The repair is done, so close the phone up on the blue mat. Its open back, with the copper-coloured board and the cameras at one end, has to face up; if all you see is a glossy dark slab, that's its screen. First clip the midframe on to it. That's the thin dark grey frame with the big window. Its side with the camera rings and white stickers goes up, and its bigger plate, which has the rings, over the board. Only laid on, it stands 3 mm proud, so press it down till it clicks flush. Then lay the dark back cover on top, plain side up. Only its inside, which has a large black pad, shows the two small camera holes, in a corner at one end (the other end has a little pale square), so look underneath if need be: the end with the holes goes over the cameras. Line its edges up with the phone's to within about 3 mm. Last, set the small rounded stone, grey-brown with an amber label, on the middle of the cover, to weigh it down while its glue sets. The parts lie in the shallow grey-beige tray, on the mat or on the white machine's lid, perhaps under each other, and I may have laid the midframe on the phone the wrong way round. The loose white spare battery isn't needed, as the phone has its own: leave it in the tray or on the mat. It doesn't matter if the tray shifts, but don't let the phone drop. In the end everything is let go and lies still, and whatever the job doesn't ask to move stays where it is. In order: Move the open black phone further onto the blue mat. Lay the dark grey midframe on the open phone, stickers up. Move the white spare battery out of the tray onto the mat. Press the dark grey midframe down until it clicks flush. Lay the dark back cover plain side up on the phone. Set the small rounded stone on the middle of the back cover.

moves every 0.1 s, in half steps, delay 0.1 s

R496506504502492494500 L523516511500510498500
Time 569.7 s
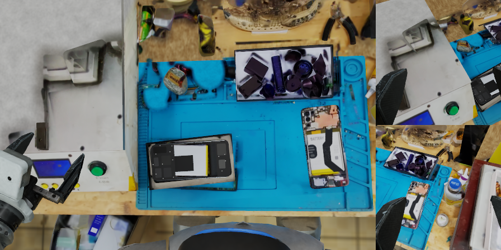C581 R572657254470561574594507533083e578651189 L431656257531557576592502461082e423652190

R490512508505484486500 L547532524502522498500
R488516509507478480500 L561542531502528498500
R486516509507476478500 L565546531502530498500
R485518511507476478500 L567546531504530496500
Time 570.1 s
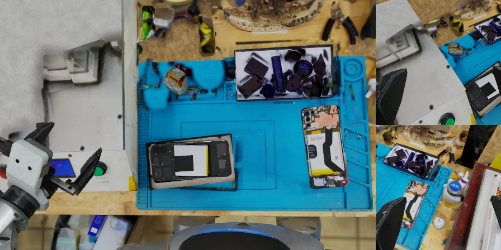C581 R571659255468560573591500541083e577652188 L439661261541555573587501450082e423655192

R487516511507476480500 L567544529504530496500
R488518509509476480500 L565546529506528496500
R486518509509476480500 L563548531508528496500
R486518509509476478500e494500492 L563544531510528496500
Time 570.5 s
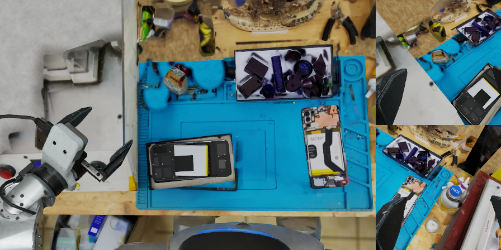C581 R568662257464560571584487553083e576653187 L451670267557550565576500435082e422660196

R483516511509474478500e496498494 L563544531512528497500
R485516511511474481500 L565546531512528495500
R485514511511476481500 L563544531512526495500e496514536
R484516509511476481500 L563546531514526495500e500520540
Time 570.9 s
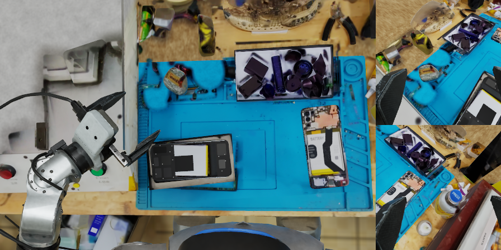C581 R566665259460561568573476564083e576654187 L462677273569542559565501424082e422665202

R484516509511474481500 L567544529516526495500
R484516509511474483500 L565542527516524493500
R481518511513472479500 L559546515512524503500
R481520513515468477500 L554544505508522510500
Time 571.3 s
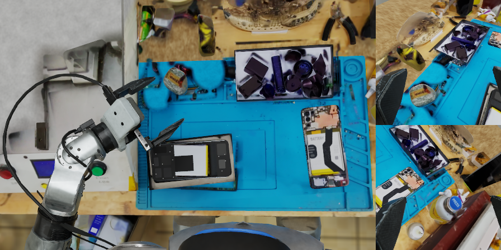C581 R563668260457561566561466572083e576656187 L471683279577535553555505417082e423669209

R479522513517464475500 L537534486501518524500
R477524513517464475500 L521524471494514534500
R475526513519464475500 L514518463492512542500
R475526513519464477500 L512514463492512544500
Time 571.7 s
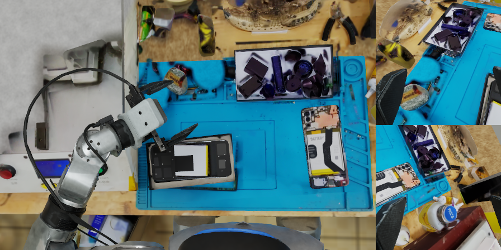C581 R560672263452561564541451577083e576659189 L476690276575548545546511412082e422668213

R475524513519462477500 L512512461490514542500
R475524513519462477500 L510516458488514539500
R475526511521464477500 L508518458486512539500
R475526511521464477500 L506522456486512541500
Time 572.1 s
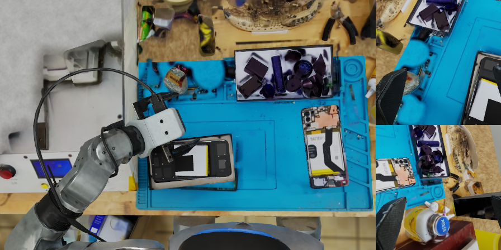C581 R557676266448560560518438577083e576662193 L477693270564568537536516408082e420661219

R476524509519464475500 L504524454484514541500
R478522505517466473500 L498530450480514543500
R480522497512468469500 L496532450478512543500
R482520493508470464500 L495534448478512543500e542504590
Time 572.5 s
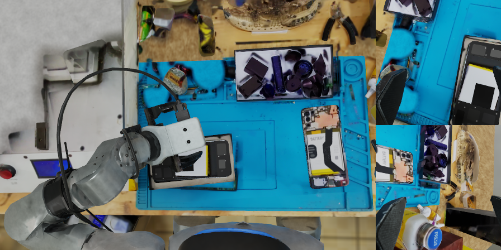C581 R554682267446563555490430571083e577665197 L480695264547585525523516404082e423657233

R482520491504470462500 L488536449476514545500e540472582
R481520489502470462500 L485534447474516545500
R481520489502468462500 L491532445472514543500
R481518489502468464500 L493530444472514541500
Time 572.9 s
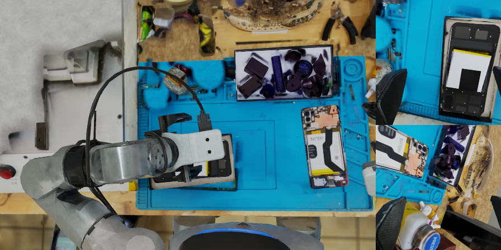C581 R552686266452573548467434568083e578663199 L480699258529595515512512401082e430654246

R481518489502468466500 L494548454476510533500
R483520489500466466500 L496572462481506525500
R483520489498466466500 L499556474487502513500e527508521
R483522489498464468500 L498520502502502506500e513480511
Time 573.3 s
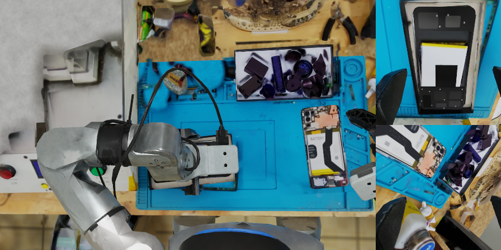C581 R550690264461583539443444560083e580661203 L480708250512599499504498400082e438649254

R483522487495464470500 L498500508
R483522487495464470500
R483522487493464470500 L500498504
R485522485493462472500e508468538 L500496506
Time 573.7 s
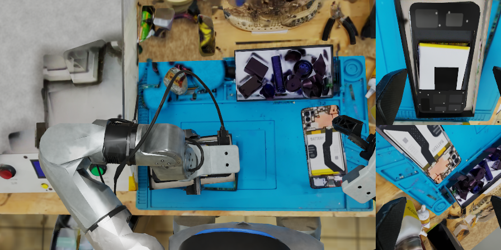C581 R548694263470591530422459548083e581658209 L479709250510599499505499400082e439647256

R485524485491462474500e506468542 L500496506e504474502
R485524483489462475500 L500498504e506472502
R483524485489462477500 L500502500
R487526481485462475500 L500504494
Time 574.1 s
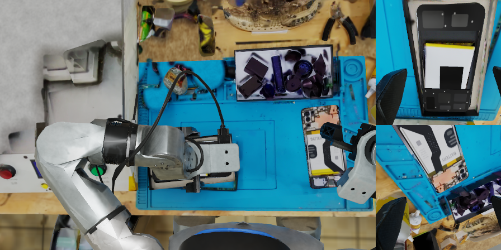C581 R545698261481596519407476528083e582654218 L479709251510599501504500400082e439644256

R489528481485462475500
R489528481483462477500e489498552
R491528482483462477500e487496551
R493526482481462477500
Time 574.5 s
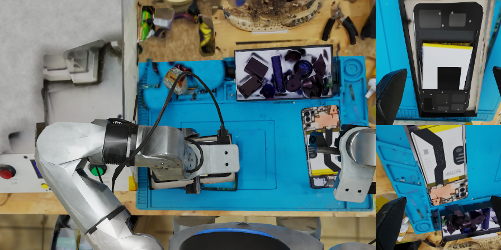C581 R542702259491599508401491507083e580655226 L479709251510599501504500400082e439644256

R493530482485472485500
R495528488490484492500 Le504486502
R498524494496492496500e497492514 Le504486502
R498518500500492496500e497484514
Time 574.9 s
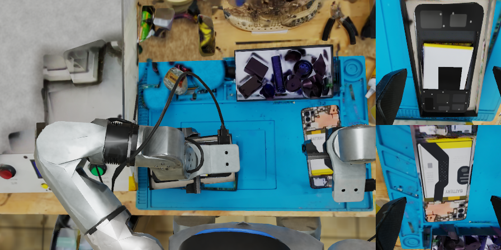C581 R542708257498600499400498495083e578657232 L480709251510599501504500400082e440643256

R500514502500494498500
R496514500
R494510504500494500500
R494508502500494500500
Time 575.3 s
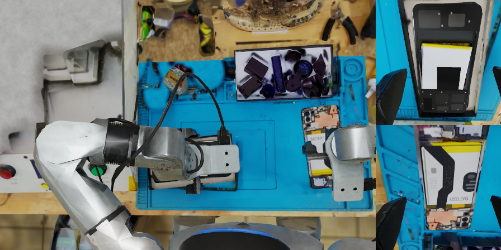C581 R542711256500600498400500494083e578656233 L479709251510599500504500400082e440642256

R494508502500494498500e498492510
R496502504e500488508
R496498504
R496496502
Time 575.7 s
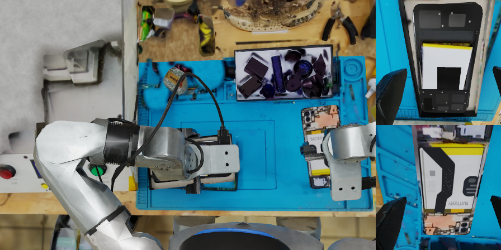C581 R542713256501600497400501492083e577656234 L479709251510599501504500400082e440642256

R496494504
R496492506
R496492506
R496494504
R496496502
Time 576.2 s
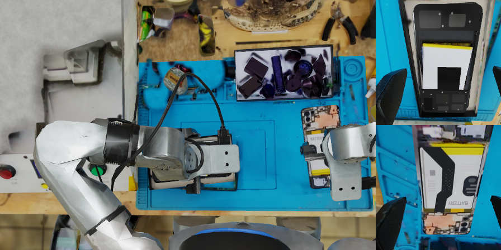C581 R542712256501600498400501491083e577655234 L479709251510599501504500400082e440642256

hold
hold
hold
hold
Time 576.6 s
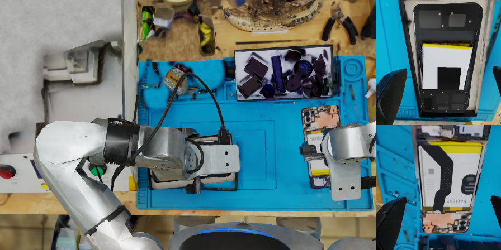C581 R541712257500600498400500491083e577655235 L479709251510599501504500400082e440642256

hold
R500512502 L504510500498498498490
R500522504 L508520500498498496490
R502528506502500500500 L512524503500498496495
R504526502 L510520504502500496500
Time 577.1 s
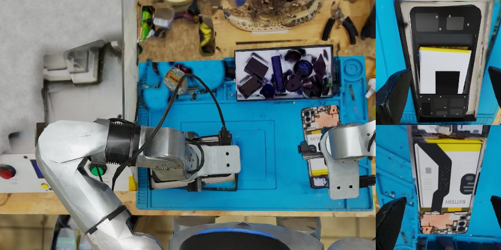C581 R541714257500600499400499491083e577656235 L480711251512599500504499400073e440643256

R504520502 L508516502
R504518502 L506514502500498496500
R504518500 L504510502
R504518498 L500504504
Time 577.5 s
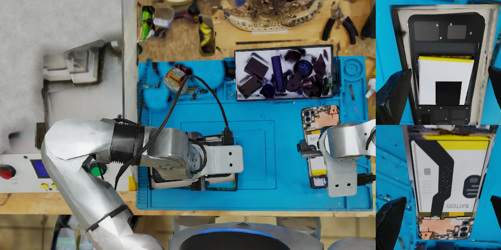C581 R541717258499600499400499491083e576658235 L482714251514599500504499400073e441646257

R504518496
R504514496
R502510496
R502506498
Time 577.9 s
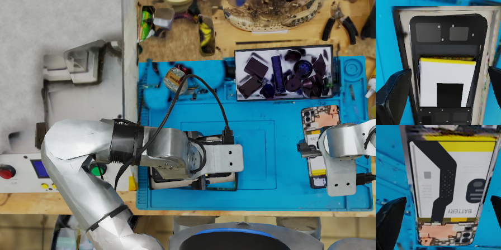C581 R541719258500600499400499491083e576659235 L482714251514599500504499400073e440646257

R502506496
R502506496
R502506496
R502504498
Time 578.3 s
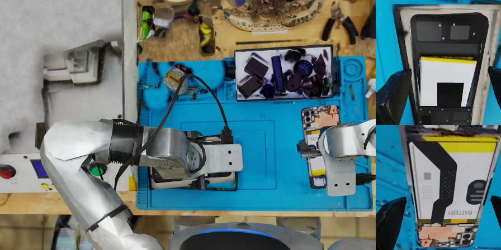C581 R541719258500600499400500491083e576659235 L482714251514599500505499400073e440646256

hold
hold
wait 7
L500502500500500500505
L500504500500500500505
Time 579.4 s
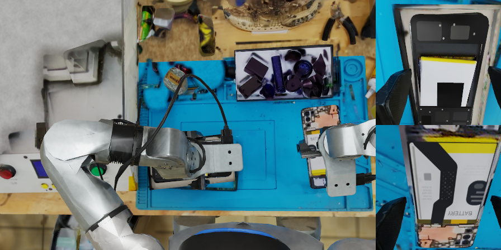C581 R541719258500600499400500491083e576660235 L482714251514599500505499400074e440646256

L500510500
L500512500
L500512498
L502510498
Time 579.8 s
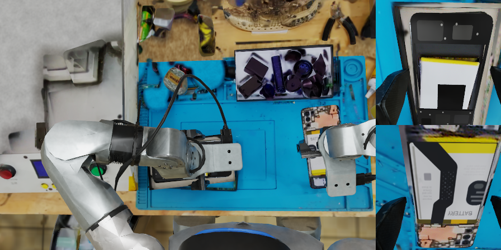C581 R541719258500600499400500491083e576660235 L482716252514599500506500400077e440647256

L502506498
L502504498
hold
hold
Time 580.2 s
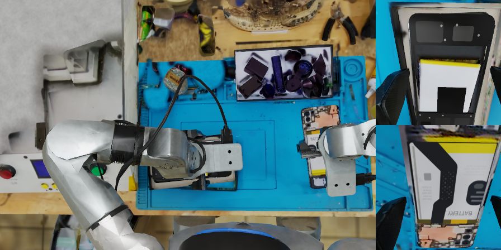C581 R541719258500600499400500491083e576660235 L482716251514599500506499400077e440648256

hold
hold
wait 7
R500502498500502498460 L500500500500500500460
R500502498500502498460 L500500500500500500460
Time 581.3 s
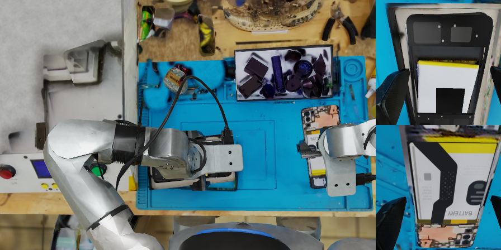C581 R542719258501600499400501491072e576660235 L482717251514599500505499400071e440648256

R498502498500502500460 L500500500500500500460
R498502498500500502460 L500500500500500500460
R498502498500500500460 L500500500500500500460
hold
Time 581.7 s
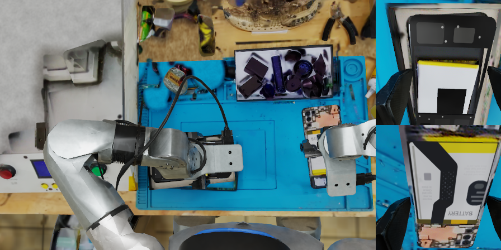C581 R541719258501600500400501491073e576659235 L482717251514599500505499400071e440647256

hold
R488472495 L500460500500502498490
R476442497 L500422502500504496490
R448442497498498504490 L504424498501512488490
R430460501500498504490 L506450492499518482490
R432478499498496502490 L508470500503518482490
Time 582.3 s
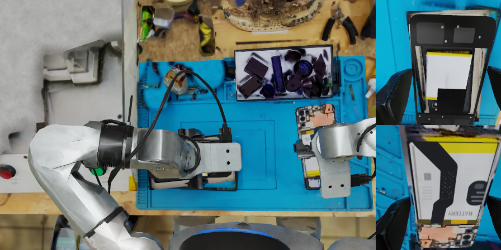C581 R535712258500600499400500490073e575658238 L482706252519598500501500400071e437641254

R458486500e480488535 L511470513509522476490
R478490501e489474527 L513468513509526470490
R484494497 L513464517514528467490
R480496495 L515464515516532467490
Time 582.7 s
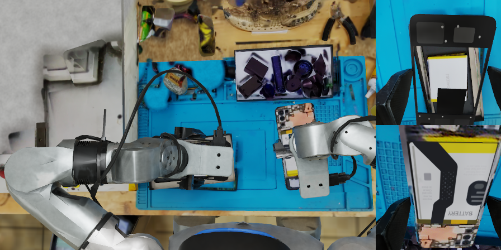C581 R528711257501600498401500489073e570658244 L483701252535594499489504401071e429639245

R478492501 L517464513518532467490
R478490505e487480521 L515464513518530467490
R478490505e487474523 L513464511518530467490
R480494501 L511464513520528467490
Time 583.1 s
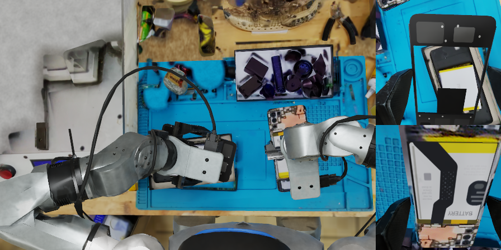C581 R524710258500600498401500489073e568658246 L486695254552585499475514404071e423639235

R480496497498500502490 L511464513520528469490
R478492501 L511464511520526469490
R482494505e487478519 L510464510522524467490
R486500507e487476519 L508464510522522467490
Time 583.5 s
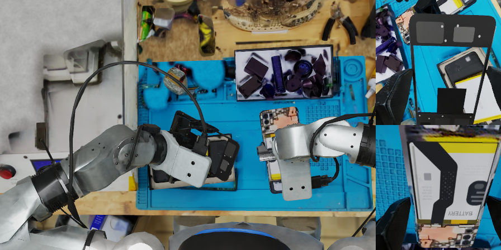C581 R520710257499600497401499489073e566657249 L488689255568574499465530411071e421639229

R494506504 L508464510524520467490
R494510500 L507462512526518467490
R492506506 L508462510526516467490
R492508508 L508462510526516467490
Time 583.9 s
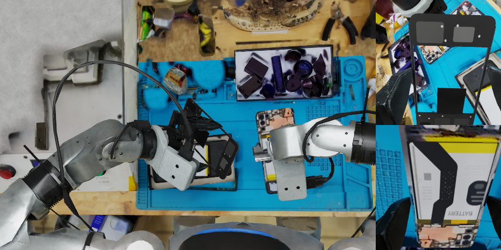C581 R519712256499600496401499489073e564655251 L489683257581559499463549421071e421640228

R492508508e489490511 L508464510526514467490
R492508508e489488511 L508464510528514465490
R492510508 L508462510528512465490
R490512506 L508460510530512465490
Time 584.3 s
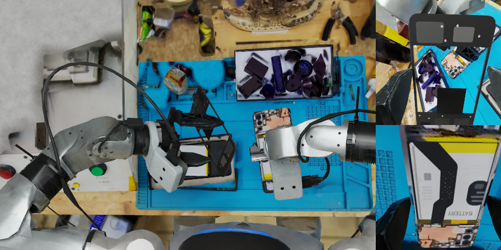C581 R517714256500600497401499489073e562655253 L491678259591541499469568433071e421642229

R494516510 L507458512530510467490e500526508
R498522510 L505460512530508467490e500530508
R500518510 L505456514532504468490
R500510510 L505456514531502473490
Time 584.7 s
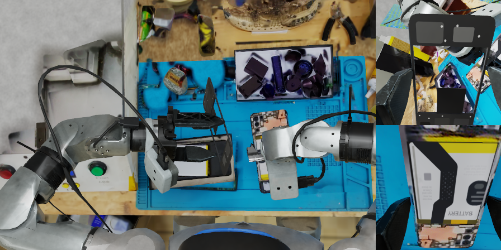C581 R516718256500600496401499489073e561657253 L493672260597522499480582446071e421646232

R500504508 L504468510523502479490
R498502506 L502478508515500487490
L500482508511500489490
R498500502 L500482508511498487490
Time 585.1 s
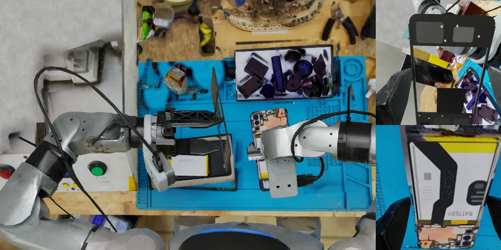C581 R516719257500600498401500489073e560657253 L494668261599511499489590457071e422648233

R498502502 L502480508513500485490
L502480508515500487490
R498504502 L502480508515498487490
R498502502 L500484506508498490490
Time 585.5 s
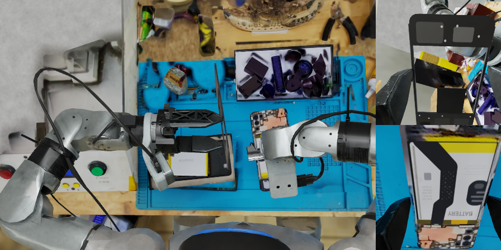C581 R516719257500600498401500489073e560657253 L494665262600503499497593464071e422650234

Re498492504 L500490506504498494490
L498490506
L498492506
R498502504 L498492504
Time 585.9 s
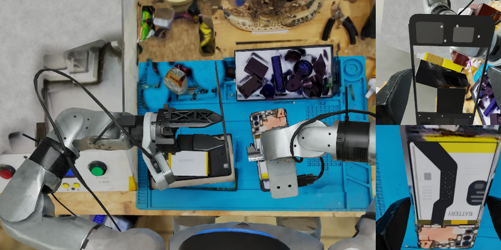C581 R516719257500600498401500487073e560657253 L494665262600501499499594465071e422651234

R500502504 L498492504
R498502502 L498494504
L498496502
L500496502
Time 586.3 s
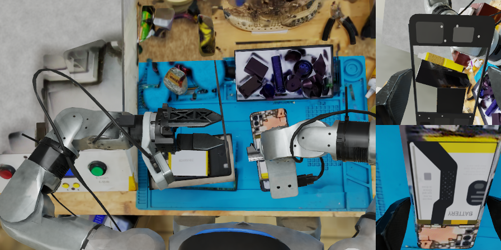C581 R516719257500600498401500488073e560657254 L494664262600501499499594466071e422651234

R498502502
R500502504
R500502504
R498502502
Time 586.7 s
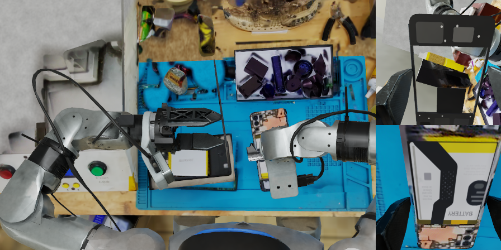C581 R516719257500600498401500488073e560657254 L494664262600500500500594466071e422651234

hold
R498502502502502502514 L502502500
R498502502502502502510 L504504500
R500472504502502502509 L506504500
R506444504500500500500 L506506498502502500490
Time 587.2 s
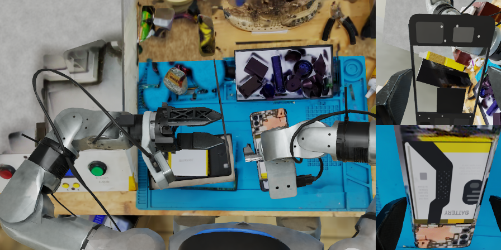C581 R516719257498600498401498489081e561655253 L495664263600500500500594466071e422651234

R500422502 L506506496
R492426504497498518500 L506506496
R492436506497498530500 L508506498
R491448512496498540500 L510506496502500500490
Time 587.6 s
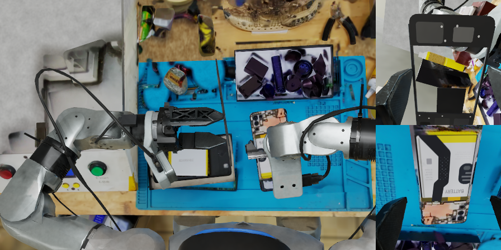C581 R517708258494600497401494490082e564650252 L495664263600500500500594466071e422651234

R485454511496496544500 L510508496
R489458513496498546500 L508508496
R491458516496498546500 L508506498
R491458516496500546500 L508506496504502500490
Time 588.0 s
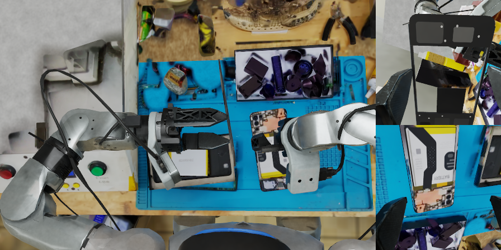C581 R516701260469595494406469491082e571646247 L496665263600500501500594467071e422652234

R491458518496502546500 L508508496
R495460518494504544500 L510508496
R495458520492506544500 L510506496
R497458520492508544500 L508506496
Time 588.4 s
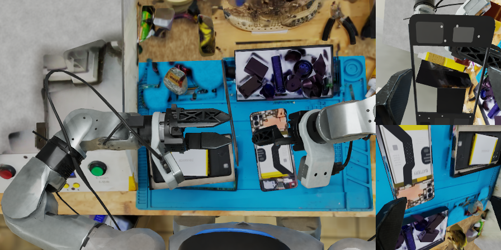C581 R514696261444582490418443495082e574645242 L498666263600500500500595468071e423652235

R497456522492510544500 L508508496
R499456522492508542500 L508508496
R499456522490508542500 L510506496502502500490
R499456520490506544500e496530500 L510506496
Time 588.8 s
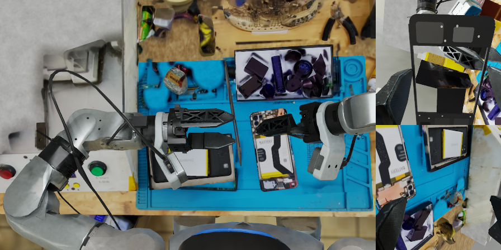C581 R514689264422562487438422505082e575648241 L499667263600500501500595468071e423653235

R497454520488506543500e494534502 L510508496
R499452522490506544500 L508508496
R501450524490506544500 L508508496504502500490
R503452520490506544500 L508508494
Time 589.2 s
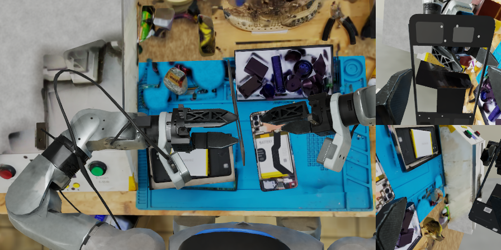C581 R513683267409538486460410516082e573654241 L500667263600500500500595469071e423654236

R503452520488506541500 L510506494
R503454518488504541500 L510506496
R503458518488504539500 L510506496
R505470512493502526500 L506506496
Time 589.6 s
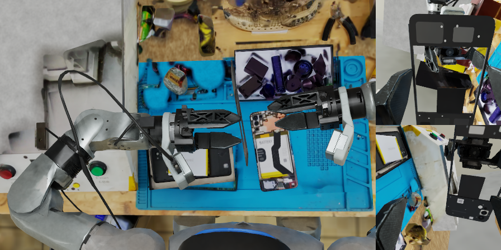C581 R513676270401511487486404525082e570658244 L501668263600500500500595470071e424655236

R500484506495500514500 L504506496
R492486504497500512500 L504504494
R488482505500500510500 L506504494
R488482505500500510500e498484510 L506504494
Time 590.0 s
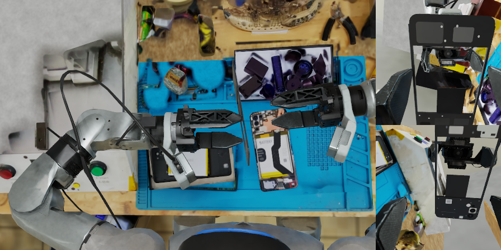C581 R512675270401503486493404528082e569657246 L502668263600500500500595470071e424655237

R488480507500502510500e498480510 L504506496
R488486503500500508500 L504506496
R492488504500502508500 L504506496
R494484506502502508500 L504506496
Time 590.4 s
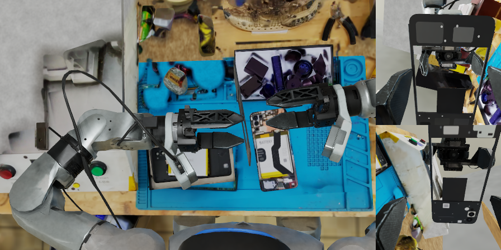C581 R510674270401500486496405530082e569656247 L502668263600500500500595470071e424655237

R496486506 L502506496
R498488506 L502504496
R500488506
R500490506
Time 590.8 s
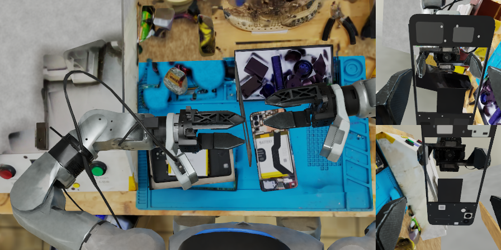C581 R510674270401498487498405530082e568656247 L502669262600500500500596470071e424656237

R500490504
R500490504
R500494502
hold
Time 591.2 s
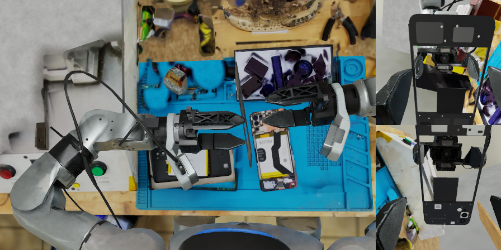C581 R510673270401497487500404529082e568656247 L503669262600500500499596470071e424656237

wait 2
R486498499
R474496499
R470496501
R476500499498500502500
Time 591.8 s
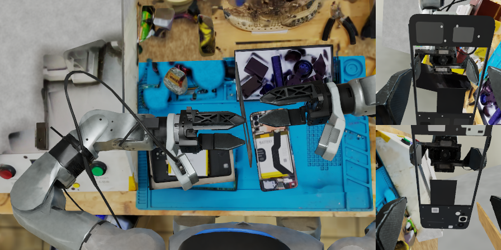C581 R507672271401497487499404528082e568655247 L503669262600500500500596470071e424656237

R480500499
R482500499
R484500499
R484502497e496490508
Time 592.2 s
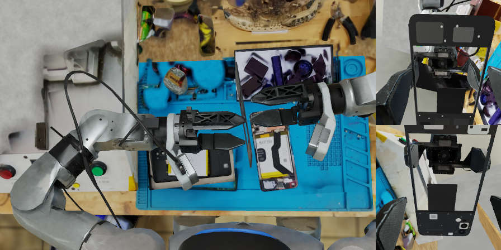C581 R504671271401496487500404529082e568655248 L503669262600500500500596470071e424656237

R484502497e496488508
R486504495
R492504498
R496502500
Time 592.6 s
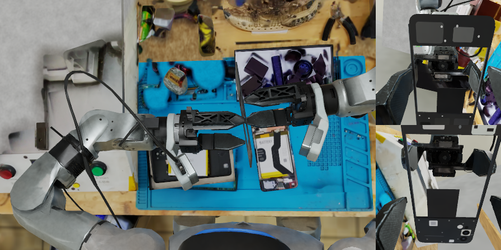C581 R501671270401496487500404529082e567653249 L503669262600500500500596470071e424656237

hold
hold
hold
R498502500498500500460
R498502500498500500460
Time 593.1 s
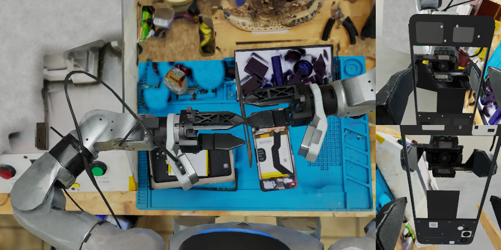C581 R501671270401496487500404529077e567653249 L503669262600500500500596470071e424656237

R498500500498500500460
R500500500500500500460
R500500500500500500460
hold
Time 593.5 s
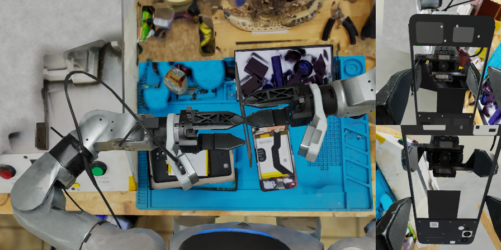C581 R501672270401496487500404530072e567653249 L503669262600500500500595470071e424656237

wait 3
L500500500502500500514
L500500500502500500511
L500500500502500500509
hold
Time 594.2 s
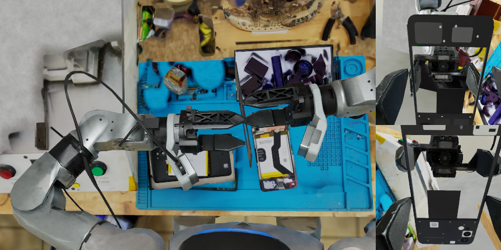C581 R501672270401496487500404530072e567653249 L503669262600500500499596471080e424656237

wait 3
L470500503
L440502503498500502500
L428504502
L444510505489500513500
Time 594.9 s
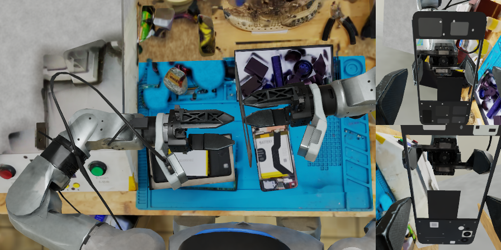C581 R501671270401496487500404529072e567653249 L497669262600501500499596471081e423654235

L459518510481500523500
R516508499502500490490 L471524517473496529500
R534518498507500480490 L477528519468492530500
R530528491510498468490 L479530519466490532500
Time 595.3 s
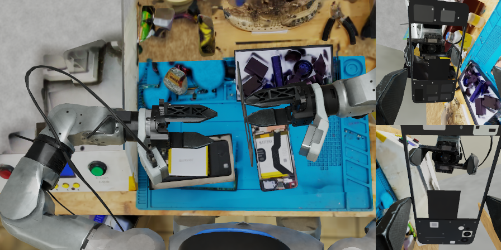C581 R504673270401501488496404528072e568651248 L490672264598517498483591461081e423649235

R517532487512496461490 L479532521466488532500
R507532486512496459490 L479532519468488532500
R507532486510498460490 L481532519468486532500
R507534486510498460490 L481530511470484533500
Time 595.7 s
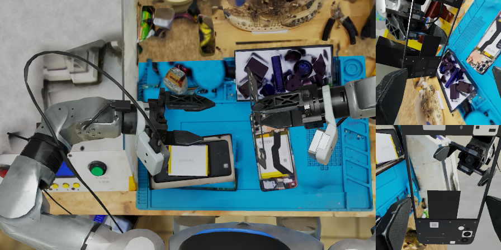C581 R507678269404524487474406521072e571646246 L488677267594535498470579447081e423646235

R507534486512498459490 L480530503470484533500
R507534486512496459490 L478530493470482533500
R509534486510496458490 L481530487472482533500
R509534486510496458490 L481532483472480533500
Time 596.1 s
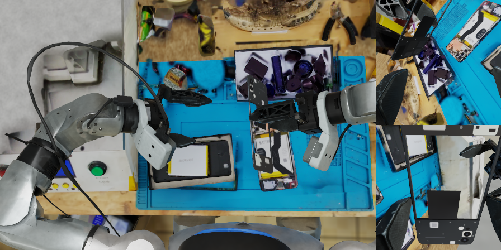C581 R509684266415551488447416512072e572641245 L484682267584555500460560431081e422642233

R509534486510498458490 L481532481474480535500
R509534486510498458490 L481532481474478535500
R511534487508496458490 L481532479476478535500
R513534487508496458490 L479532479476478533500
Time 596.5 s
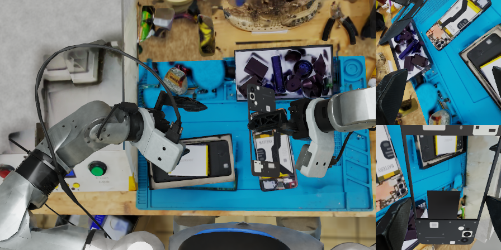C581 R510689264429570490430429505072e572637244 L482686264573569500458544421081e421640230

R513534487508494458490 L477532479478476535500
R511534485508494458490 L477532479478474535500
R511534487508494456490e487508515 L477532479480474535500
R513534487508494456490e485512519 L477530481482472535500
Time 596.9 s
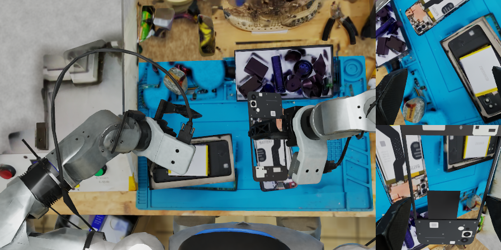C581 R513696262453588492412453498072e570636247 L479692260555583500463524410081e421638229

R511530489510494458490 L477530481484472535500
R512530491510494458490 L477530479484472535500e505514524
R515532489508494456490 L475532481486470535500e508518534
R517534489508494454490 L477528485490470536500
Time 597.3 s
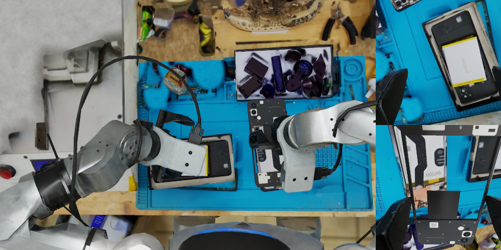C581 R514701260476597495403476492072e566638251 L476697256537593498474508404081e423639234

R517534489508494454490 L475524489494470536500
R514544495506496466490 L473526485494470532500
R512552501505498478490 L473522485495474528500
R512552505505500486490 L479518487495480524500
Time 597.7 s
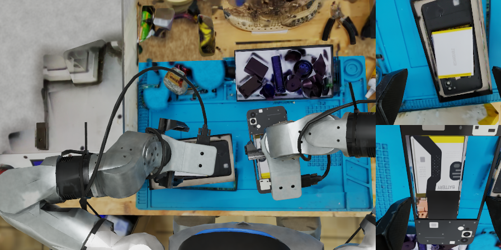C581 R514707257494600496401494488072e560641256 L474700254522598500486503401081e426642241

R510542504504500490490e494534504 L482512491495484518500
R508524504504498494490e500524500 L486518493497486514500
R504508504 L488522497498488510500e513500515
R502500506 L492524496498492508500e511496515
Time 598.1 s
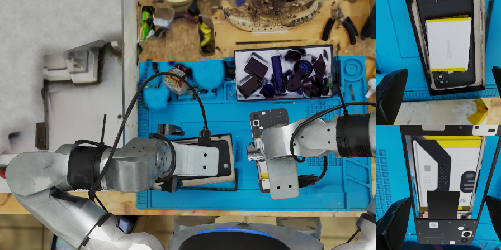C581 R516713257499600498401499489072e558646257 L472703252512599501493502400081e430644247

L492522494496492506500
L494522490494494506500
L496518494496494506500
L494518496498494506500
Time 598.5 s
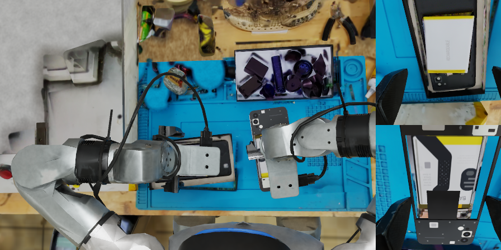C581 R516713258499600498401499488072e558646257 L472706252510600501495501400081e431644249

L492518496498494506500e508494508
L492514496498496506500e508488506
L496510494
L496508492494498502500
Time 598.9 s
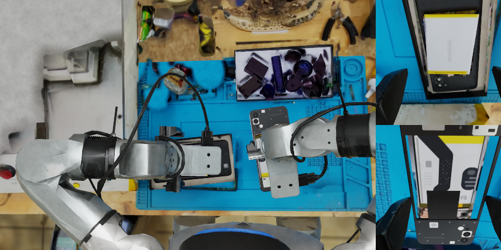C581 R516713258499600499401499488072e558646257 L471708252507600501497501400081e433643250

L496506498
L498504500
L496504504
L496502500
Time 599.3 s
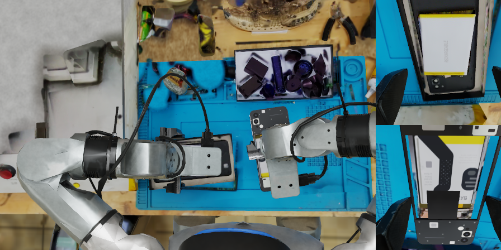C581 R516713258500600499401499488072e558646257 L471708251507600500497500400081e433643250

hold
hold
hold
hold
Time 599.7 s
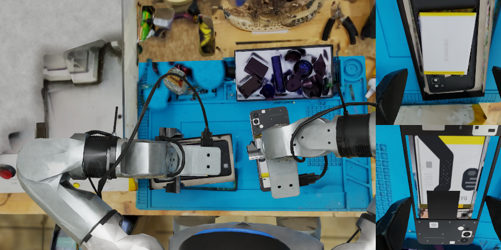C581 R516713258500600499401500488072e558646257 L471709251506600499497500400081e433644250

R500506500 L500516500500498500484
R500510498 L502528500500498500484
R500512500 L504532502502500500492
R500510500 L504526506
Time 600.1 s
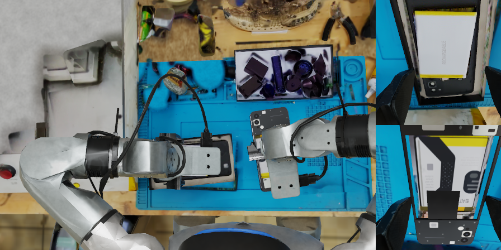C581 R517715257501600498401500487072e558647257 L471712251506600498499498400066e433646250

R500510502 L504520504
R500506502 L502514504
R500508502 L504512502
R500510502 L502512502
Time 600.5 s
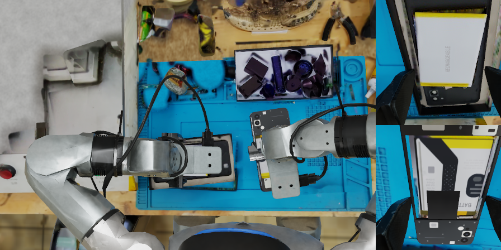C581 R517716257501600499401501487072e558648257 L471715251506600499499499400066e433648251

R500514502 L502512502e506498504
R500514500 L502512502e506496504
R502514500 L502510500
R502510498 L504506498
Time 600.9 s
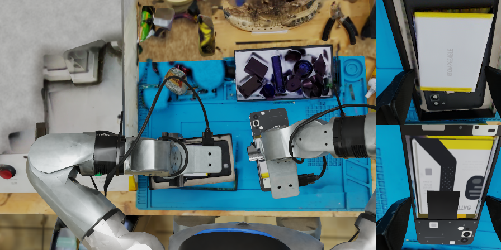C581 R516717257500600499401500486072e557648257 L470718251506600499499499400066e434648251

R502510496
R502510496
R502510498
R502510496
R502510496
R502510496
R502510496
R502510496
R502510496
R502510496
R502510496
R502510496
R502510496498502500514 L504500500500500500460
R502510496498502500512 L504500500500500498460
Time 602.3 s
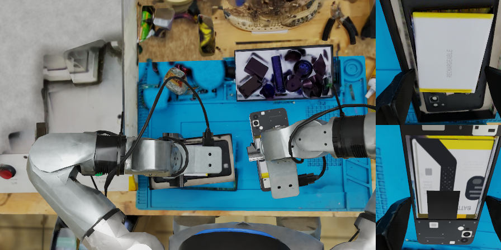C581 R516717257500600499401500486072e557648257 L471718251506600499499499400063e434648251

R502510496498502500509 L502502498500502500460
R508510498 L502500498500502498460
R508510498 L502500496500502500460
R508510498
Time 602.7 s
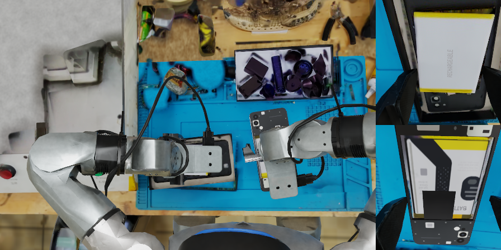C581 R515717257499600499401499485081e557648257 L471718252506600500499500400061e434648252

R508480498
R508450498
R504450496
R492470494 L502472506
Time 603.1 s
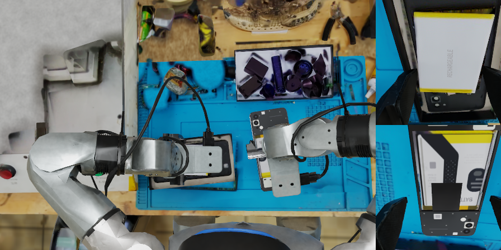C581 R517712258500600499401500488081e558646257 L471718252506600500499500400061e434647252

R496490496 L503444514
R498494500 L504446540
R498494502 L503468558
R498496502 L503488562
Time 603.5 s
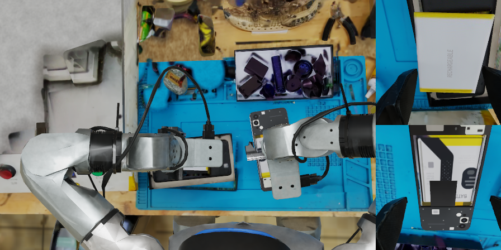C581 R517711257500600498401500488081e559645256 L471711256506600499498499400061e434643252

R498496502 L502492572
L505492570
L502492572
L503510552
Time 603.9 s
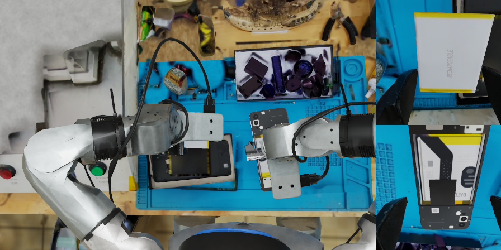C581 R516711258500600498401500488081e559644257 L472710268506600498498498400061e437642254

L504524536
L505526528
L503520526
L503510520
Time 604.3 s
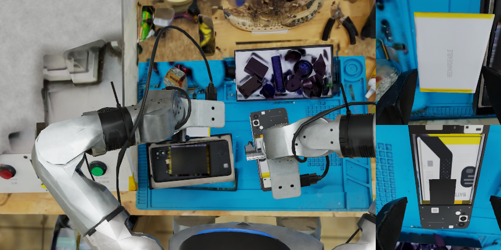C581 R516711258500600499401500488081e559644257 L472715272506600498498498400061e439644255

L503508514
L504508510
L504508510
L504506510
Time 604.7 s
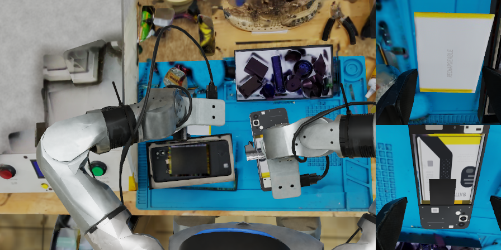C581 R516711258500600499401500488081e559644256 L472718272506600497498497400061e439645256

L502506510
L502506510
L502506510
L502508506
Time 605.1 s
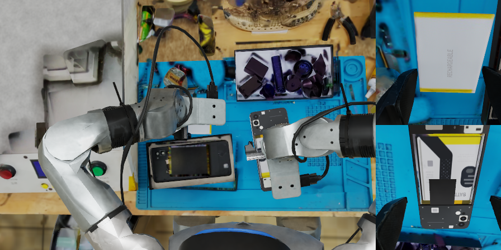C581 R516711258500600499401500488081e559644257 L473718273507600499498499400061e440646256

L500508504e500516500
L498508504e500514500
L498508502
L498508498
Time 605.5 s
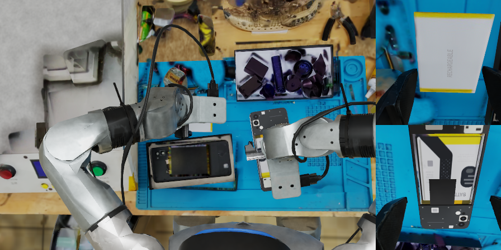C581 R516711258500600499401500488081e559644256 L473719274507600500498500400061e439647256

L498508498
L498508498
L496508498
L496508498
L498508498
L498508498
L496508498
L496508498
L498508498
R502502502500500500460 L498508498498500502514
R502504502500500500460 L498508498498500502509
R504506504500498500460 L496478498498498502507
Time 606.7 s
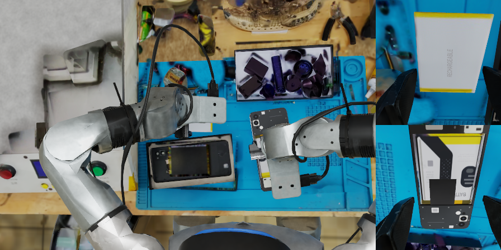C581 R517711258500600498401500488057e559644256 L473719274507600499498499400065e439647256

R504508504500500498460 L494448496
R504508504500500498466 L498436496
R504508504500500498484 L501444472500494498500
R504510502 L497458448500486500500
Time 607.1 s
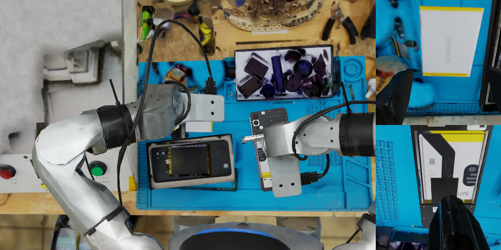C581 R517711258500600499401500488000e559644257 L472712273506600499499499400069e438643255

R504510500 L494472428500486500500
R504510500 L494486420500488500500
R504510500 L493492430500492500500
R504516500 L495502434502494500500
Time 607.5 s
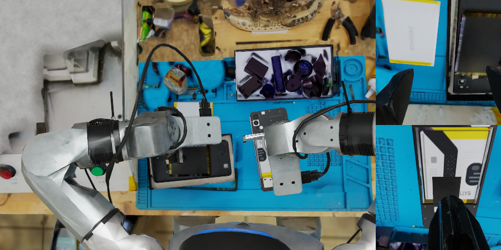C581 R517712259501600499401500488000e559645257 L470709261505600499507498400069e434644252

R502520498 L495512436
R502518498 L497512448500496500500
R502518498 L499502474
R502520500 L498498490
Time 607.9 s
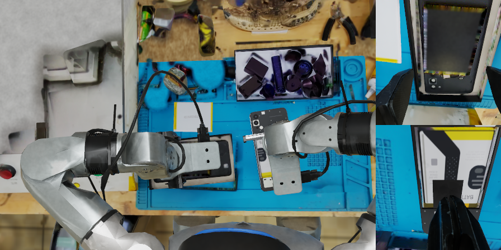C581 R518715259501600499401500487000e558646257 L470711251505600501510500400069e433647250

R502522500 L498498496
R502522500
R502516498 Le502484500
R502514496 Le502484500
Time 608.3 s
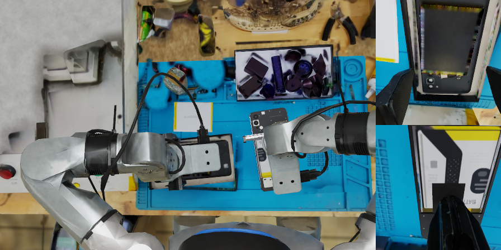C581 R517717259501600499401501487000e558647257 L470711251505600501510500400069e432646250

R502512494
R502512494 L498502496
R500498494
R500486494
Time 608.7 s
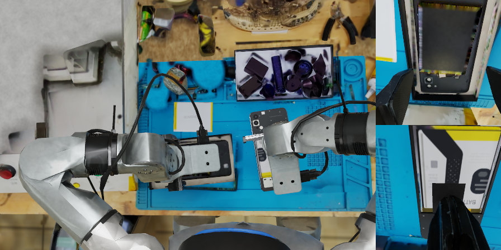C581 R517717259501600499401501486000e558647257 L470711250505600500510499401069e433645250

R502480496
R500476496
R500480496
R498484496
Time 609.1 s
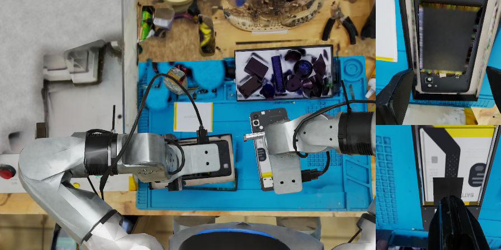C581 R518713259500600499401500488000e559645257 L470711250505600500510500401069e433645250

R498486496
R500486496 Le504486502
R500486498 Le504486502
R500488498
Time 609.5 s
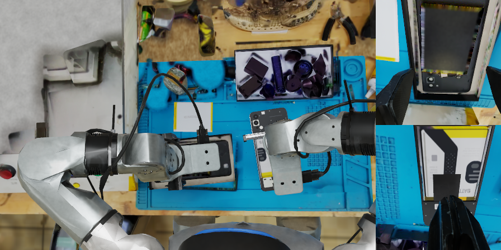C581 R517711259500600499401500488000e559644256 L470710251505600501510500400069e433644250

R500494498 L500502496
hold
hold
hold
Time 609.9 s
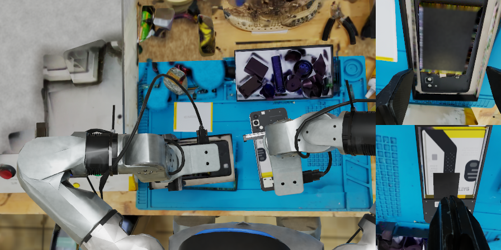C581 R517710259500600499401500488000e559643256 L470711250505600500510500401069e433643250

hold
hold
hold
L502514498498500500506
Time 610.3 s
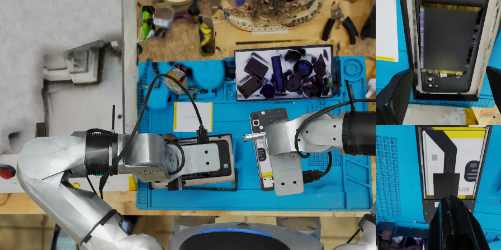C581 R517710259500600499401500487000e559643256 L470710250505600500510500401069e433643250

L502524498498500500506
L504528500
L502520504
L502516504
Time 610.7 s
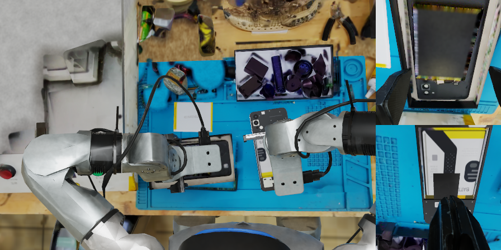C581 R517710259500600499401500487000e559643256 L470714250505600498510498401074e434646251

L500516504
L500518502
L500514502
L500512502
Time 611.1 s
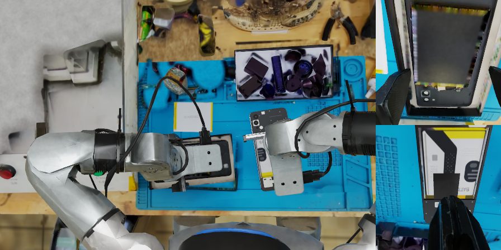C581 R517710259500600499401500487000e559643256 L470717250505600499510498401074e434648251

L500514502
L500512502
L500508500
L500506498
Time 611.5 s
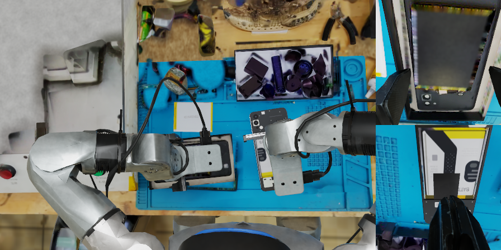C581 R517710259500600499401500487000e559643256 L470718250505600499510498401074e434648252

L500506498
L500506498
L500506498
L500506498
L500506498
L500506498
L500506498
L500506498
L502506498
L500506498
L500506498
R498486502499502516540 L500506498500500498460
R496474504498506532540 L500506498500500498460
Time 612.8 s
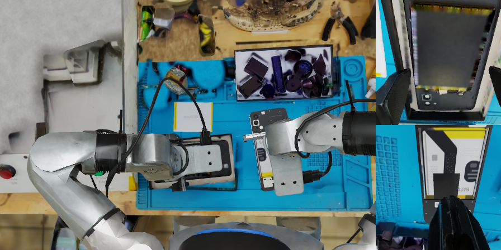C581 R518709259499600499401499488006e560642255 L470718250505600499509499400073e434648252

R494466502498508542540 L502506496498500498460
R488466497496506544540 L500506496498500500460
R488468499496504542537 L502476496498502498460
R488472499496504538521 L504446498500504496490
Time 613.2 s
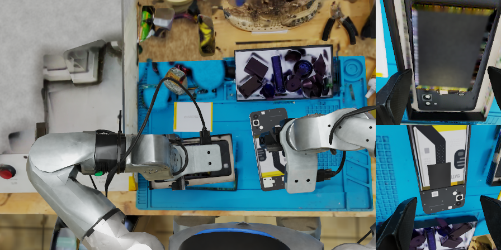C581 R518704260476597498403476495069e568639249 L470718251505600500509499400072e434648251

R492478502497504530506 L504434496498504496490
R494474504496506532500 L510450494497512486490
R494470504496506538500 L516462501497520478490
R496466506494508542500 L523468517507528470490
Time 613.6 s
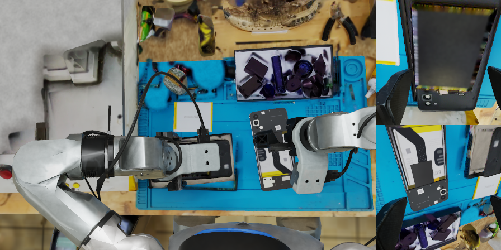C581 R516698260453588497412453499082e573638243 L471708251513599498505497400072e431641247

R494466506494506544500 L529470521510534468490
R494464506492508544500e515512475 L529472521512534467490
R496464506492508544500e513514479 L527474519512534467490
R496460508492506544500 L527474517514534467490
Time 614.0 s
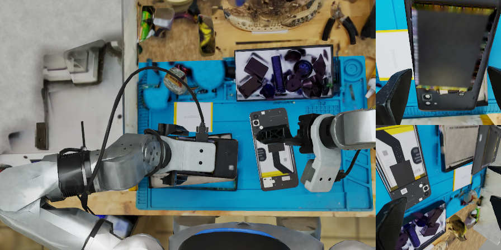C581 R515693261434575496425434506082e576638238 L475703254530595499490502401072e425639240

R495458512494506544500 L527472517516532467490
R498460508492506544500 L525472517516530469490
R500460508490508544500 L525472517518530467490
R500460508490506544500 L525470517518530467490
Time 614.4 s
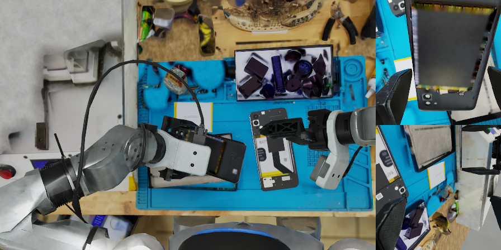C581 R514686262416554495446417512082e577640236 L480698256548587499474513404072e422639233

R500462508490506544500 L523470517520528467490
R500462508490504544500 L523470517522526467490
R500460508488504543500 L523470517522524467490
R500460508488504543500 L523468519524522467490
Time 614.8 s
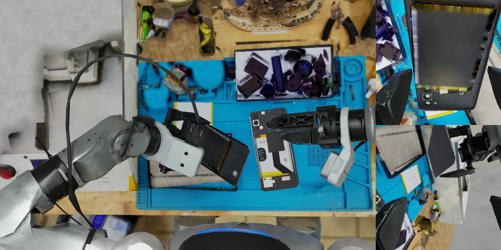C581 R514679263405530495470407519082e577643236 L484694259565576499463530412072e422640231

R502460508488504543500 L523468519524522467490
R488466507490502538500 L523468517524522467490
R472470507492502534500e494536508 L523466519526520465490
R478482505495502520500e496526502 L523464519528518465490
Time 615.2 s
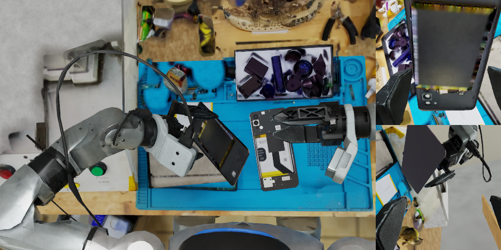C581 R511673264400504495495404527082e576648238 L488689263579561498460550423072e422643233

R492486508498504510500 L523464519528516465490
R500490506 L523464519530516465490e503532512
R500494504 L523464519530514465490e505536514
R500494504 L523458523534512466490
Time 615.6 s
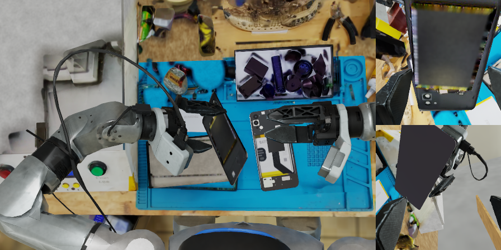C581 R510671264400500496499404527082e576650238 L492686265589546498464566434072e423646236

R500496502 L523454525536510466490
L521460521534508466490
L521462519532508466490
L519462519530506467490
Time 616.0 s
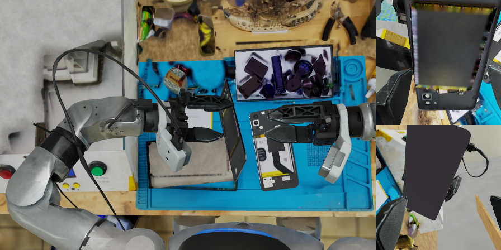C581 R510671265400499496500404528082e576650238 L496680268596528499475583450072e425652239

L515466517527504471490
L511470515523500475490
L506478510515500485490
L506478510513500487490
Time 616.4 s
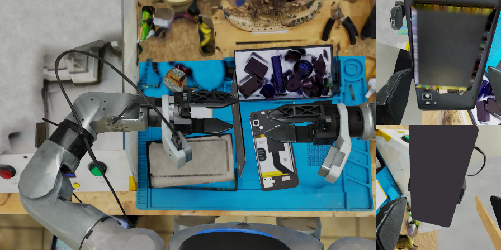C581 R510671265400499497500404528082e576650238 L499676270599513499487592463072e427657242

L506478510513500487490
L508478510513500485490
L506478510513498485490
L506478510513498485490
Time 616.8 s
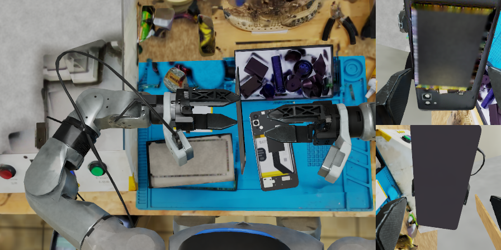C581 R510671265400499497500404528082e576650238 L500674271600507499493595469072e428659242

L504480508511498487490
L502484506506500490490
L500486504504500494490
L500486504
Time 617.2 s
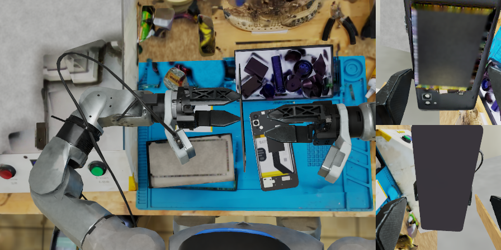C581 R510671265400499497500404528082e576650238 L501674272600502499498596473072e429660243

L500486504
L500486504
L500488502
L500492502
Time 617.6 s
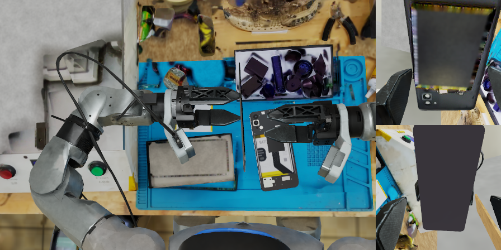C581 R510671265400499497500404528082e576650238 L501673272600501499499597474072e429660243

L500494502
L500496502
hold
hold
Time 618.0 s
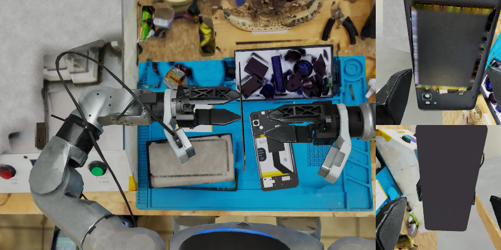C581 R510671265400499497500404528082e576650238 L501672272600500499499597474072e429660243

hold
hold
R486498501
R474496501
R468494500
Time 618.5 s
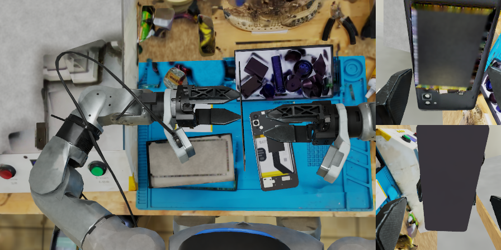C581 R508671265400500497500404528082e576650239 L501672272600500499500597474072e429660243

R470494501500498502500
R476496501
R480498499
R484498499
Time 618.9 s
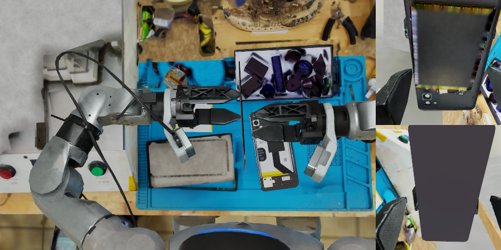C581 R504670265400499497500404528082e575651240 L501672272600500499500597474072e429660243

R482496497
R482496497
R482498497
R486498499
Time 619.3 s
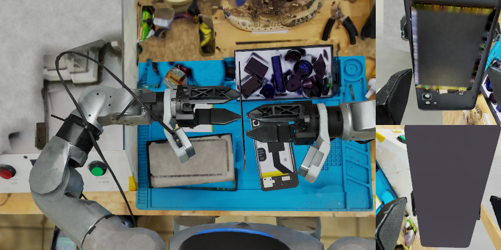C581 R502670265400499497500404528082e575651240 L501672272600500499500597474072e429660243

R492498500
R494498498
R496498498
R496498498
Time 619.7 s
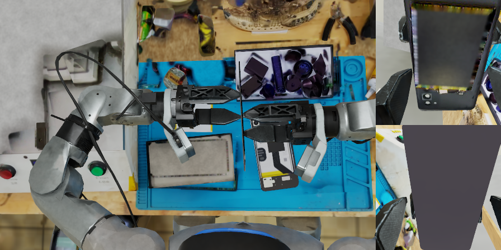C581 R501670265400499497500404528082e574651241 L501672272600500499500597474072e429660243

hold
hold
hold
hold
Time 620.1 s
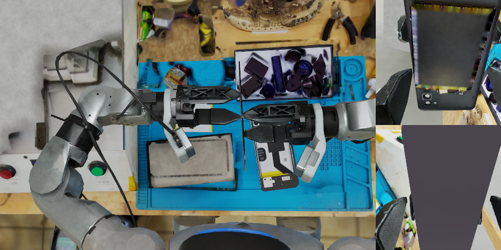C581 R501670265400499496500404528082e574651241 L501672272600500499500597474072e429660243

R500500500500498500460
R500500500500498500460
R500500500500498500460
R500500498500500500460
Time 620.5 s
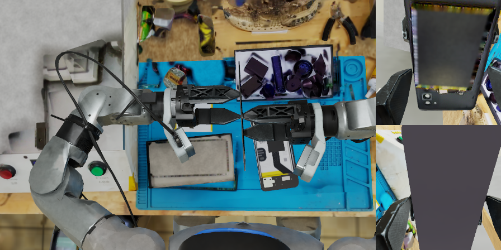C581 R501670265400499496500404528072e574651241 L501672273600500500500597474072e429660243

R500500498500500500460
hold
hold
hold
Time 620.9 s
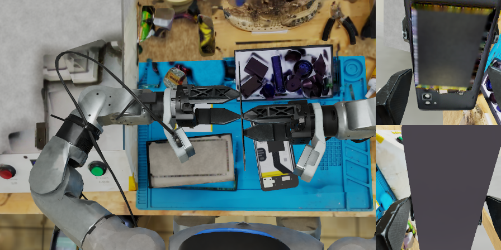C581 R501670265400499496500404528072e574651241 L501672273600500499500597474072e429660243

hold
L500500498500500500514
L500500500500500500511
L500502500500498500509
hold
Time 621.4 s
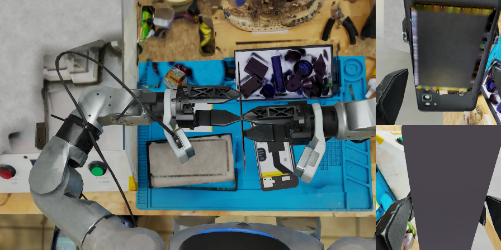C581 R501670265400499496500404528072e574651241 L501671272600500499500597474080e429660243

hold
hold
hold
L470502501500500502500
L440504501500500504500
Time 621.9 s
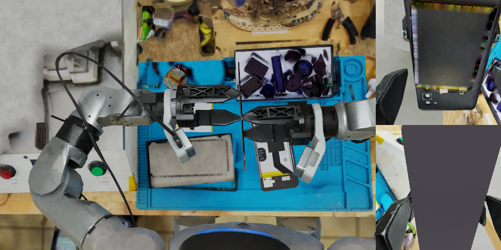C581 R501670264400499496500404528072e574651241 L500672272600500500500597474081e428660243

L428504502498502506500
L444512505495502518500
L459520510491500528500
R516508499502500490490 L471526515486498537500
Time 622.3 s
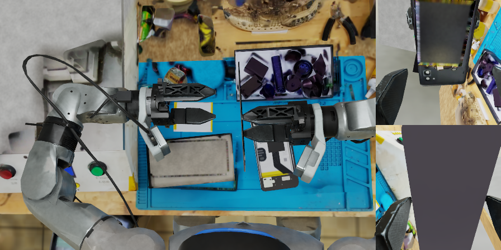C581 R501670265400499496500404528072e574651241 L490673274600508500492596474081e427657242

R532518498505500480490 L477532515484498539500
R528528491510498468490 L479534517484496541500
R513532489510498462490 L477538519484492543500
R503532486512496461490 L477536519484490543500
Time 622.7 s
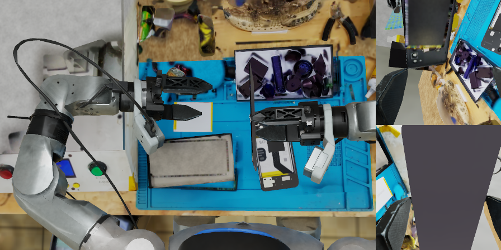C581 R505673264401513496487404524072e576648239 L486677276595532498469590468081e428650244

R501532488510498460490 L477538519484490543500
R503532488510498460490 L479536517484492543500
R503534488510498460490 L477534519486490543500
R503534486510496460490 L477534519486490543500e504492504
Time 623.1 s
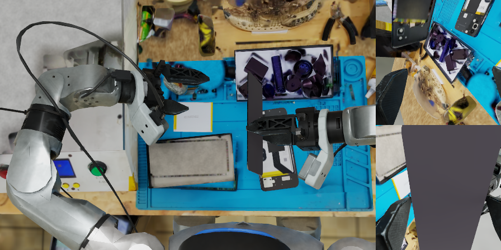C581 R506679262407538496462409516072e577643238 L482683280583556500448576460081e428645245

R505534486510496458490 L479534517488490543500e506496506
R505534488508496458490 L481528521490488542500
R505534488508496458490 L483524523492490544500
R505534488508496458490 L481528521492488544500
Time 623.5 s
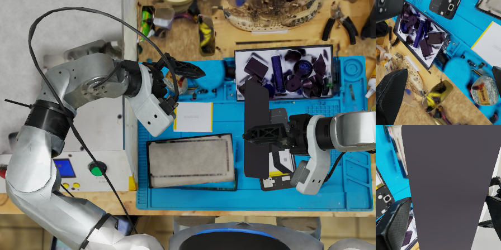C581 R507685260420560496440421509072e577641238 L478688283565576500433557452081e429643246

R505534486508494458490e493508512 L477530519492488544500
R505534486506494458490e491514518 L475532519494488546500
R505532488508494460490 L475532521494488548500
R506530490508494458490 L473532521496486548500
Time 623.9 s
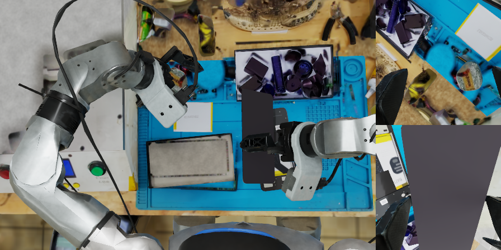C581 R508692257441581497419441502072e575642241 L475694286541591499423533445081e433640250

R508532490508494458490 L471530521496486546500
R511534489506492456490 L469530523498486546500
R511536489506492456490 L469528525500486548500e529508525
R513534489506492456490 L471542523502486542500e527520523
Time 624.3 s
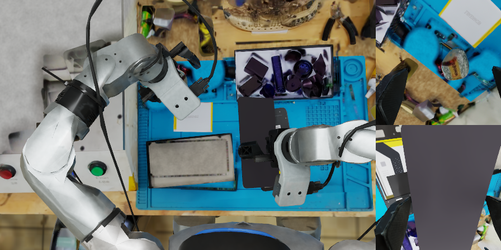C581 R508697255460592497409460496072e571643246 L472699288519598498421514440081e437640253

R512534491508494458490 L477550523504490532500
R510522496505496470490 L485536517505494520500
R510522496505496470490 L487516513503496512500
R512526497506494464490e457520528 L492504510504498506500
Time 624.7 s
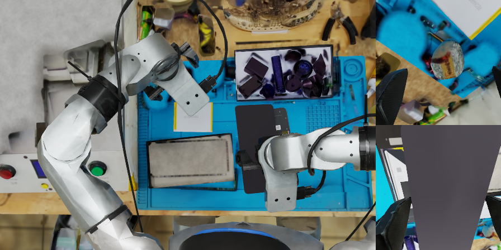C581 R510702253483598498402483491072e563647253 L470706290502600498424501436081e441643257

R508534496505494470490e459522524 L494500508
R510532504505498480490 L496500506
R510528506505500488490 L496500506
R506524504502500492490 L496500506
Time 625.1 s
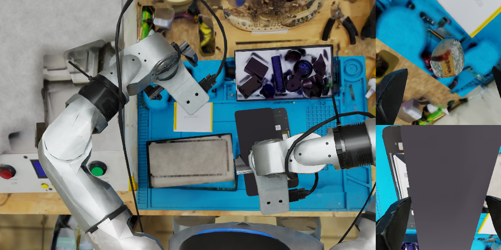C581 R510707252495600498401495487072e558650257 L469706290502600499424500436081e441643257

R506520502502498494490 L496498504
R504518502 L498498504
R502516502
R502516500502498496490e488496507
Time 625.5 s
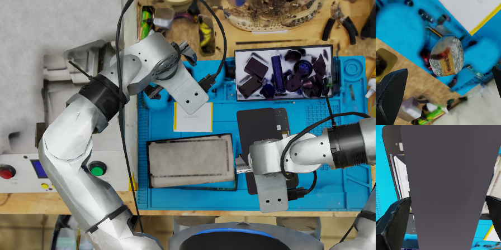C581 R510711252498600499401498488072e556651257 L469706291501600499424500435081e441643257

R502516500502498494490e486494507
R502510500
R504506500
R502502502
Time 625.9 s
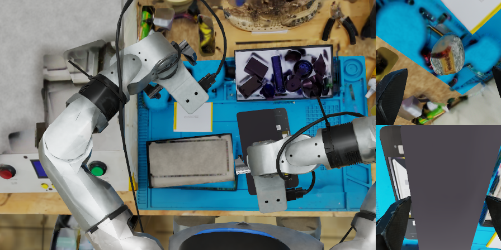C581 R511712252500600499401500487072e555651258 L469706291501600499424500435081e441643257

hold
hold
R512504505
R522506505
R524508505
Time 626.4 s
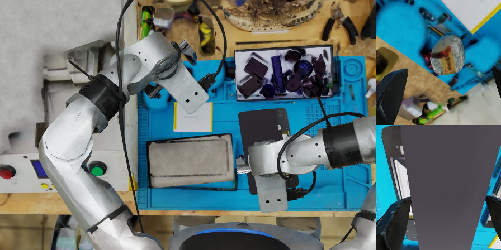C581 R512713252500600499401500488072e556651257 L469706291501600499424500436081e441643257

R520508501
R516508497
R516508499
R510506498
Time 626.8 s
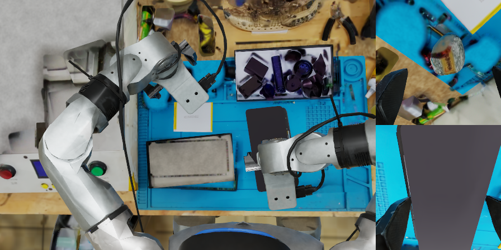C581 R515714253500600500401500487072e559650256 L469706291501600499424500436081e441643257

R508508498
R508512498
R508514498
R506510498
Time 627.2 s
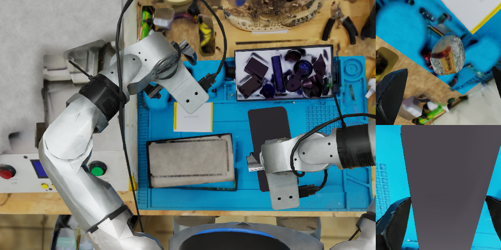C581 R516715253500600500401500487072e559650256 L469706291501600499424500436081e441643257

R504506498
R502504498
R502502498
hold
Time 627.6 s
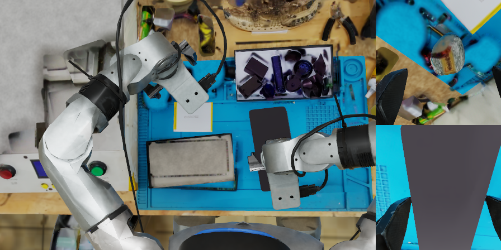C581 R517716253500600500401500487072e560650255 L469706291501600499424500436081e441643257

hold
hold
R502500498
R502500496
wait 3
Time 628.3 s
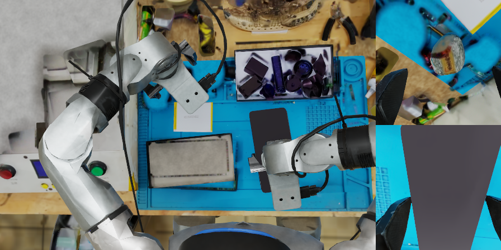C581 R517716252500600500401500486072e560651255 L469706291501600499424500436081e441643257

hold
R500500500500500500514 L498530502
R500500500500500500511 L496558504
R500500500500500500509 L494558504
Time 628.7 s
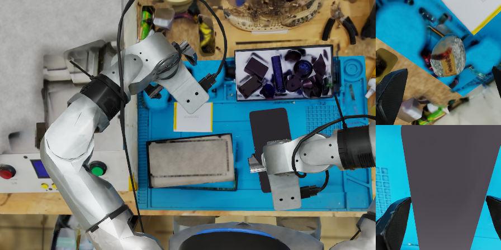C581 R517716252500600500401500486081e560650255 L469711291501600499423500436081e442645257

R500480500 L492542506
R500464500 L494530504
R498456500 L496528500
R496472498 L496518498
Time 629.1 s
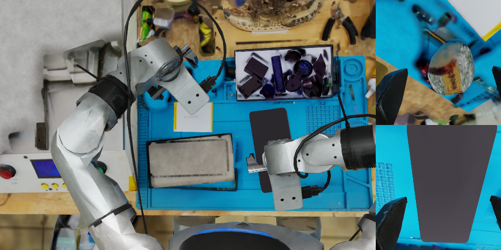C581 R517713253500600500401500487082e561648255 L468716292501600500423500436081e443649258

R498476498 L498510498
R498476500 L498506498
R498474502 L498506498
R496478500 L498506496
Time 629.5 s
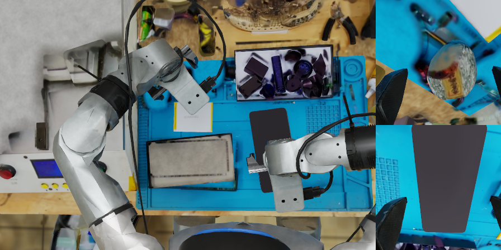C581 R517708253500600500401500487082e561645255 L468717292501600500424501436081e444650258

R498482500 L498506496
R498484500 L500504496
R498484502
R498482502
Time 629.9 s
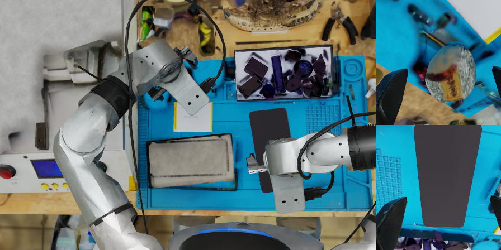C581 R517706252500600500401500487082e562644255 L468718292501600500423500436081e444650258

R498486500
R498492500
R498496502
R498496502
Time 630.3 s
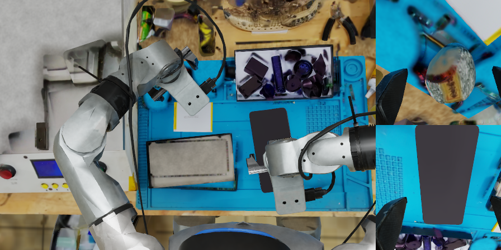C581 R517704252500600500401500486082e562643255 L468718292501600499423500436081e444650258

R498496502
R498496504
R498498502
hold
hold
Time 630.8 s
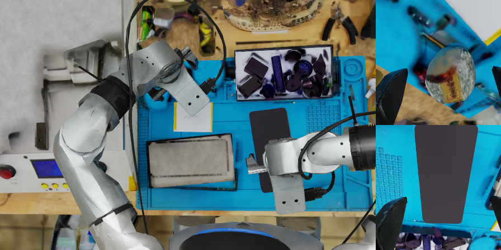C581 R517704252500600500401500486082e563642253 L468718292501600499423500436081e444650258

hold
R524484509500502510500 L498500500500500500460
R547470518499502520500 L500500500500500500460
R555464517499498522500 L500498502500500500460
R550464510497496524500 L498498502500500500460
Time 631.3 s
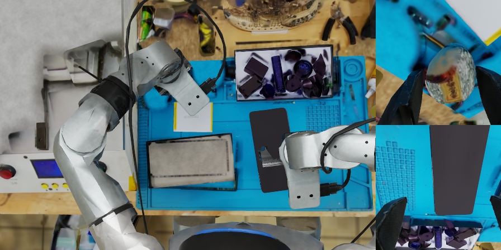C581 R523700255494600501401494490082e569638248 L468718292501600499423500436045e444650258

R553464513497500526500 L498498502500500500460
R553466515497504524500 L500500500500500500460
R553466515495504524500 L500500500500500500460
R557464517495508524500
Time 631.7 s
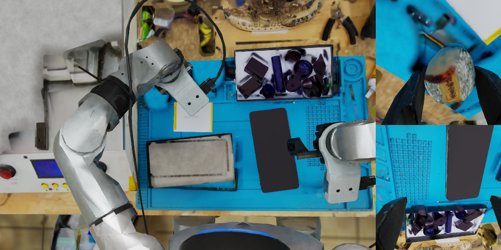C581 R533693259477597500403477491082e577632235 L468718292501600499423500436043e444650258

R557468515495510522500
R559468515493510524500 L504472496
R563464517493510524500 L510444494
R563466517493510522500 L514434493
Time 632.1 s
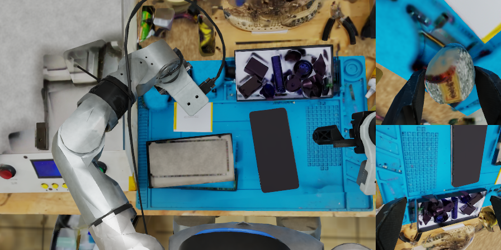C581 R542687262465594500406465497082e578630230 L468716292500600500423500436043e443649258

R542480508495508512500 L539454476498504498490
R520494501496504504500 L558472461498508498490
R506500498 L562482457500510498490
R504500500 L564486455500510498490
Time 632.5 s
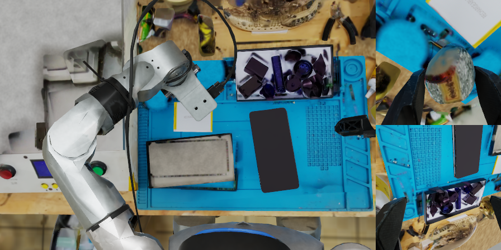C581 R548684264458591499409458501082e578630230 L474709287499600500421499438043e443644258

L568488453500510498490
L570490453500510498490e523508513
L570490451500510498490e529512513
L570488455502510498490
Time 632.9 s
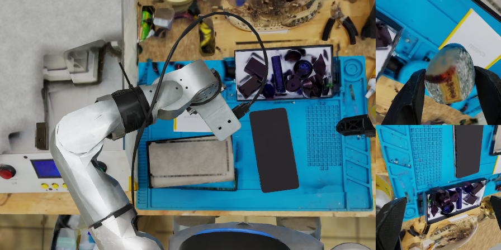C581 R549684264458591499409458501082e578631230 L485707279500600499418499443043e446644260

L568488457502510498490
L566488457502510498490
L568488455502510498490
L566490453500510498490
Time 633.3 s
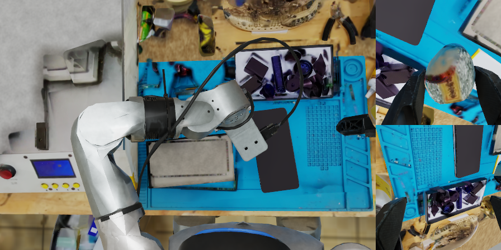C581 R549684264458591499409458502082e578631230 L497706271500600500414500449043e454645262

L564490453500508498490
L558490457500506498490
L552490462500506498490
L544492470500506500490
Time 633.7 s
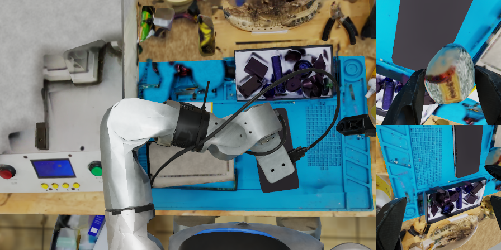C581 R549684264458591499409458502082e578631230 L508705263500600500411500455043e464646264

L527494483
L521502489
L517508489
L519512487500502498490
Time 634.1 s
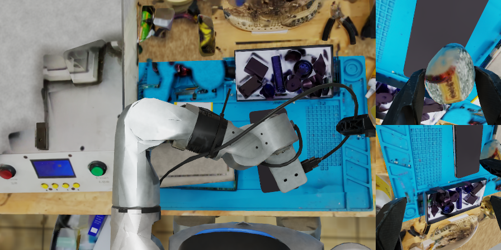C581 R549684264458591499409458502082e578631230 L513705260499600500410499457043e470646264

L515514489
L512512491500502498490
L512510493
L512508493
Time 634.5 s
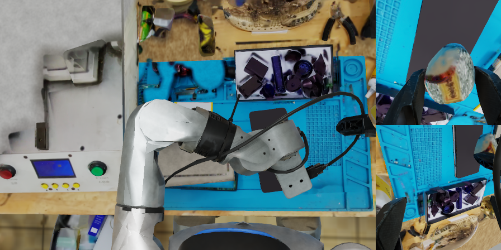C581 R549684264458591499409458502082e578631230 L515707257499600499409499458043e473648264

L514508493500504498490
L514508495
L510506496
L506502496
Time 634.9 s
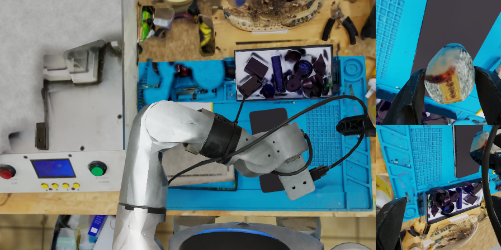C581 R549684264458591499409458502082e578631230 L516709257499600499409498458043e474649263

L506500496
L506500498
L506500498
L504500498
L504500498
hold
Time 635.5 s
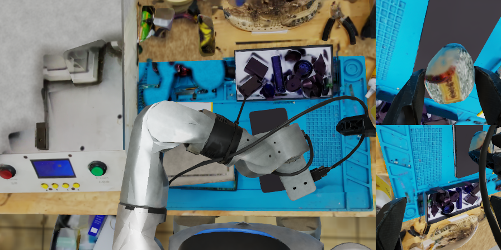C581 R549684264458591499409458502082e578631230 L517709256499600499409499458043e475649263

hold
hold
L502508500
L500518500
L498522500
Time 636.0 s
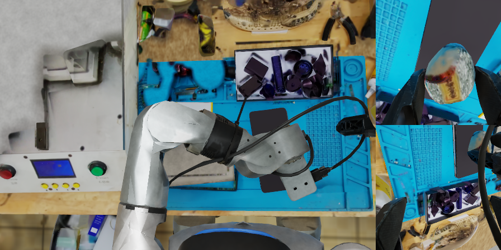C581 R549684264458591499409458502082e578631230 L517710256500600499409500459043e475650263

L496520500
L498516500
L498516500
L498518500
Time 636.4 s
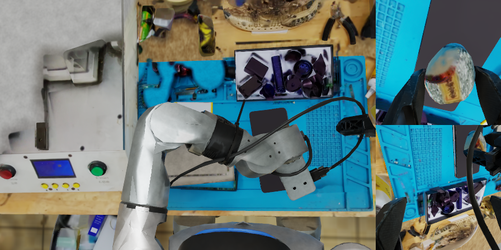C581 R549684264458591499409458502082e578631230 L517713256500600499409500458043e475652263

L498516500
L498510500
L496504502
L496502500
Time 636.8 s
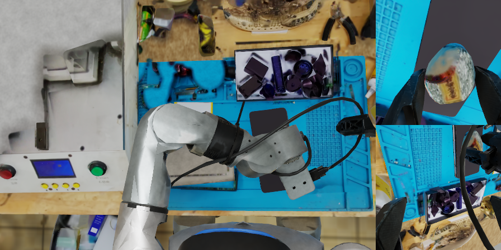C581 R549684264458591499409458502082e578631230 L517715256500600499409500458043e475653263

hold
hold
hold
hold
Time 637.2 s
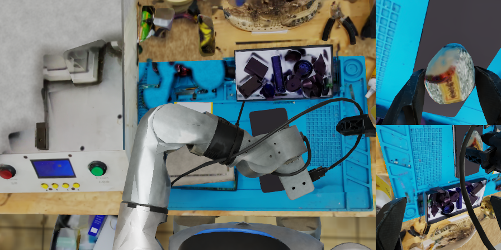C581 R549684264458591499409458502082e578631230 L517715256500600499409500459043e475653263

hold
L500500502500500500539
L500500502500500500539
L500500500500500500532
L500500502500500500512
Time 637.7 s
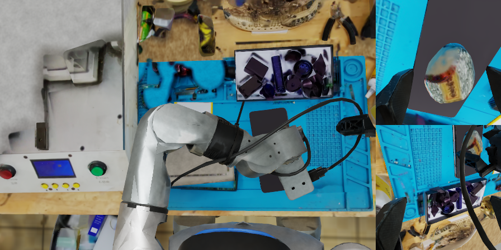C581 R549684264458591499409458502082e578631230 L517715256500600499409500459080e475653263

hold
hold
hold
hold
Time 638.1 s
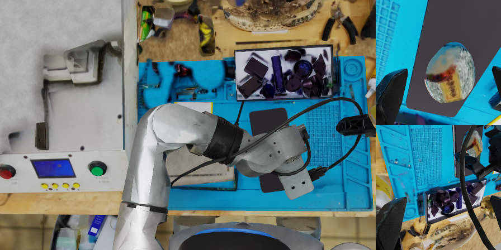C581 R549684264458591499409458502082e578631230 L517715256500600499409500459081e475652263

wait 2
L500468500
L500436500
L500414494
L501410488
L501442488
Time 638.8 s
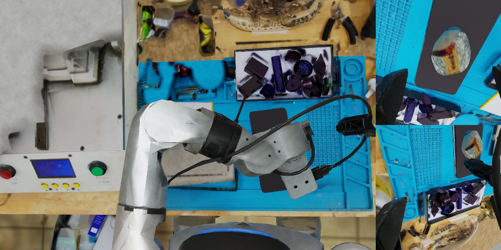C581 R549684264458591499409458502082e578631230 L517702258500600502409501460081e474646264

L501476488
L498496492
L498498494
L498498494
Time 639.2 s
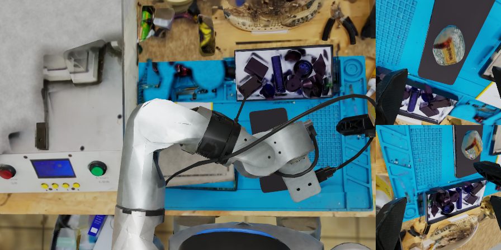C581 R549684264458591499409458502082e578631230 L517699257501600501408501460081e474643264

L498500496
hold
hold
hold
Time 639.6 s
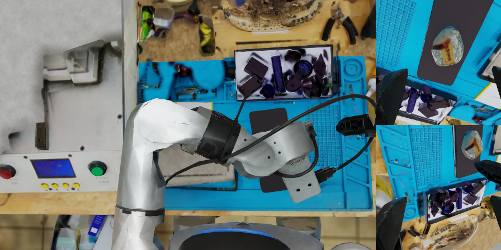C581 R549684264458591499409458502082e578631230 L517699257501600500409500460081e474643264

hold
hold
hold
hold
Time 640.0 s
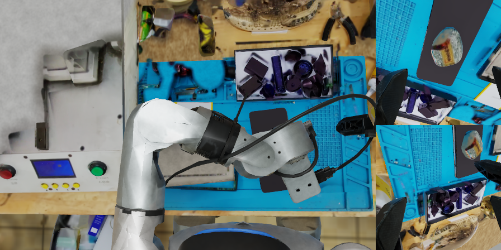C581 R549684264458591499409458502082e578631230 L517699256500600499409500459081e474643264

hold
hold
hold
hold
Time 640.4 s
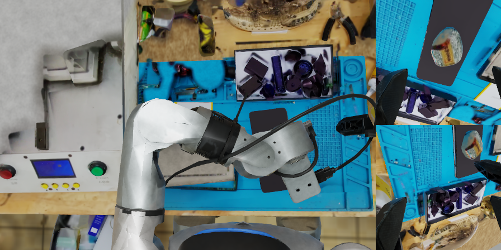C581 R549684264458591499409458502082e578631230 L517699256500600499409500459081e474643264

hold
hold
hold
hold
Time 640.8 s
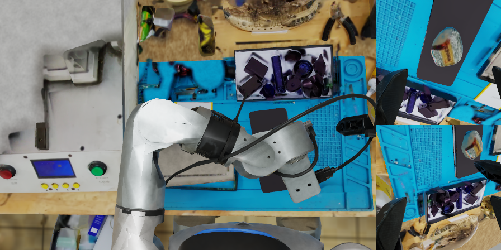C581 R549684264458591499409458502082e578631230 L517699256500600499409500459081e474643264

done
